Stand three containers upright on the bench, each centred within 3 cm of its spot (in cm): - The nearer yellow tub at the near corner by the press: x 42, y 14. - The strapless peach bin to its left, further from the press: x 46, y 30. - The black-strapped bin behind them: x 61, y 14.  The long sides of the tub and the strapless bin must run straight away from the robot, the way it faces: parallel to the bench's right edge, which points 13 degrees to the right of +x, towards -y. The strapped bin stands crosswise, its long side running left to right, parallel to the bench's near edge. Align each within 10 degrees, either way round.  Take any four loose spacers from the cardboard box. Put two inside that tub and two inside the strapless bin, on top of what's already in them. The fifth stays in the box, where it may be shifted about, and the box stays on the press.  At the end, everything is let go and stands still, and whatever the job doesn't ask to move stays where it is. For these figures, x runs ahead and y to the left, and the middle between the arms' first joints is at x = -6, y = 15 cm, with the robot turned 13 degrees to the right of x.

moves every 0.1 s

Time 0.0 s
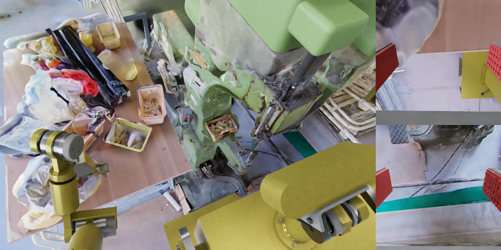C559 R608714402499600502464498593084e680631379 L413715318502600502594497535085e418686272

L501500504500498500500e500499501
R504502502 L504501515501493498500e498496504
R504502502 L508502529502487496500e497492507
R502502501 L511502539502481495500e496488510
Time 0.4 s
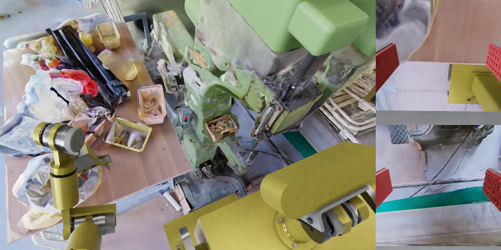C559 R608714402499600502464498593084e680631379 L415715328506600505587492550084e417683274

L512503544502478494500e495486512
L513503545502477493500e495485512
L512502543501477493500e495485512
L510502537501479493500e496486510
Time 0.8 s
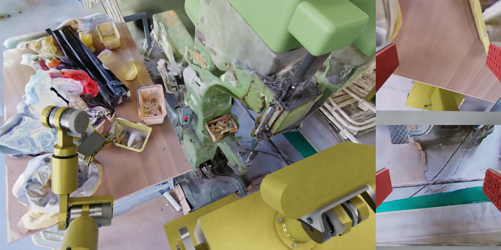C559 R608714402499600502464498593084e680631379 L421717348513598512562483576084e415677279

L508501527500483494500e497490507
L505501515500490497500e498493505
L502500505500497499500e499498501
hold
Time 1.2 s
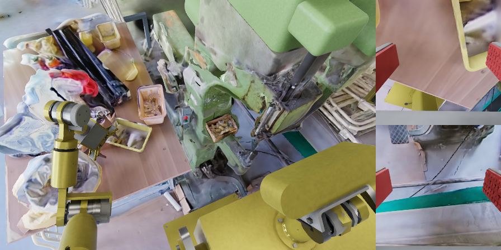C559 R608714402499600502464498593084e680631379 L423717354516598514552480583084e414675281

hold
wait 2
L503509508500496498500e500501499
L508528525500486495500e502503499
L509541533499480494500e503504499
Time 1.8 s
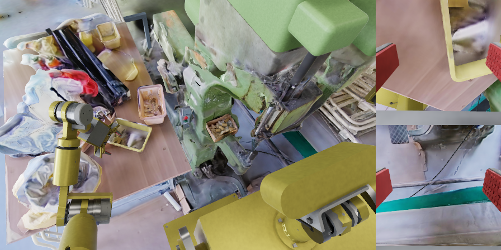C559 R608714402499600502464498593084e680631379 L425724362519597517538477590084e415675281

L506534524499485496500e502503500
L502515508499494499500e501502499
L500503500
hold
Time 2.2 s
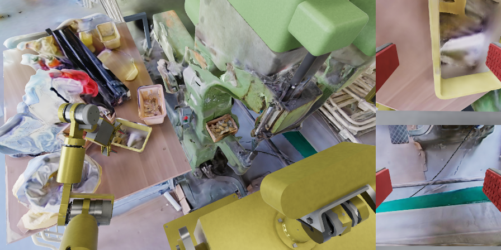C559 R608714402499600502464498593084e680631379 L426730366519596518529477593084e415675281

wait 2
L500501499500500500460
L499502498500499500460
L499501498500499500465
L500501498500500500485
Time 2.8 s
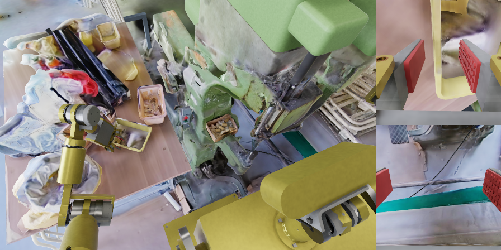C559 R608714402499600502464498593084e680631379 L427731365520596518528477593036e415676281

L500502498
L500502498
L501507500
L502512502
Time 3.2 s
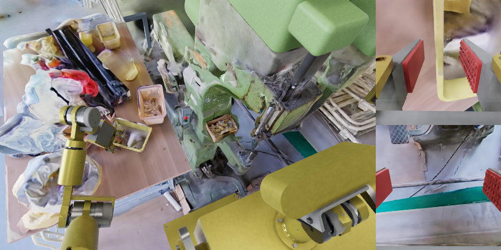C559 R608714402499600502464498593084e680631379 L426733365519596518528477593038e415677280

L502513502
L503513502
L502510501
L502508501
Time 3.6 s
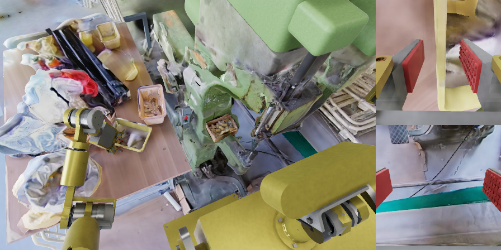C559 R608714402499600502464498593084e680631379 L427738366519596518527477593038e416678280

L502508501
L501507501
L501505501
L501502500500499500462
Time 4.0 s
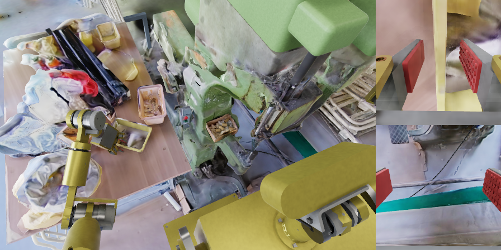C559 R608714402499600502464498593084e680631379 L427740366519597518527477593032e417679279

L500501500500499500462
L500501500500500500475
L500500500500500500490
L500500500500500500490
L500500500500500500490
L500496500
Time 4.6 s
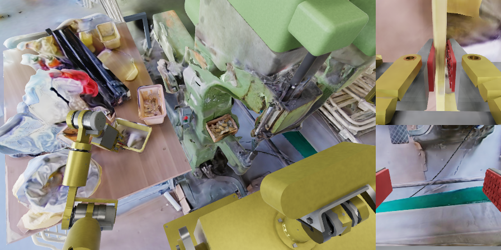C559 R608714402499600502464498593084e680631379 L427741366519597518527477594011e417679279

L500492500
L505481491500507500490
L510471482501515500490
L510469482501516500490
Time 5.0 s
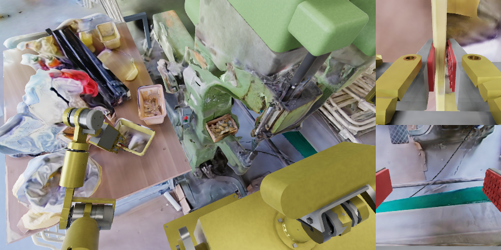C559 R608714402499600502464498593084e680631379 L431732360522597514540478589011e415678279

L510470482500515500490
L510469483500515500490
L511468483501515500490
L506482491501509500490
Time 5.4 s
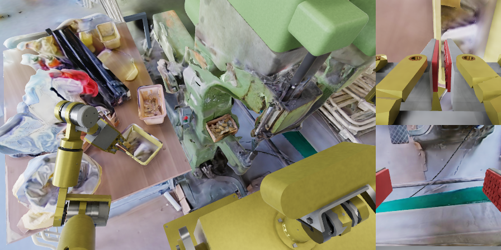C559 R608714402499600502464498593084e680631379 L435719353524596510558477578003e413674281

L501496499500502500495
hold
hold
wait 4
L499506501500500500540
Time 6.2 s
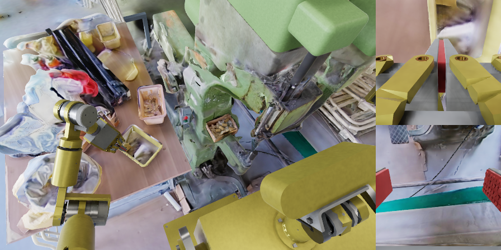C559 R608714402499600502464498593084e680631379 L435719353525596510559477577004e413674281

L499512501500499500540
L499513500500499500532
L498513500500499500512
L498513501
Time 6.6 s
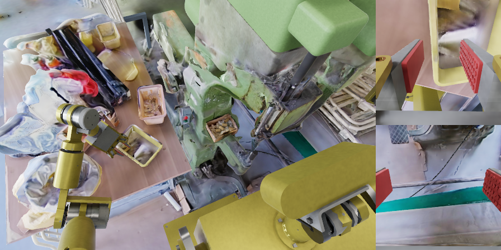C559 R608714402499600502464498593084e680631379 L435724354525596511558477578039e413676279

L499514501
L498514500500499500500
L498514500
L499513500500499500500
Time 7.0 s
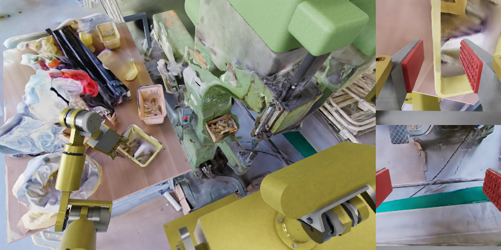C559 R608714402499600502464498593084e680631379 L434730354524596511557477579039e413678277

L501513500
L502514501
L503514501
L504513501
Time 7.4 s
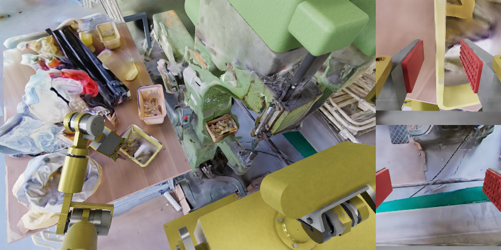C559 R608714402499600502464498593084e680631379 L434736355524596511556477579039e414680276

L502509500
L502507500
L502508501
L502507501
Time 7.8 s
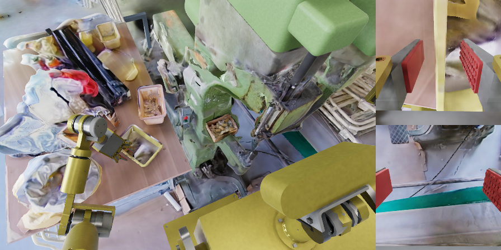C559 R608714402499600502464498593084e680631379 L435739355524596511556477579039e415681275

L501506500
L501503500500500500461
L501500500500500500461
L500500500500500500474
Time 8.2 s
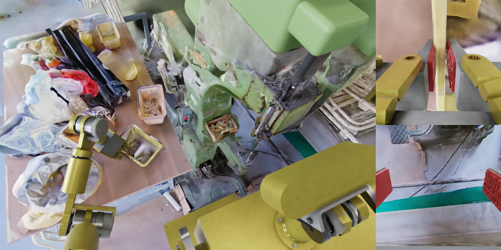C559 R608714402499600502464498593084e680631379 L436740355524596511557477579011e415682275

L499500500500500500490
L500500500500500500490
L500500500500500500490
L500496500
L500492500
L503481501500507500490
L507472503500514500490
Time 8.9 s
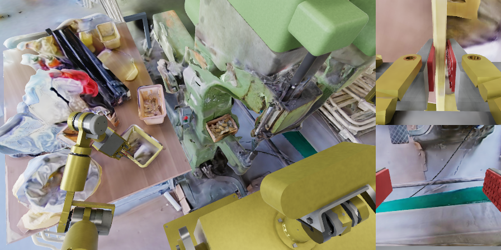C559 R608714402499600502464498593084e680631379 L436736354525597508562478575011e414679278

L508468505500515500490
L509468505500515500490
L505481504501508500490
L501494503
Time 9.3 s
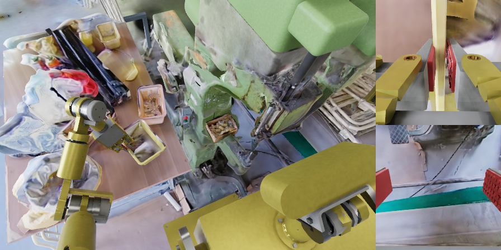C559 R608714402499600502464498593084e680631379 L439726356525597504574478563011e414671284

L500500500
hold
L516507501500506500490e513505505
L552520500499518500490e542515515
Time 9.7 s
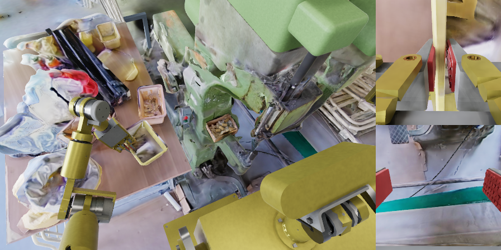C559 R608714402499600502464498593084e680631379 L445728357525597503579478558010e419673285

L580525498500526500490e563520518
L567517497500521499490e553515512
L531506498500508499490e524505505
L506500500
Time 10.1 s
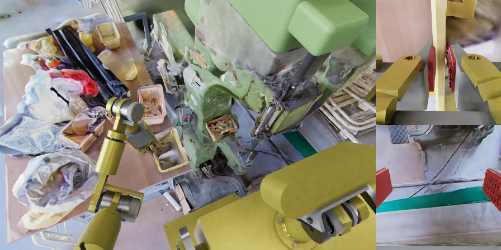C559 R608714402499600502464498593084e680631379 L467734355526597496590477537010e436678290

hold
hold
hold
L500506500
L501512500
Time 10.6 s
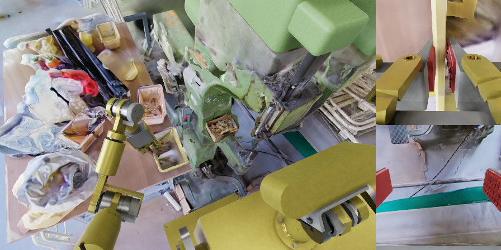C559 R608714402499600502464498593084e680631379 L466735356526597497590477538010e436678289

L500509500
L500507499e490497499
L500507500e488497499
L498506500
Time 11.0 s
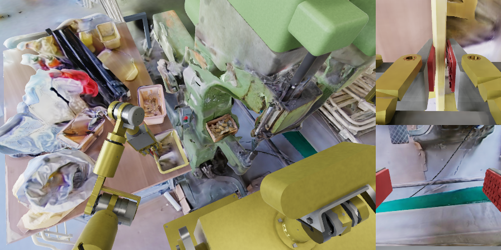C559 R608714402499600502464498593084e680631379 L467739355526597497590477537011e433679288

L499505500
L499505499
L500504500
L500502500500500500520e494497500
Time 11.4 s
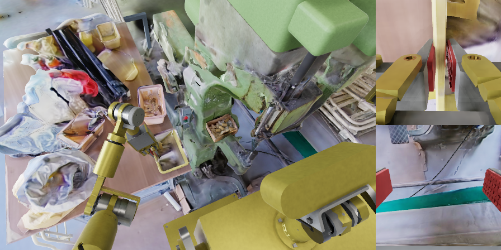C559 R608714402499600502464498593084e680631379 L467740356526597497590477537011e433679288

L500501499499500500520e493496500
L498500499499500500517
L500500500500500500505
hold
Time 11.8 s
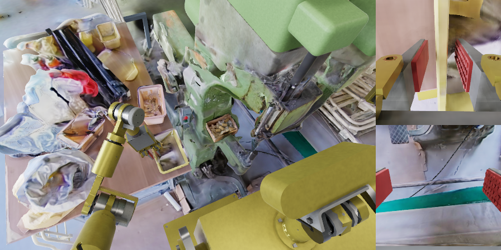C559 R608714402499600502464498593084e680631379 L467741355526596496590477537029e431678288

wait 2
L498494500
L497488501
L495482502
L494477501
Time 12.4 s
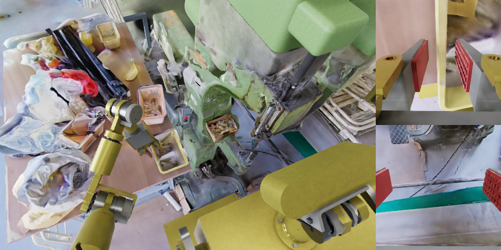C559 R608714402499600502464498593084e680631379 L465735355526597496590478537029e430676290

L496472501501500500523
L499469501501500500523e492484508
L492469509507500501516e486490501
L484469516514500503500
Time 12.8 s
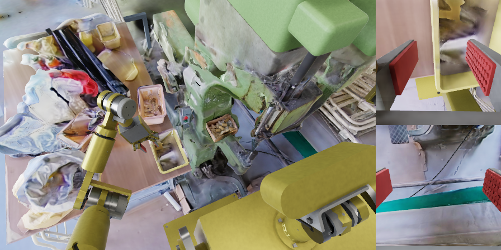C559 R608714402499600502464498593084e680631379 L463721358525597504590475535051e426672291

L478469521516500504500
L474469526516500504500
L484483515509500502500
L496497502
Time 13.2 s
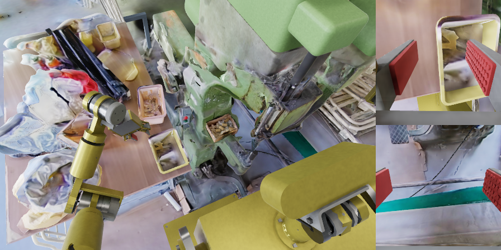C559 R608714402499600502464498593084e680631379 L455711366521596521591473532051e421671289

hold
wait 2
L500501506501500500500e501499501
L499504523505500500500e503500502
L496508543510499501500e505501502
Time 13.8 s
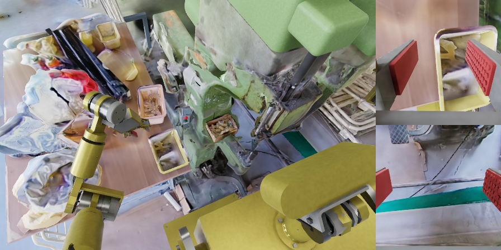C559 R608714402499600502464498593084e680631379 L454713373521594527591471530051e422671289

L491511557513499502500e507501503
L486511564515501504500e508501503
L481511564516502507500e508502503
L479509559516502509500e508502502
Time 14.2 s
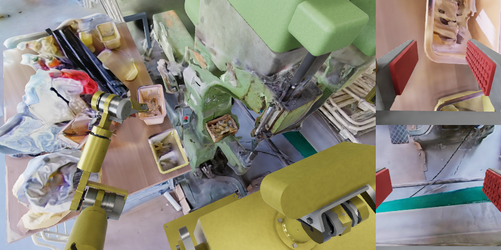C559 R608714402499600502464498593084e680631379 L447716402514586549594473521051e425672290

L480507549514503509500e507502502
L484505536510503508500e506501502
L491503520506502505500e504500501
L497501507e501501500
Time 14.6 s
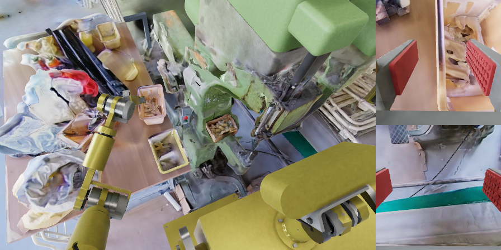C559 R608714402499600502464498593084e680631379 L442718415508580560597479514051e427672291

hold
hold
hold
hold
L501505498500498500489
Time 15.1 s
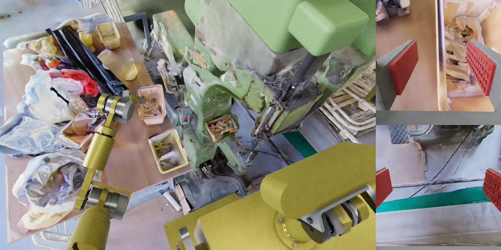C559 R608714402499600502464498593084e680631379 L441719415508580560597480515050e427673291

L502510496500496500489
L502512500500498500492
L502511506
L501511508
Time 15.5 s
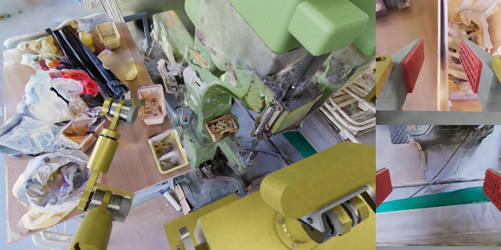C559 R608714402499600502464498593084e680631379 L442724416506580560596479517038e429674290

L501511507e498493504
L501510507e497492505
L500510508
L500510508
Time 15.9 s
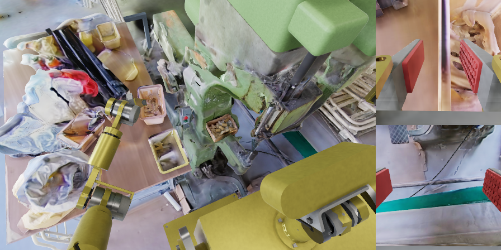C559 R608714402499600502464498593084e680631379 L442729419506580560596480517038e429672292

L501510507
L501509506
L501507505
L500505504e497492504
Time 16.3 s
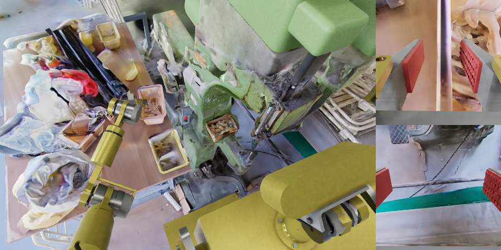C559 R608714402499600502464498593084e680631379 L444732422507580560596479517038e431671293

L500504503e496492504
L499502502499500500462
L500500501500500500462
L500498500500500500474
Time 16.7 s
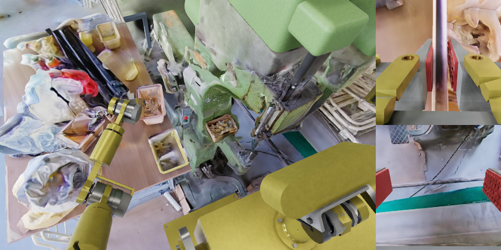C559 R608714402499600502464498593084e680631379 L443733423506580560597480517013e430669294

L500500500500500500488
L500500501500500500488
L499500500500500500488
L500495500
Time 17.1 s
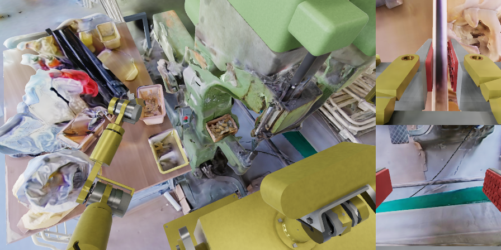C559 R608714402499600502464498593084e680631379 L443733422506580559597480516013e429669294

L500493499
L495481485500492499490
L490471471500485499490
L489469470501490500490
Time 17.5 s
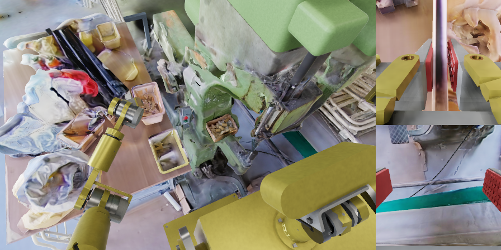C559 R608714402499600502464498593084e680631379 L441723414500580560593479529013e426673290

L489469472501496500490
L488470473
L488469474
L487469474
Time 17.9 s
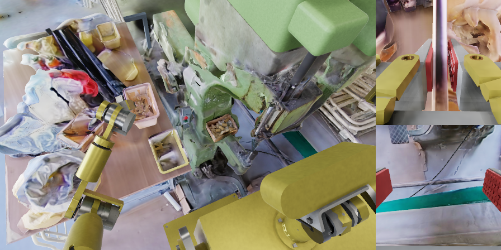C559 R608714402499600502464498593084e680631379 L435710402498580560593479531013e419675285

L487469474
L487469474
L487468475e481491493
L486468475
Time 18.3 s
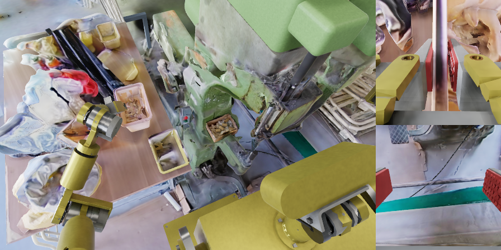C559 R608714402499600502464498593084e680631379 L430697390498580560593479531013e412673282

L486468474
L493482486
L498495498
hold
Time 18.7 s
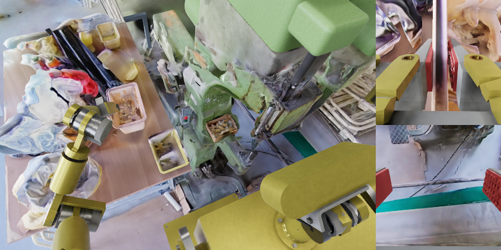C559 R608714402499600502464498593084e680631379 L426691385498580560593479531013e409672280

hold
L499509498e502507496
L495531490500498499490e505525482
L490555478e510544464
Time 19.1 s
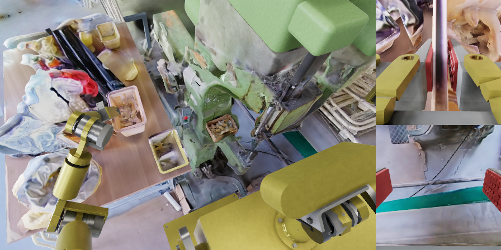C559 R608714402499600502464498593084e680631379 L425699383498579561592478532013e410678274

L486568467499497499490e514553450
L485569460499495500490e516549443
L487557461499496501490e515538447
L492538471e511522465
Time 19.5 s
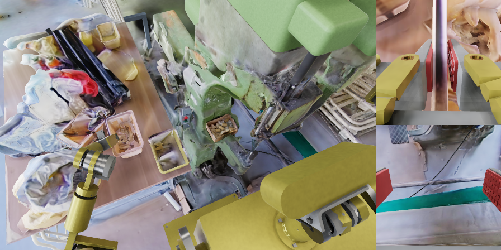C559 R608714402499600502464498593084e680631379 L419724368494580560590479537013e416696254

L497514488e505508486
L500503497
L500500500
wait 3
L500502500
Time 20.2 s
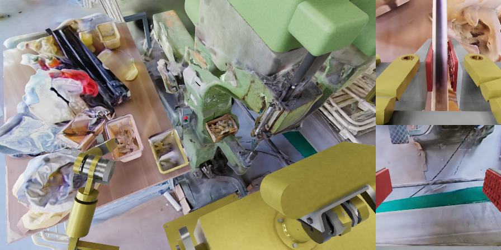C559 R608714402499600502464498593084e680631379 L419727366494580560590479537013e417698251

L500505500
L500506500
L500505500
L500504500
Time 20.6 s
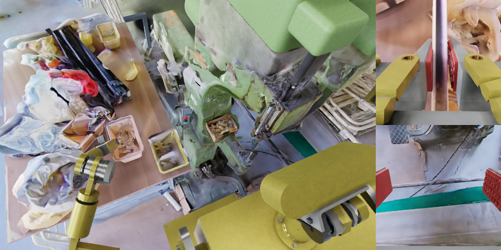C559 R608714402499600502464498593084e680631379 L419729366494580560590479537013e417699250

L500505499
L500503500
L500502500
L500503500
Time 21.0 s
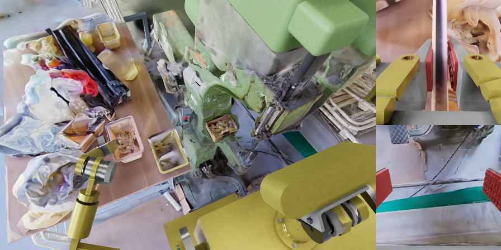C559 R608714402499600502464498593084e680631379 L419730366494580560590479537013e418699249

L500503500
L500503499
L500503499
L500503500e505503501
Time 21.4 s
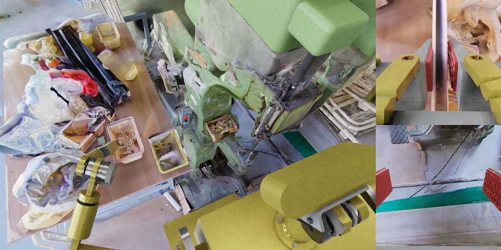C559 R608714402499600502464498593084e680631379 L418731366494580560590479537013e418700249

Le506502501
L500501500
L500502500
L500503500
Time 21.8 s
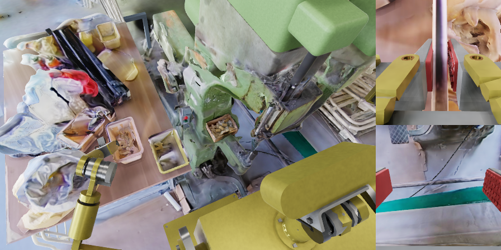C559 R608714402499600502464498593084e680631379 L418732366494580559590479537013e419700248

L500502500
hold
L500502500
L500502500
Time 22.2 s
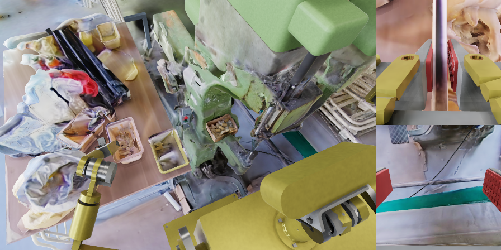C559 R608714402499600502464498593084e680631379 L418733366494580560590479537013e419700248

L500502500
hold
L500500500500500500518
L500500500500500500518
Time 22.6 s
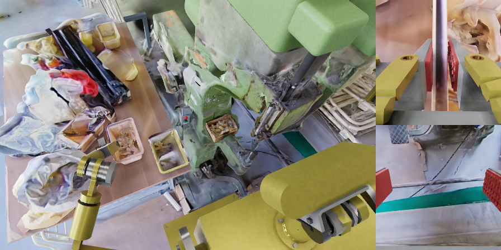C559 R608714402499600502464498593084e680631379 L418733366494580559590479537019e419700248

L500500500500500500516
hold
hold
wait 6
L501501499494501498500
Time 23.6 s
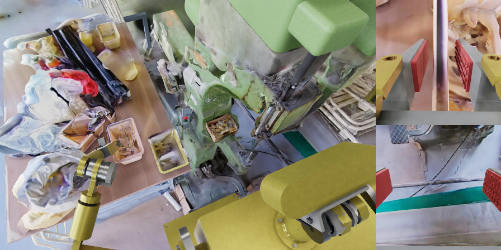C559 R608714402499600502464498593084e680631379 L418733366494581558590479538029e419699250

L501500499488503495500
L499497502487503494500
L499497502487503494500
L500498502487503495500
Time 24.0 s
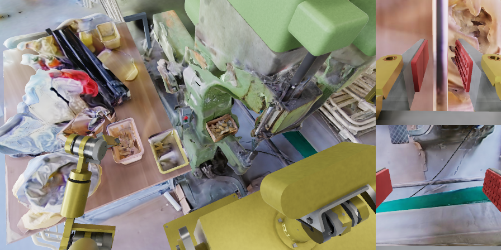C559 R608714402499600502464498593084e680631379 L418734365504592540590479538029e414690264

L500498502487503495500
L500499501487503494500
L500501501487503494500
L499500502493502497471
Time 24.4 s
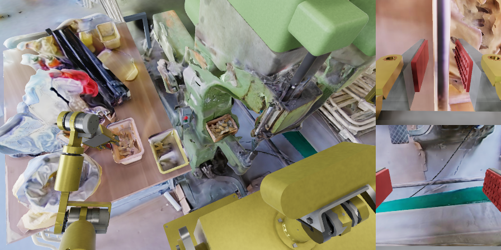C559 R608714402499600502464498593084e680631379 L418734365513597522590480538023e413679276

L499498502499500500471
L500499500501500500483
L500500500500500500488
L500501500500500500488
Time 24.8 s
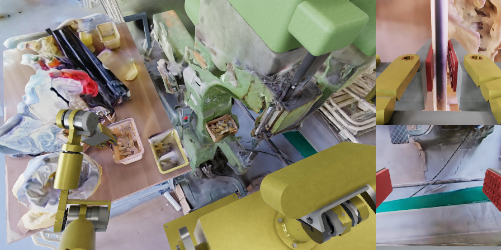C559 R608714402499600502464498593084e680631379 L418734366513597522590479538013e412678277

L500500500500500500488
L500496499
L501492500
L505481489
L510471477
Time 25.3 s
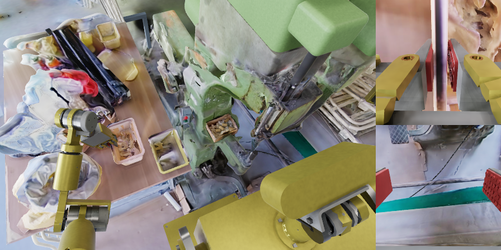C559 R608714402499600502464498593084e680631379 L420728362513597521590480538013e412678277

L506483486
L501496498
hold
hold
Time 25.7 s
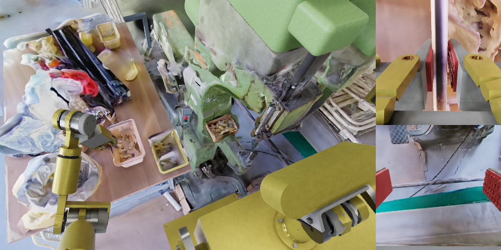C559 R608714402499600502464498593084e680631379 L421726359513597521590480538013e412679276

L503501495e501504497
L509503483e503513489
L515505469e506522481
L518505461e508526476
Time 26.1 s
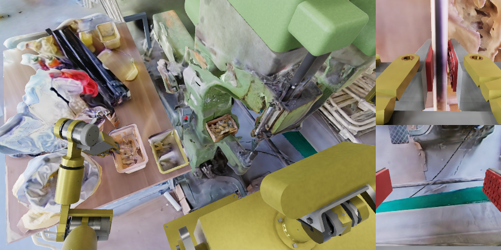C559 R608714402499600502464498593084e680631379 L426726350513597521590479538013e414684271

L516504464e508522477
L509503476e505514484
L504501490e502506493
L501500498
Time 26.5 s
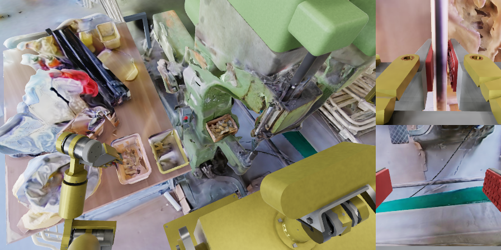C559 R608714402499600502464498593084e680631379 L429727341514597521590479538013e415690265

hold
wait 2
L500506500
L500512500
L500509499
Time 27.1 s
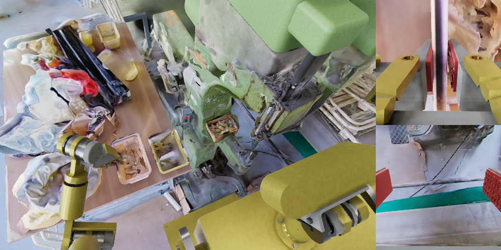C559 R608714402499600502464498593084e680631379 L429730341514597521590479538013e416691264

L500507499
L500508500
L500507500
L500505500
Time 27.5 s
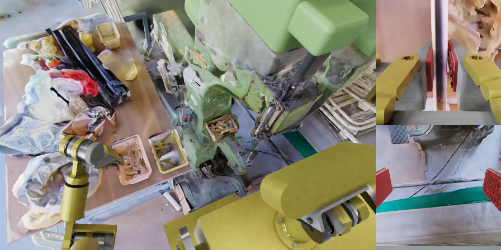C559 R608714402499600502464498593084e680631379 L429732341514597521590479538013e416692262

L500504500
L500504499
L500502499500500500518
L500501500500500500518
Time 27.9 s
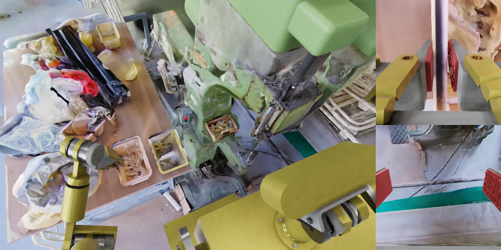C559 R608714402499600502464498593084e680631379 L429734341514597521590479538019e416692262

L500500500500500500516
hold
hold
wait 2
L500494499
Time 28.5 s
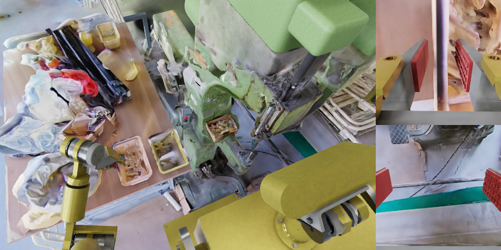C559 R608714402499600502464498593084e680631379 L429733341513597521590479538029e416692262

L499489498
L497478496
L495469494e501492513
L497467498501500500523e503490517
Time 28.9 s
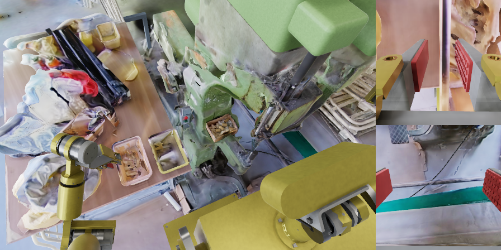C559 R608714402499600502464498593084e680631379 L427724338513597521590480538032e415689266

L501467502501500500523
L493468509500506503516
L486468516500512505500
L490481510500507503500
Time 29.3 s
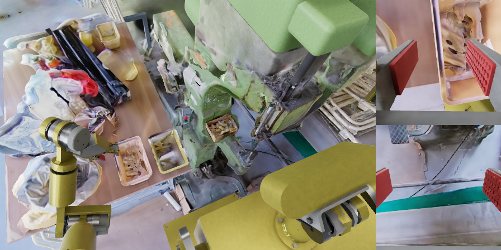C559 R608714402499600502464498593084e680631379 L425710343511597520594483529051e413681274

L497494503
hold
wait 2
L499501502500501501500e500500500
L498502508500504502500e500497503
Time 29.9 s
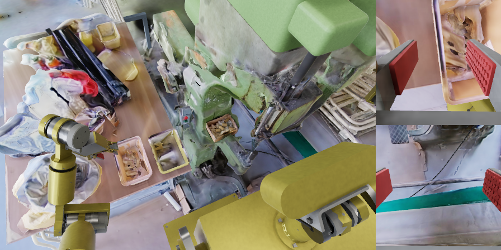C559 R608714402499600502464498593084e680631379 L424710343511598519595484527051e412679276

L496503516500507503500e500493507
L492505522500510504500e499490510
L489507526500513506500e499487512
L485508530500515508500e500484514
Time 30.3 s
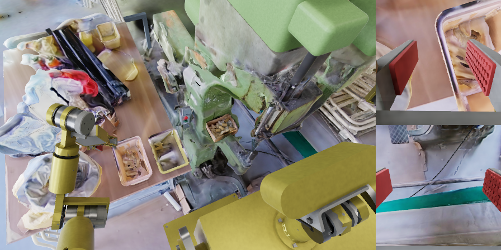C559 R608714402499600502464498593084e680631379 L420713354506598518599493509051e412674280

L481509531499516509500e500481516
L477509530498517510500e500479517
L473508528498517511500e501478516
L470507526497517512500e501478515
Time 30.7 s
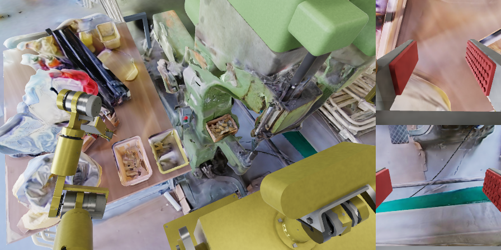C559 R608714402499600502464498593084e680631379 L409717367494599515598509482051e412665286

L468506523497517512500e501478514
L468503519497515511500e502480512
L469502514496513510500e502482511
L473501511496511509500e502484509
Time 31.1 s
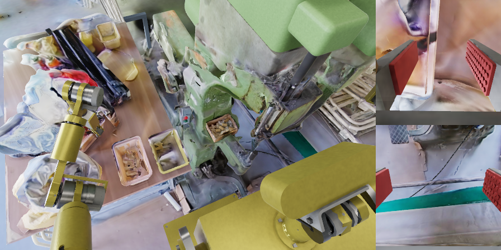C559 R608714402499600502464498593084e680631379 L395719375481597513588523459051e413658291

L480499507497508507500e501489506
L488499504499504504500e500494503
L495500502e500498501
L499500500
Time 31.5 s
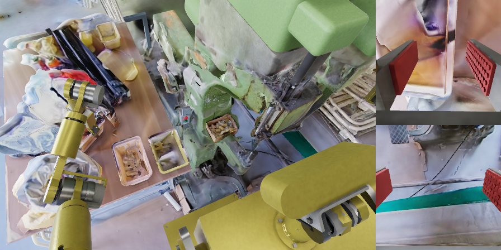C559 R608714402499600502464498593084e680631379 L391719377477596513585526454051e413655292

hold
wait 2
L502503496500501500477
L504506492500501500477
L505507491500500500485
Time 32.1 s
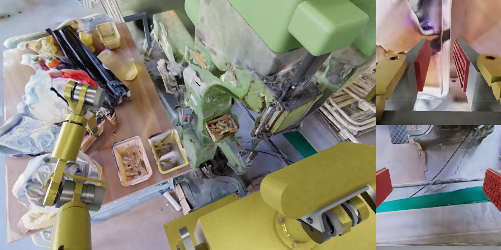C559 R608714402499600502464498593084e680631379 L393720375477596514584527453025e412657291

L505507492
L501510496
L497513500
L497514501
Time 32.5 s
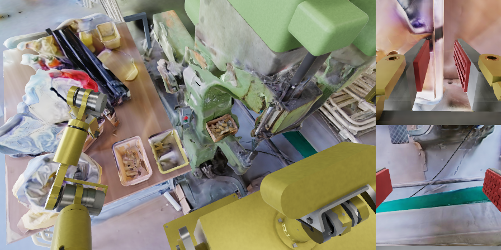C559 R608714402499600502464498593084e680631379 L393724374477596514584527453026e412661289

L497513501
L497512501
L497513501
L497514501
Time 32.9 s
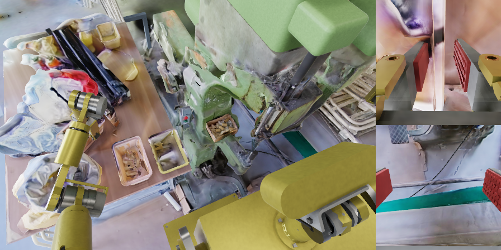C559 R608714402499600502464498593084e680631379 L391730375477596514584527453026e412662289

L497512501
L498510501
L498509501
L498507500
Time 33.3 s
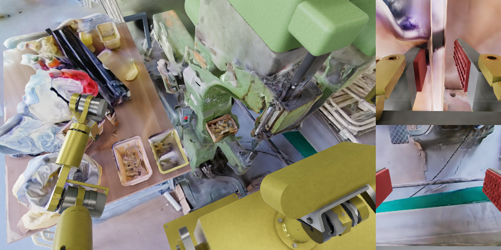C559 R608714402499600502464498593084e680631379 L390734375477596514584527453026e413663289

L499505500
L500503500500500500473
L500501500499500500473
L500500500499500500485
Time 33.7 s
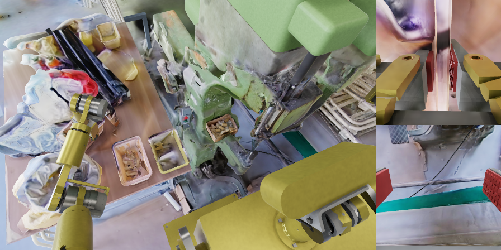C559 R608714402499600502464498593084e680631379 L389735375476596513584527453012e413663289

L500500500500500500488
L500500500500500500488
L500500500500500500488
L500496500
L500492500
L505482499500507500490
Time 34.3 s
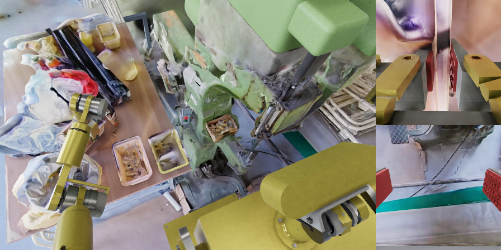C559 R608714402499600502464498593084e680631379 L391733374477597512583526451012e412662289

L509472498500514500490
L508469499501515500490
L508468498501515500490
L508468499501516500490
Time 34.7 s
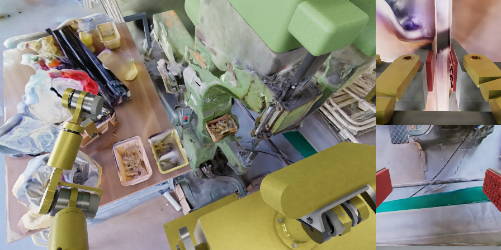C559 R608714402499600502464498593084e680631379 L395720373481597518569526432012e408660287

L507469499500515500490
L507468500500513500490
L507468501501512500490
L504482501501507500490
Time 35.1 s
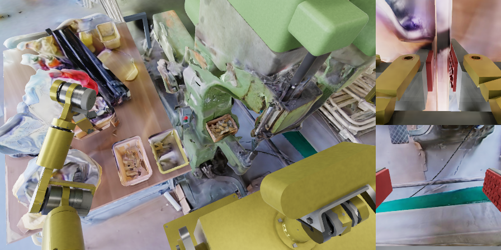C559 R608714402499600502464498593084e680631379 L398708373485597521554525420012e405655287

L500495501
hold
hold
L512501506e507500506
L545503518499504499490e526502520
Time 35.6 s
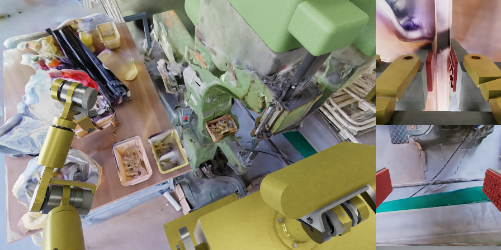C559 R608714402499600502464498593084e680631379 L403708374486597521554525420012e409655289

L582503530499509499490e548501533
L607499534500511499490e563499536
L612493528500511500490e567495533
L597489519501510501490e560492524
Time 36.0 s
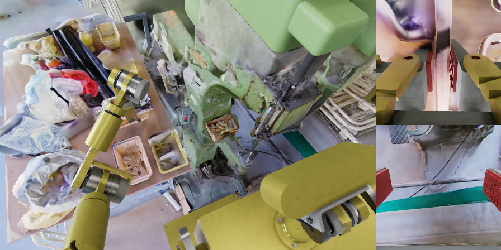C559 R608714402499600502464498593084e680631379 L446707386489597522541525412012e432654302

L563491510501507500490e539494513
L525496504e515497505
L504499501
hold
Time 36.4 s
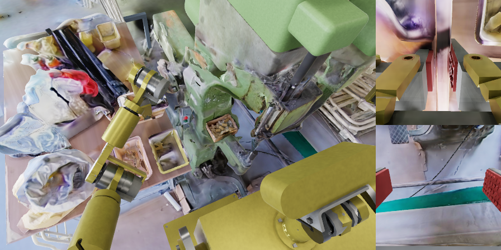C559 R608714402499600502464498593084e680631379 L457705388490597523537525411012e440653304

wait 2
L501506500
L500512500
L500514500
L500514500e490501498
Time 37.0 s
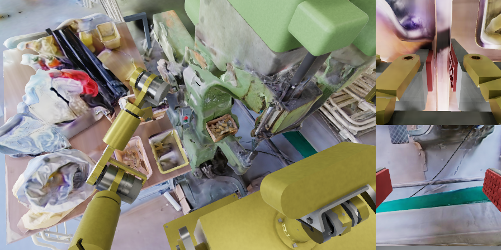C559 R608714402499600502464498593084e680631379 L458710388491597524537525411012e440655304

L500514499e488500498
L497513499
L499508500
L500509500
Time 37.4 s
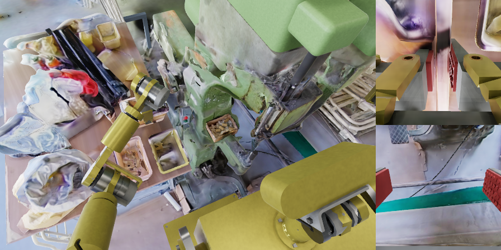C559 R608714402499600502464498593084e680631379 L457714388490597524537525411012e437656303

L500512500
L500514499e493502498
L500514499e493502498
L498514500
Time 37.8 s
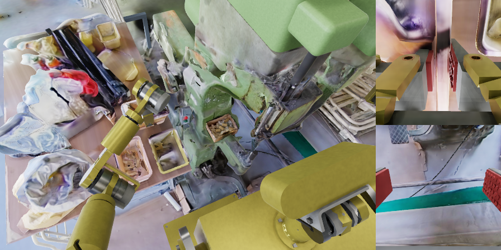C559 R608714402499600502464498593084e680631379 L457720388490597524537526411012e436658302

L499514500
L500509499
L500509499
L500512500
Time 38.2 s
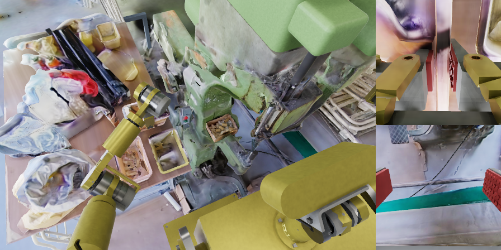C559 R608714402499600502464498593084e680631379 L457725388491597524537526411012e436660301

L500514500
L500514500
L499514499
L499514499
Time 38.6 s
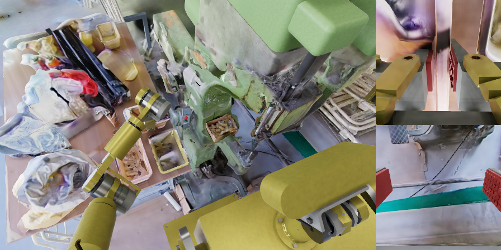C559 R608714402499600502464498593084e680631379 L457731388490597524537526411012e436662300

L500509499
L500506500
L500507500
L500506500
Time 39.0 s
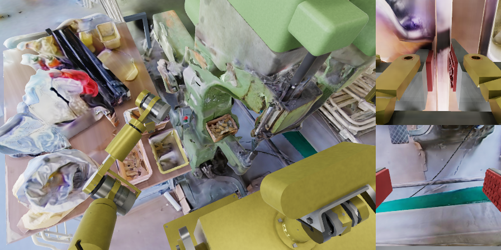C559 R608714402499600502464498593084e680631379 L457734388490597524537526411012e436664299

L500505500
L500505499
L500504499
L500503500500500500514
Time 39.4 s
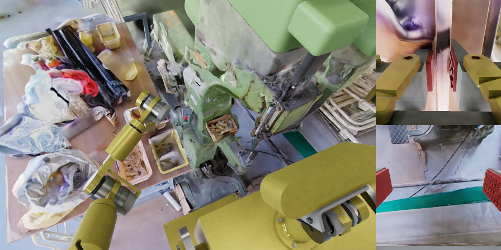C559 R608714402499600502464498593084e680631379 L457734389490596525537527411012e436664299

L500501500500500500512
L500501499500500500511
hold
hold
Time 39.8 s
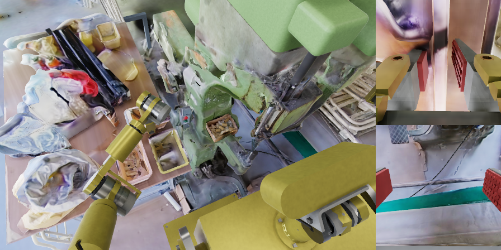C559 R608714402499600502464498593084e680631379 L457735389490596525537526411022e436664299

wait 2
L500494498
L501488497
L502483497
L503478495
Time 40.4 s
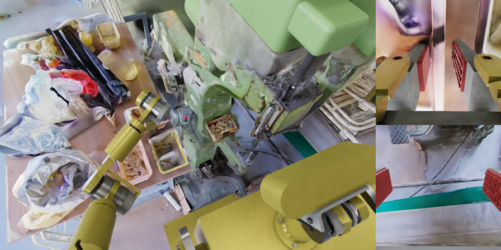C559 R608714402499600502464498593084e680631379 L458730387490596524537526411022e435663299

L503476495
L502476496
L501473498500500500539
L501469500500500500539
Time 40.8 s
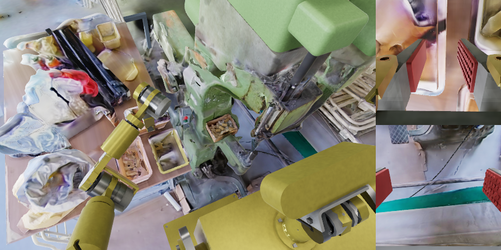C559 R608714402499600502464498593084e680631379 L458719385490597524537526411043e434661300

L507468493504499495528
L512469485508498490509
L516470477509498488500
L520470471509498488500
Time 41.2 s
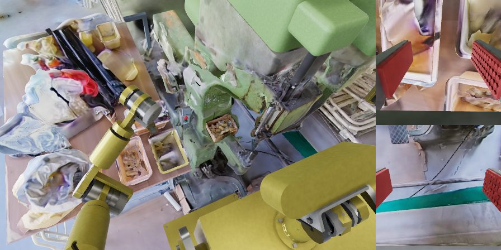C559 R608714402499600502464498593084e680631379 L464703377503594535544530415061e429664297

L521471470505499493500
L522470470e501495503
L523469470e503489508
L521469470
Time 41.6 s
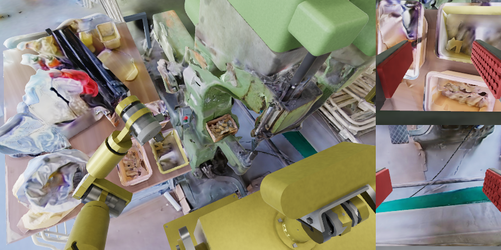C559 R608714402499600502464498593084e680631379 L473691363507593536546530416061e429665296

L512482484
L504495498
hold
hold
L507503503500500498500e502503499
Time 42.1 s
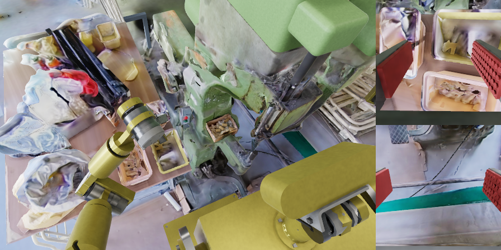C559 R608714402499600502464498593084e680631379 L476688361508592537546530416061e432664298

L526512511501499494500e509509499
L549522518502498490500e519517497
L568529522503498487500e527522496
L580531523503497485500e532524494
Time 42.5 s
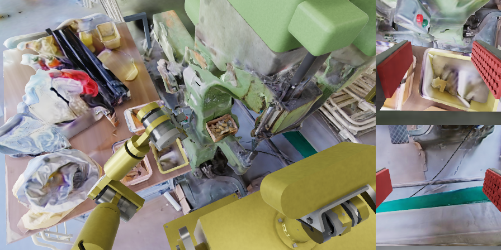C559 R608714402499600502464498593084e680631379 L500697370522588542553525419061e440671296

L585529521503498485500e535523493
L584524516504499485500e534521491
L575517511504499486500e530518491
L558511506503500490500e525513492
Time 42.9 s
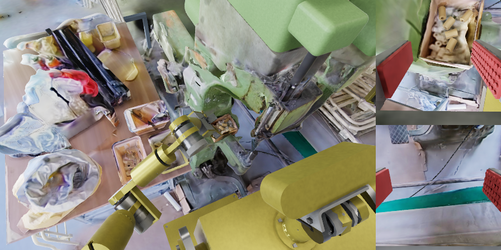C559 R608714402499600502464498593084e680631379 L533706377539579547559518422061e452679293

L535506502501500494500e515507495
L512502500e505502498
hold
hold
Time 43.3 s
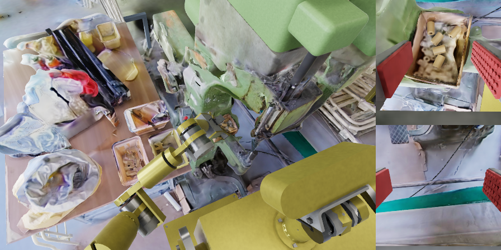C559 R608714402499600502464498593084e680631379 L540707377542577548560516421061e456680292

hold
hold
L500506502498503502471
L499511504495505503471
L498511506495505503481
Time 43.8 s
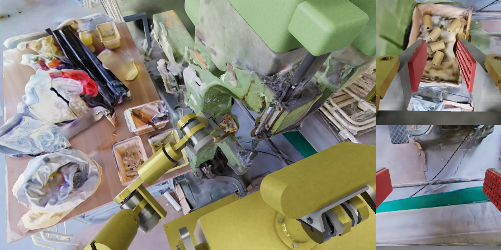C559 R608714402499600502464498593084e680631379 L539711378542581542556513418030e456677294

L498511506495506504500
L497511506495506504500e497478514
L498511506495505503500e497477514
L496512506495505504500
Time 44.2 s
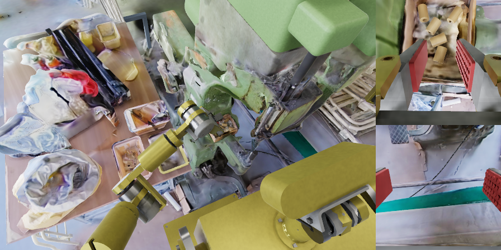C559 R608714402499600502464498593084e680631379 L538716380540586531547510412031e456669299

L497511506495506504500
L499511504497503502500
L498511503
L500512500
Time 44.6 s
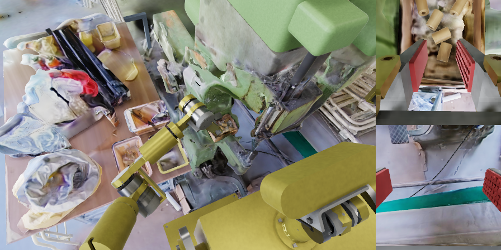C559 R608714402499600502464498593084e680631379 L538721382539588527544508410031e457664302

L500511499
L500510499
L500509500
L500507500
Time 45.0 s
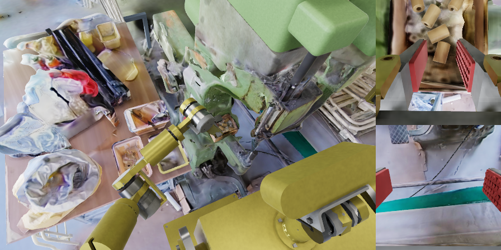C559 R608714402499600502464498593084e680631379 L539724381540588527543508410031e457666301

L500505500
L500503500
L499503500
L500502500500500500477
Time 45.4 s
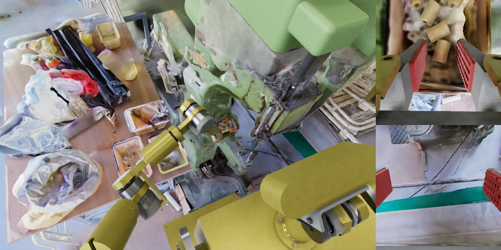C559 R608714402499600502464498593084e680631379 L539726381540588527543508410027e457666301

L500500500500500500477
L500500500500500500486
L500500500500500500495
L500500500500500500495
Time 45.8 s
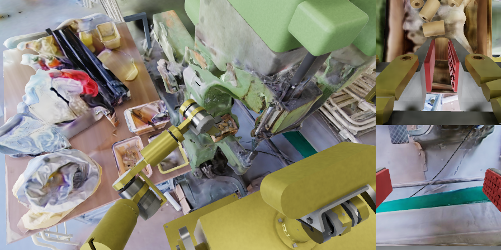C559 R608714402499600502464498593084e680631379 L539726381540588527543508410014e457666301

L500500500500500500495
L500493500
L500486500
L498478498
L497471497
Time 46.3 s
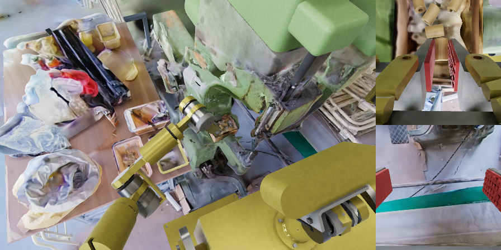C559 R608714402499600502464498593084e680631379 L538719380539588526543508410014e456664302

L496470491
L494470484
L496483490
L499496499
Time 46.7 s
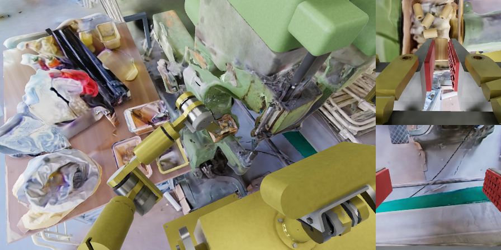C559 R608714402499600502464498593084e680631379 L536710376539588527543508410014e453663302

hold
hold
L484507495498498501490e491505497
L444523482493492505490e469515489
L403536465488486509504e448524479
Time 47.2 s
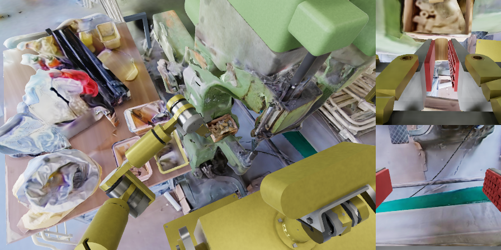C559 R608714402499600502464498593084e680631379 L519716371532592523551504414014e445666299

L384537452487484511500e438525470
L393529450489485511500e443520469
L429518464493490508490e463511477
L473507486497497504490e486504491
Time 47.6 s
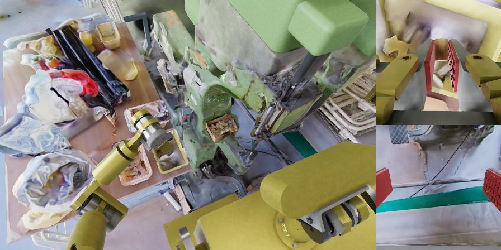C559 R608714402499600502464498593084e680631379 L482727354516598514565501424014e425674290

L496501498500500501504
hold
hold
L500500500500500500490
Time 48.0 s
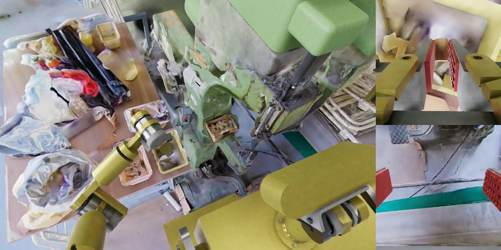C559 R608714402499600502464498593084e680631379 L482727354515598514565501424014e425674289

hold
L500506500500500500504
L500512500
L501514500e511515494
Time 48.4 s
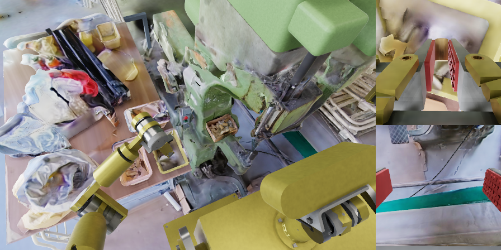C559 R608714402499600502464498593084e680631379 L482730354515598515565501424014e426676288

L501514500e514517493
L503514500499500499490
L501514500
L500513500500499500504
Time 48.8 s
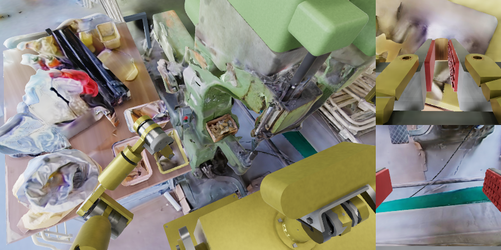C559 R608714402499600502464498593084e680631379 L483735355516598514565500424014e429680286

L500510500e511511494
L500508500e513511495
L502504499500500500515
L501501500500500500515
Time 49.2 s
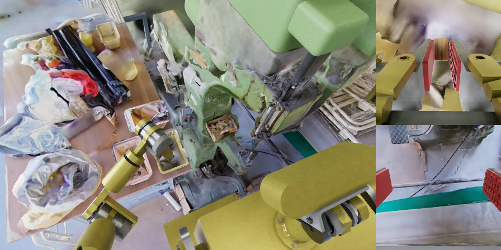C559 R608714402499600502464498593084e680631379 L482738355516598515566501425020e431684284

L501500500500500500512
hold
hold
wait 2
L499488499
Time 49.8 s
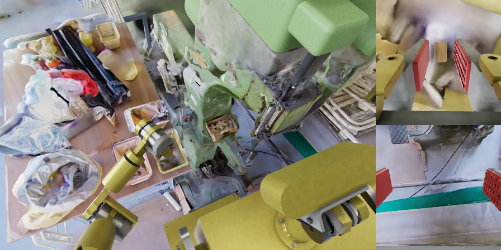C559 R608714402499600502464498593084e680631379 L482738354515598514566501425027e432683285

L498476499
L499471501500500500524
L500468501500500500525
L511467502505497495517
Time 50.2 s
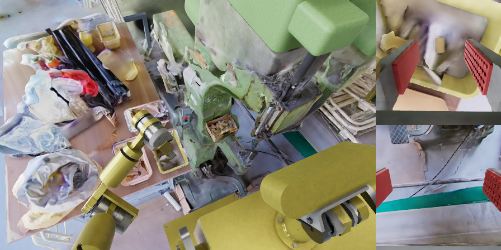C559 R608714402499600502464498593084e680631379 L483725354516597515566501425050e433679288

L521468503510493491500
L529470500508495494500
L536470500504498497500
L523482501
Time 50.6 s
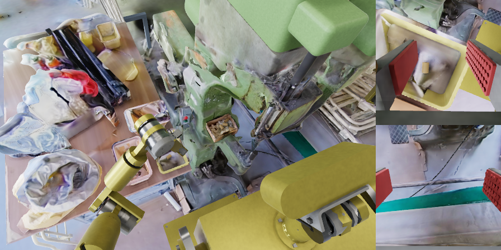C559 R608714402499600502464498593084e680631379 L495713354523594525571502430051e437680289

L506496500
hold
hold
L506501505501499499500e502500501
L523504516502497497500e510499504
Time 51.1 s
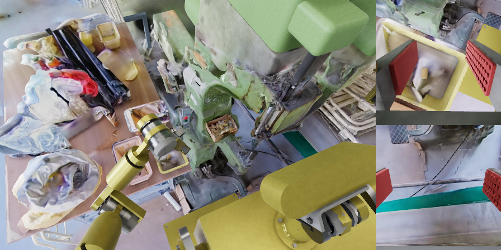C559 R608714402499600502464498593084e680631379 L498712357524593528572502431051e440679290

L543507528503496495500e521497507
L558508537505496494500e528495510
L565508540506497493500e531494510
L565506539507497494500e532493509
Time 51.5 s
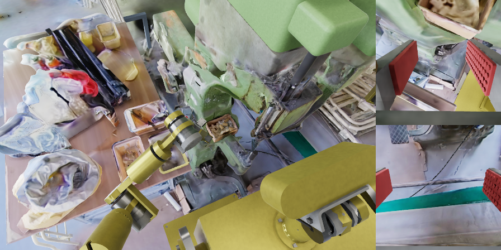C559 R608714402499600502464498593084e680631379 L524715373531588537576500435051e450677294

L559503533507497495500e530492508
L546501525506499496500e523494505
L528501514504500498500e514496503
L511500504e504499501
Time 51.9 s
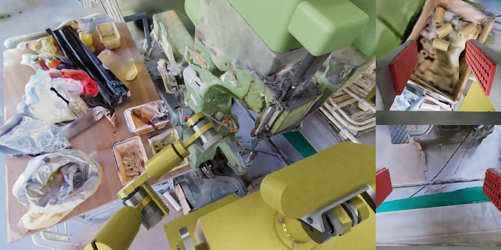C559 R608714402499600502464498593084e680631379 L540716382535583544577501437051e459675296

hold
hold
hold
hold
L503502505504503499487
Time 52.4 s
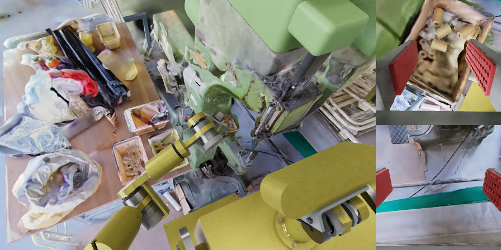C559 R608714402499600502464498593084e680631379 L542715382536582545577501436049e459675296

L506503510507505499487
L503503505504503500491
L504503506504503499500
L507503510507505499500
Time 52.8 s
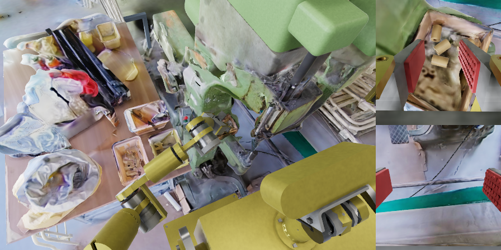C559 R608714402499600502464498593084e680631379 L545716386541577550573506432036e458677294

L503503505504503500500
L500508500e507509493
L500513500e508512491
L501509499
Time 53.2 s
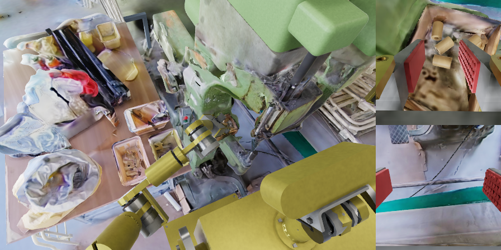C559 R608714402499600502464498593084e680631379 L544720387541576550572508431036e459681292

L500507499
L500509500
L500509500
L500508500
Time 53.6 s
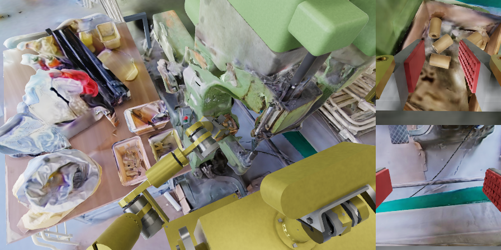C559 R608714402499600502464498593084e680631379 L545723387541576550572507431036e459682291

L500507500e506507494
L500505500e507507494
L501504499
L500503499
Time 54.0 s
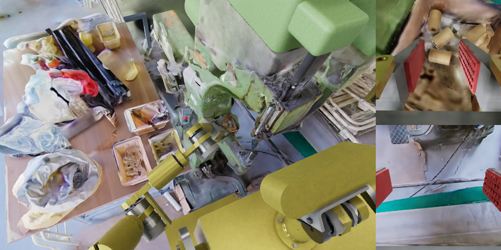C559 R608714402499600502464498593084e680631379 L545725387541576550572507431036e460684289

L500501500500500500478
L500500500500500500478
L499500500500500500486
L500501500500500500491
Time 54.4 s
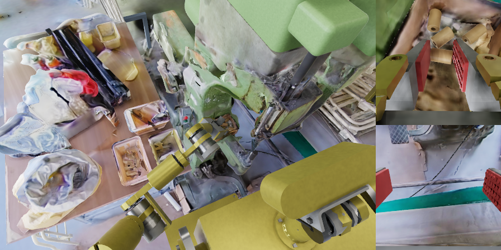C559 R608714402499600502464498593084e680631379 L545725387541576550572507431024e461684289

L500500500500500500491
L500500500500501500491
L500493500
L500486500
L500477498
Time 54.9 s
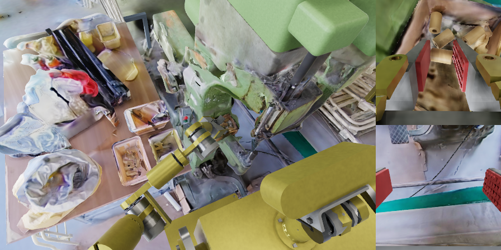C559 R608714402499600502464498593084e680631379 L544722386541576550571507430024e460683290

L498471496
L498469488
L497470480
L498483488
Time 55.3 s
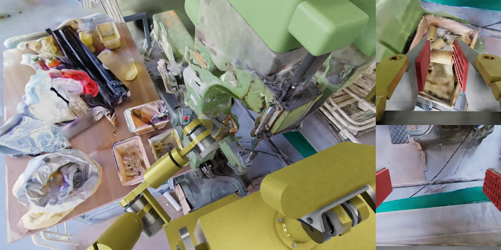C559 R608714402499600502464498593084e680631379 L543710381541576550571507430024e460681291

L500496498
hold
hold
L480508498497498502490e492501499
L430526491490493506490e470504495
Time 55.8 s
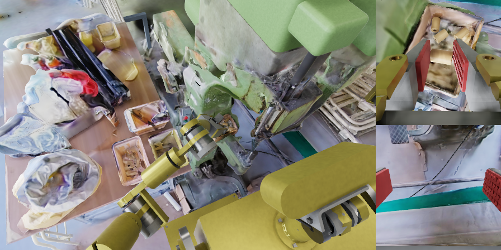C559 R608714402499600502464498593084e680631379 L535713379538580547573506432024e455682290

L380537480483489509490e447505490
L359531469481489510490e436501486
L374515465484490508490e441497485
L418504475491493505490e462496489
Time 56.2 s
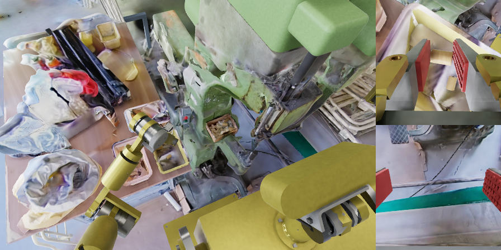C559 R608714402499600502464498593084e680631379 L482724367521593530582500443024e433682286

L468500491497498502490e485498496
L495500499
hold
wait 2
L500505501
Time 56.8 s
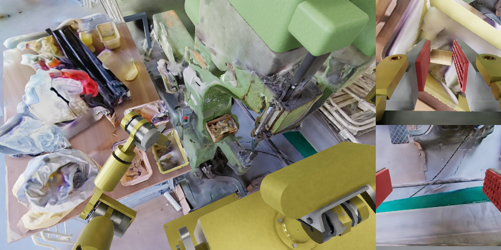C559 R608714402499600502464498593084e680631379 L477724366519594529583500444024e430682285

L501511502
L501513501
L501514500
L500509500
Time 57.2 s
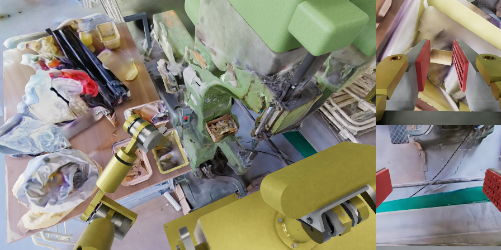C559 R608714402499600502464498593084e680631379 L479728367520594529583500444024e430684283

L500509501
L501512501
L501514501
L501514501
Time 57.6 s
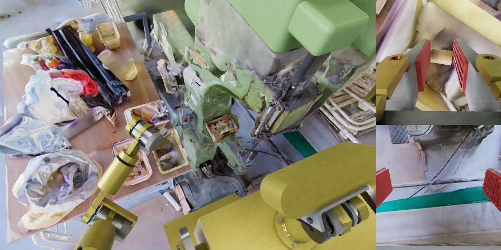C559 R608714402499600502464498593084e680631379 L479733367520594529583500444024e431685282

L501508500
L500506500
L500507500
L500504500500500500515
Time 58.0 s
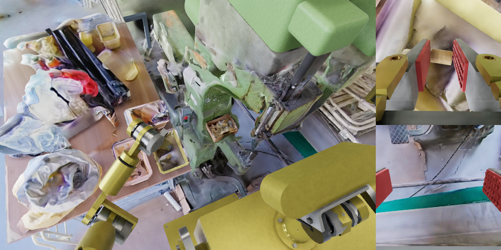C559 R608714402499600502464498593084e680631379 L479736368520594529583500444025e431686281

L500501500500500500515
L500500500500500500512
hold
hold
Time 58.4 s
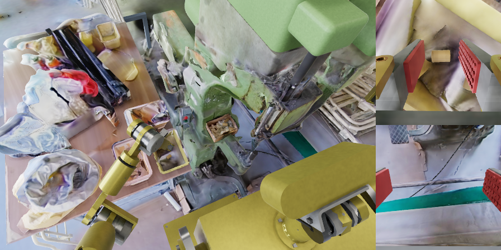C559 R608714402499600502464498593084e680631379 L479736368520594529583500444037e431686281

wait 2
L499491499
L499481498
L499473499500500500515
L500469500500500500515
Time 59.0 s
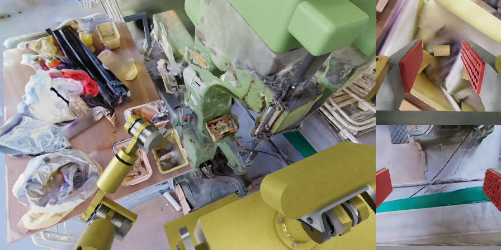C559 R608714402499600502464498593084e680631379 L478729366519594528583500443045e431684283

L510467500505496496510
L520468499510492493500
L530471495508494493500
L537470494506496494500
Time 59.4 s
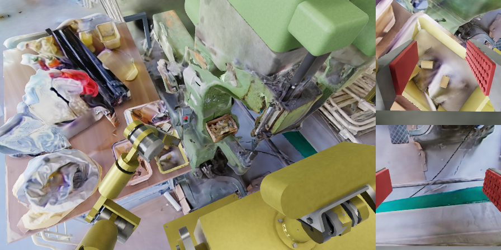C559 R608714402499600502464498593084e680631379 L488714365524588540587498452051e434685283

L538469494503498497500
L538469494
L522481498e509487515
L506495500e497494504
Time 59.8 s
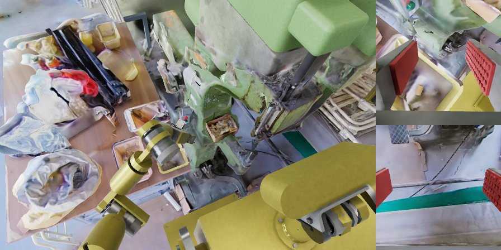C559 R608714402499600502464498593084e680631379 L500704363526587542588497452051e441682289

hold
hold
hold
L505502503501499499500e503501500
L518507512502497497500e509504499
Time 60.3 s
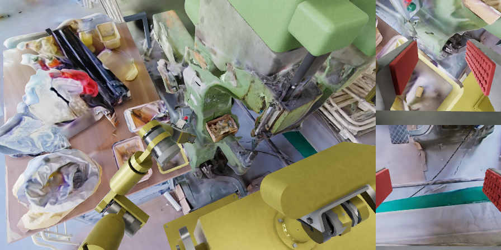C559 R608714402499600502464498593084e680631379 L502705365526586543588497453051e442683288

L534512522503496494500e518507498
L547515528505495492500e525510496
L555517530506495492500e529512494
L559516529507496492500e530511493
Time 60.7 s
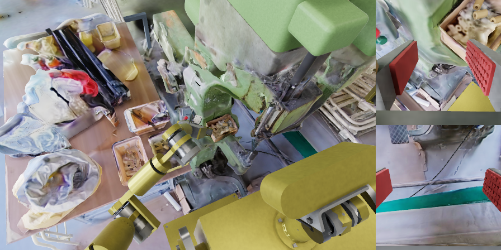C559 R608714402499600502464498593084e680631379 L523711378533578553591490460051e452687286

L559512524508498492500e528510492
L552508518508499493500e525508492
L541505512506500495500e520506493
L526503505503501497500e513503496
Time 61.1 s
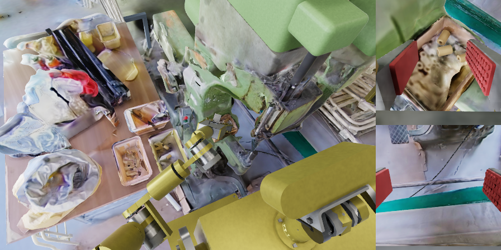C559 R608714402499600502464498593084e680631379 L543713385539569561590485459051e462689284

L510502501e505501498
hold
hold
hold
hold
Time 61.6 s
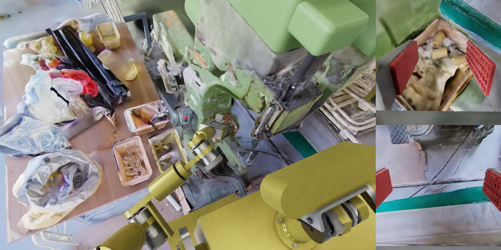C559 R608714402499600502464498593084e680631379 L544714385540568561590485459051e463690283

L503503504500500500485
L506506508500500500485
L508507509500500500490
L506506507
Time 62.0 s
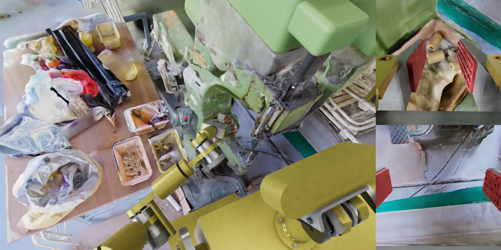C559 R608714402499600502464498593084e680631379 L547717387540568561590484459033e465689284

L503508503
L501512501
L499512500
L499512500
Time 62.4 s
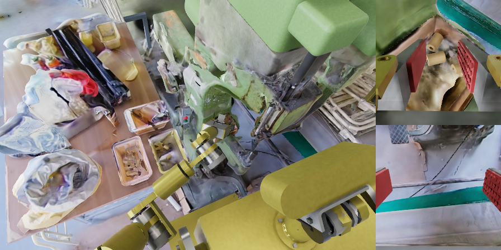C559 R608714402499600502464498593084e680631379 L548720389540568561590484459034e465690283

L501510503
L503507505
L503505506
L502505505
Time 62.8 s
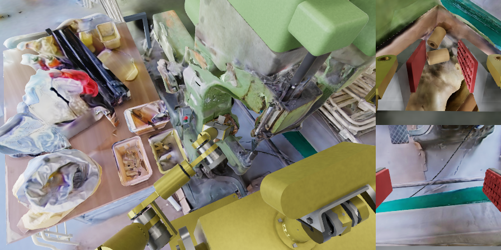C559 R608714402499600502464498593084e680631379 L549725390540568561590484459034e465690283

L501504503
L500503501
L500502500500500500481
L500500500500500500481
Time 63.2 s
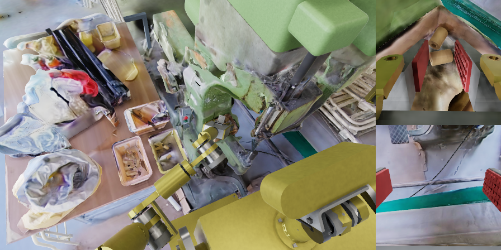C559 R608714402499600502464498593084e680631379 L549725391540568561590485459026e466689283

L500500500500500500487
L500500500500500500491
L500500500500500500491
L500500500500500500491
L500493499
L499486498
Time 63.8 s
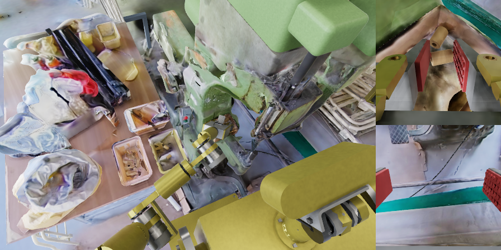C559 R608714402499600502464498593084e680631379 L549724391540568561590485459025e466689283

L498478494
L498471491
L499470484
L500470478
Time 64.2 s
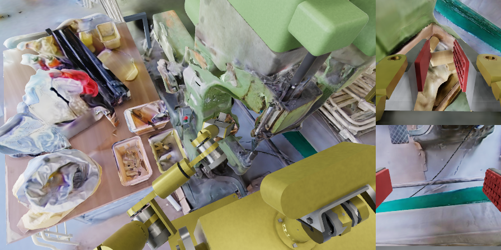C559 R608714402499600502464498593084e680631379 L548711385540568561590484459025e465688285

L493469477
L486468477
L482469484496503506490
L480469491491506511490
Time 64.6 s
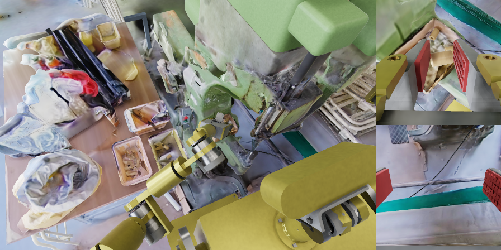C559 R608714402499600502464498593084e680631379 L541699376537574556589488457025e463684289

L488478499496503506490
L496491503
hold
hold
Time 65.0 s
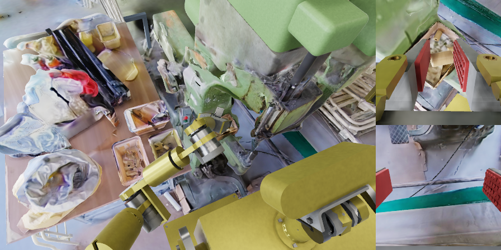C559 R608714402499600502464498593084e680631379 L540695376536576554589490456025e460676295

hold
L493504499499501501490e497500500
L474516497496502505490e486502499
L449530493493504509490e471504496
L427537488491506511490e457506493
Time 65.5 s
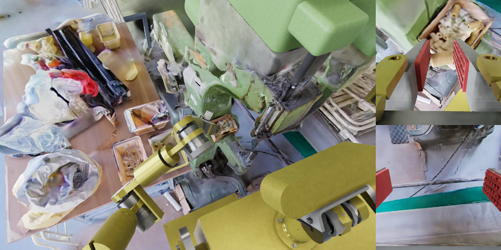C559 R608714402499600502464498593084e680631379 L524705374530583546587495452025e451678293

L410538481489507511490e448505488
L401533475489509511490e442502484
L396524469489511511490e439498481
L398513464490512510490e440493478
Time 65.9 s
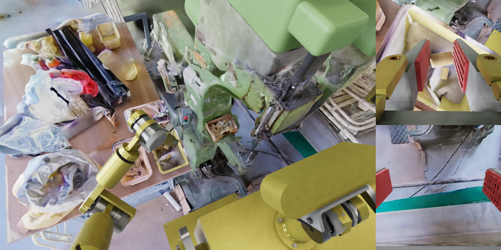C559 R608714402499600502464498593084e680631379 L481718361521594527578500438025e428678287

L406503462492511507490e443490475
L418496463494510506490e450488475
L433492467496509505490e460488477
L451491475497507503490e471489482
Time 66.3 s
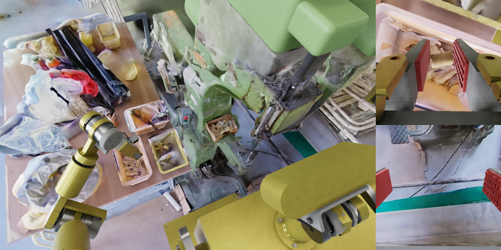C559 R608714402499600502464498593084e680631379 L449716347516597516567501426025e408673278

L472493485498504501490e484493490
L489497495e494497496
hold
hold
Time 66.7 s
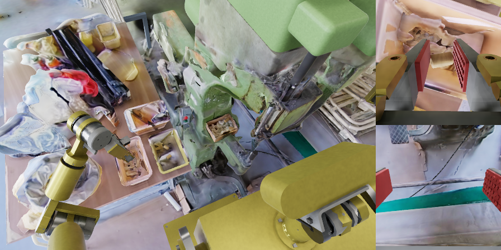C559 R608714402499600502464498593084e680631379 L444715344516598514566500425025e404672276

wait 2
L501506500
L501512500
L501514499
L501514499
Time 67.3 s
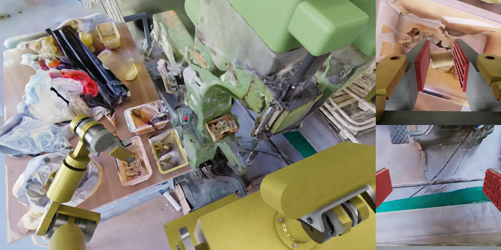C559 R608714402499600502464498593084e680631379 L444719345516598515565500424025e405674274

L501514499
L501514499
L500510500
L500510500
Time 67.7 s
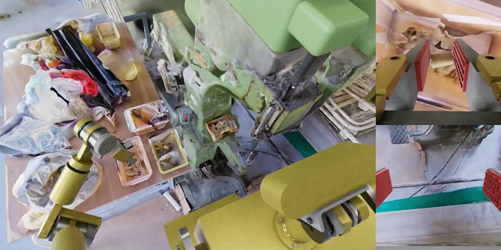C559 R608714402499600502464498593084e680631379 L444724345516598515565500424025e405676272

L501513500
L501514499
L501514499
L501514499
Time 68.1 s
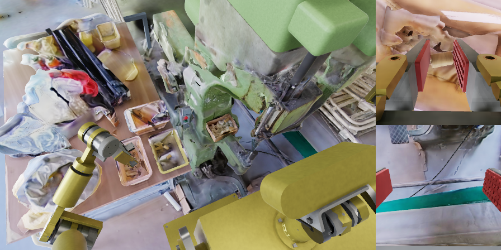C559 R608714402499600502464498593084e680631379 L445730345516598515565500424025e406679270

L501514499
L501510499
L501507500
L500507501
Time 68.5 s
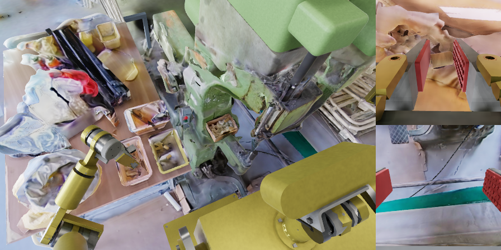C559 R608714402499600502464498593084e680631379 L445734345516598514566500424025e406681269

L500504500500500500515
L500501499500500500515
L500500500500500500512
hold
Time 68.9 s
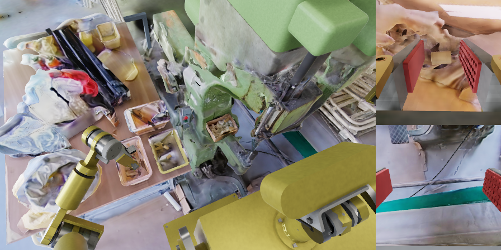C559 R608714402499600502464498593084e680631379 L445735344516598514566500424037e406681269

hold
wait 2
L499489499
L499477499
L499473500
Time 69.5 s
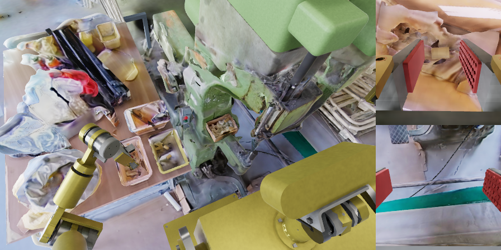C559 R608714402499600502464498593084e680631379 L444729344516598514565500424037e405679270

L498473499
L499471500500500500514
L500468501500500500514
L510468501503505495510
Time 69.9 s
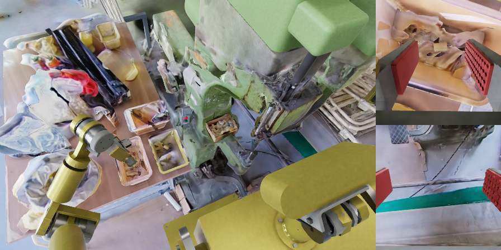C559 R608714402499600502464498593084e680631379 L445716343517597514564499423050e405673274

L521468500506510489500
L529469498507511488500
L535469497506511488500
L537469497503506493500
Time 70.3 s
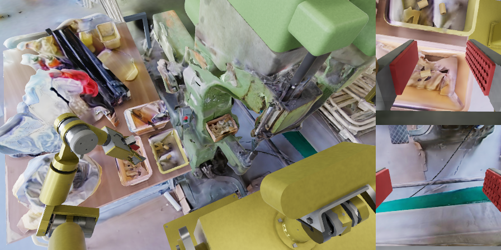C559 R608714402499600502464498593084e680631379 L458703342536592517552496414050e405672276

L537469498502501498500
L538468497
L538469497e513480526
L521482499e506486514
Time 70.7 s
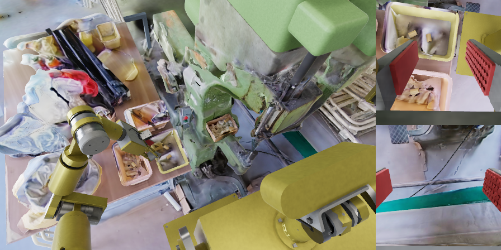C559 R608714402499600502464498593084e680631379 L474690340537591519551497414050e410667285

L504495500
hold
hold
L506502503499501499500e502501502
L522505513499503496500e509502506
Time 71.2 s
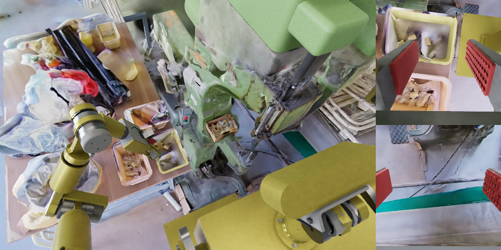C559 R608714402499600502464498593084e680631379 L477690342539590518549496413050e412666286

L541510524500504493500e518505510
L557515533501505491500e527507514
L569520538502506491500e534506517
L577525540503506492500e540505518
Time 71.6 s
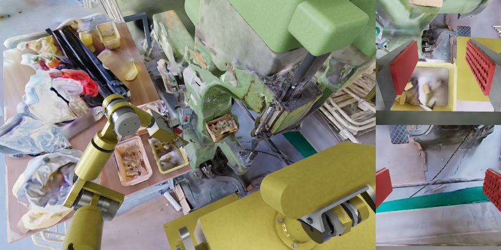C559 R608714402499600502464498593084e680631379 L503697357552584517541493409050e424668292

L579528540504506493500e543503517
L577529538506506495500e544501516
L571529533507506497500e543499513
L564527527508506499500e540498511
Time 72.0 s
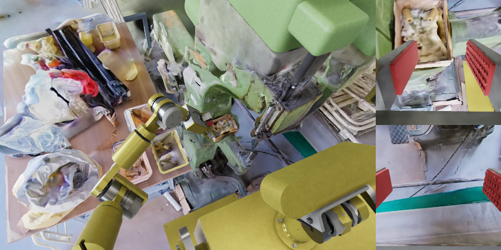C559 R608714402499600502464498593084e680631379 L536709374559578520532500405050e442668298

L552522522508505500500e534497508
L538516514506504500500e526498505
L522509507504503500500e515498502
L508503502e506499501
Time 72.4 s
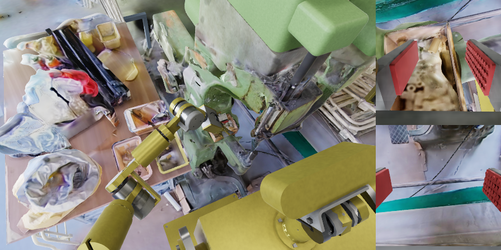C559 R608714402499600502464498593084e680631379 L550715379560576523527508404050e452667300

hold
hold
hold
hold
L502502506498498500480
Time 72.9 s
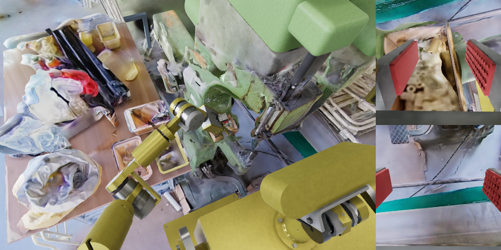C559 R608714402499600502464498593084e680631379 L550716379560577523528507404047e452667300

L503505511497495499480
L502505512497495499487
L502505512496496499500
L502504511496496499500
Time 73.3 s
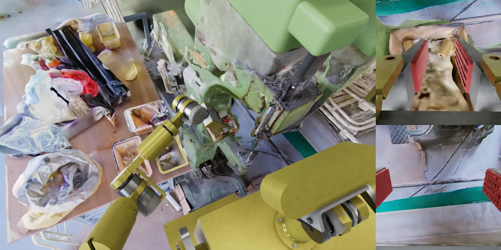C559 R608714402499600502464498593084e680631379 L551718384560577523534501406029e456664302

L501508505
L499512501
L500513500
L500512500
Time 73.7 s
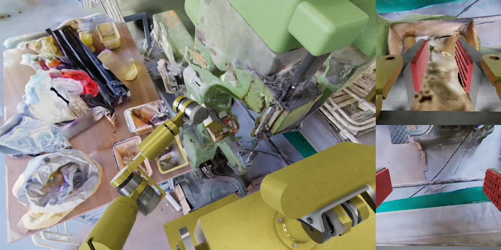C559 R608714402499600502464498593084e680631379 L551722386560577523535500406029e456663302

L503509499
L506506498
L506506498e501503498
L506506498e501503499
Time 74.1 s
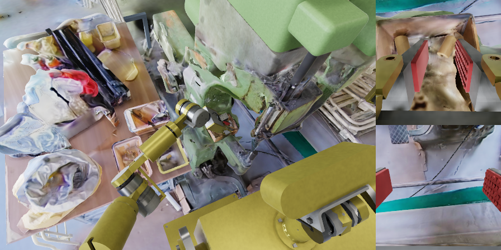C559 R608714402499600502464498593084e680631379 L553726385560577523535501406029e457663302

L503504498e501504498
L500503499e501505497
L500502500500500500479
L500500500500500500479
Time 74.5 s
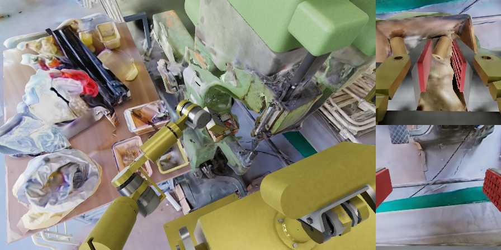C559 R608714402499600502464498593084e680631379 L554726385560577523535501406019e457663302

L500500500500500500487
L500500500500500500492
L500500500500500500492
L500500500500500500492
L499493500
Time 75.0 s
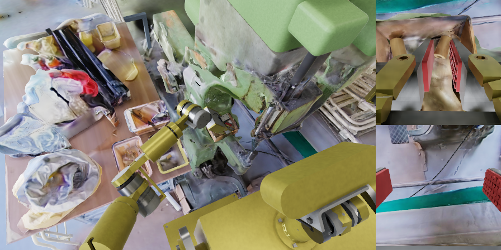C559 R608714402499600502464498593084e680631379 L554726385560577523535501406017e457663302

L498486499
L496478497e495503498
L493472496e493502499
L493470490
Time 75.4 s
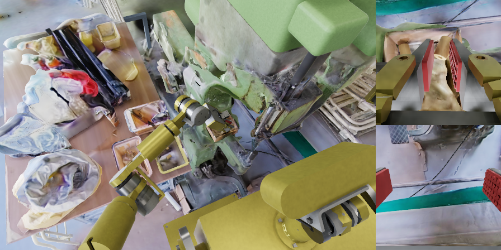C559 R608714402499600502464498593084e680631379 L552716382560577523535500406017e455663302

L492470485
L495469480
L496469476
L498482486
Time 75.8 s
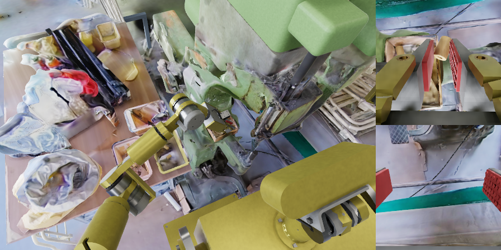C559 R608714402499600502464498593084e680631379 L550703374560577523535500406017e448663302

L499496498
hold
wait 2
L487504500499498501490e492503498
L453516501497495504490e475506493
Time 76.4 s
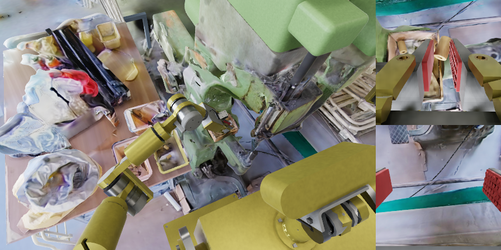C559 R608714402499600502464498593084e680631379 L544705374558578523537500407017e444663301

L410528500494492509490e455507487
L376532493492490513490e440505479
L355528483491488514490e430501470
L347521471490486515490e428496463
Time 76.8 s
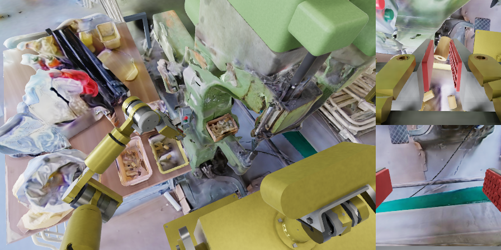C559 R608714402499600502464498593084e680631379 L489718368538590520552497415017e419665291

L352511461491487516490e434491459
L372501458493489515490e444488460
L403495462494491511490e459488466
L442495475496494507490e476491479
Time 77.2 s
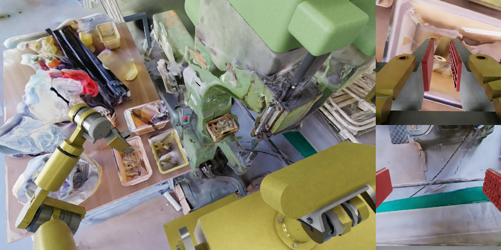C559 R608714402499600502464498593084e680631379 L440718353517598514565500424017e397661277

L479498492499498503490e491496492
L497500499
hold
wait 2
L501505500
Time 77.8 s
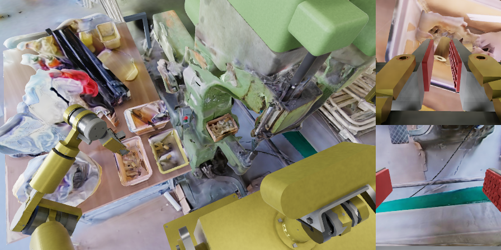C559 R608714402499600502464498593084e680631379 L437718352515598514565501424017e396660275

L501511500
L501514500
L501514500
L502512499
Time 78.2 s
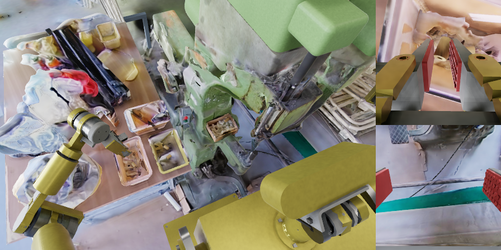C559 R608714402499600502464498593084e680631379 L438723352516598514565501424017e396663274

L502512499
L501513500
L502514500
L502514499
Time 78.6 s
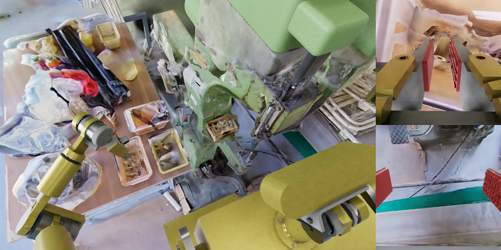C559 R608714402499600502464498593084e680631379 L439729352515598514565501424017e397665273

L501512499
L501509500
L501508500
L500504500500500500515
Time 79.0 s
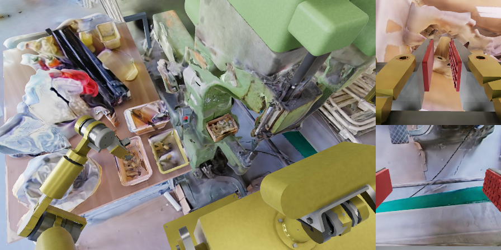C559 R608714402499600502464498593084e680631379 L439732352515598514565501424017e397667272

L500501500500500500515
L500500500500500500513
hold
hold
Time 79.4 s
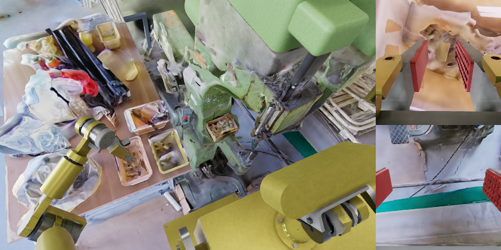C559 R608714402499600502464498593084e680631379 L439733352515598514565501424030e397667273

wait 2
L499482499
L497463498
L498475500
L499494501
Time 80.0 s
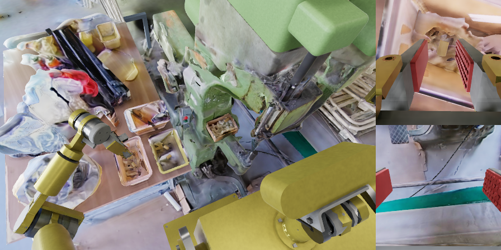C559 R608714402499600502464498593084e680631379 L438723352515598515565501424030e396663274

hold
hold
L500483500500500500522
L500465500500500500522
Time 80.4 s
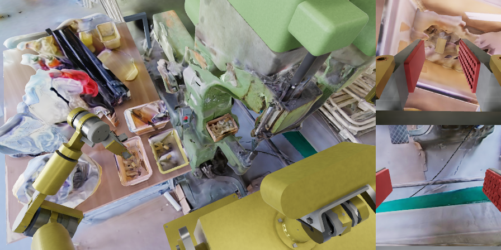C559 R608714402499600502464498593084e680631379 L438719351515598513565500424042e396661275

L491456498501500500540
L482454493501500500534
L474456491500499500524
L469459489500499500508
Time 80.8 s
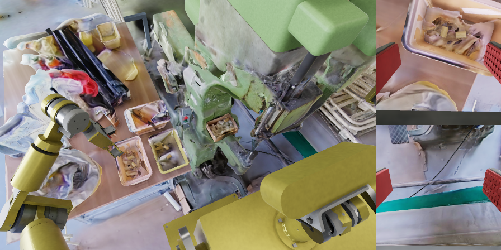C559 R608714402499600502464498593084e680631379 L430700347516598513565500424082e392651275

L482477494
L496494500
hold
hold
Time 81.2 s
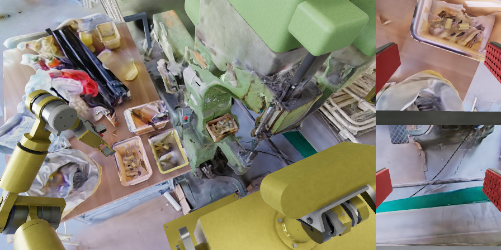C559 R608714402499600502464498593084e680631379 L426696346515598514566501425082e390648274

hold
hold
hold
hold
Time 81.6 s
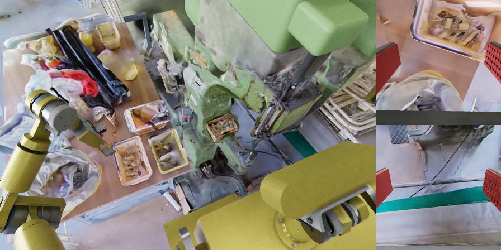C559 R608714402499600502464498593084e680631379 L426696346515598514566501425082e390648274

hold
hold
hold
hold
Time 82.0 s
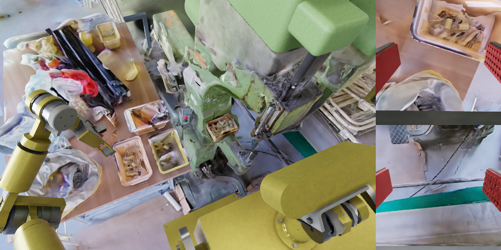C559 R608714402499600502464498593084e680631379 L426696346515598514566501425082e390648274

hold
hold
hold
hold
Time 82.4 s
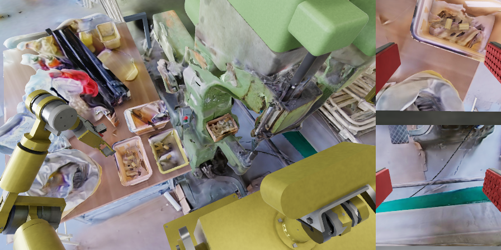C559 R608714402499600502464498593084e680631379 L426696346515598514566501425082e390648274

done
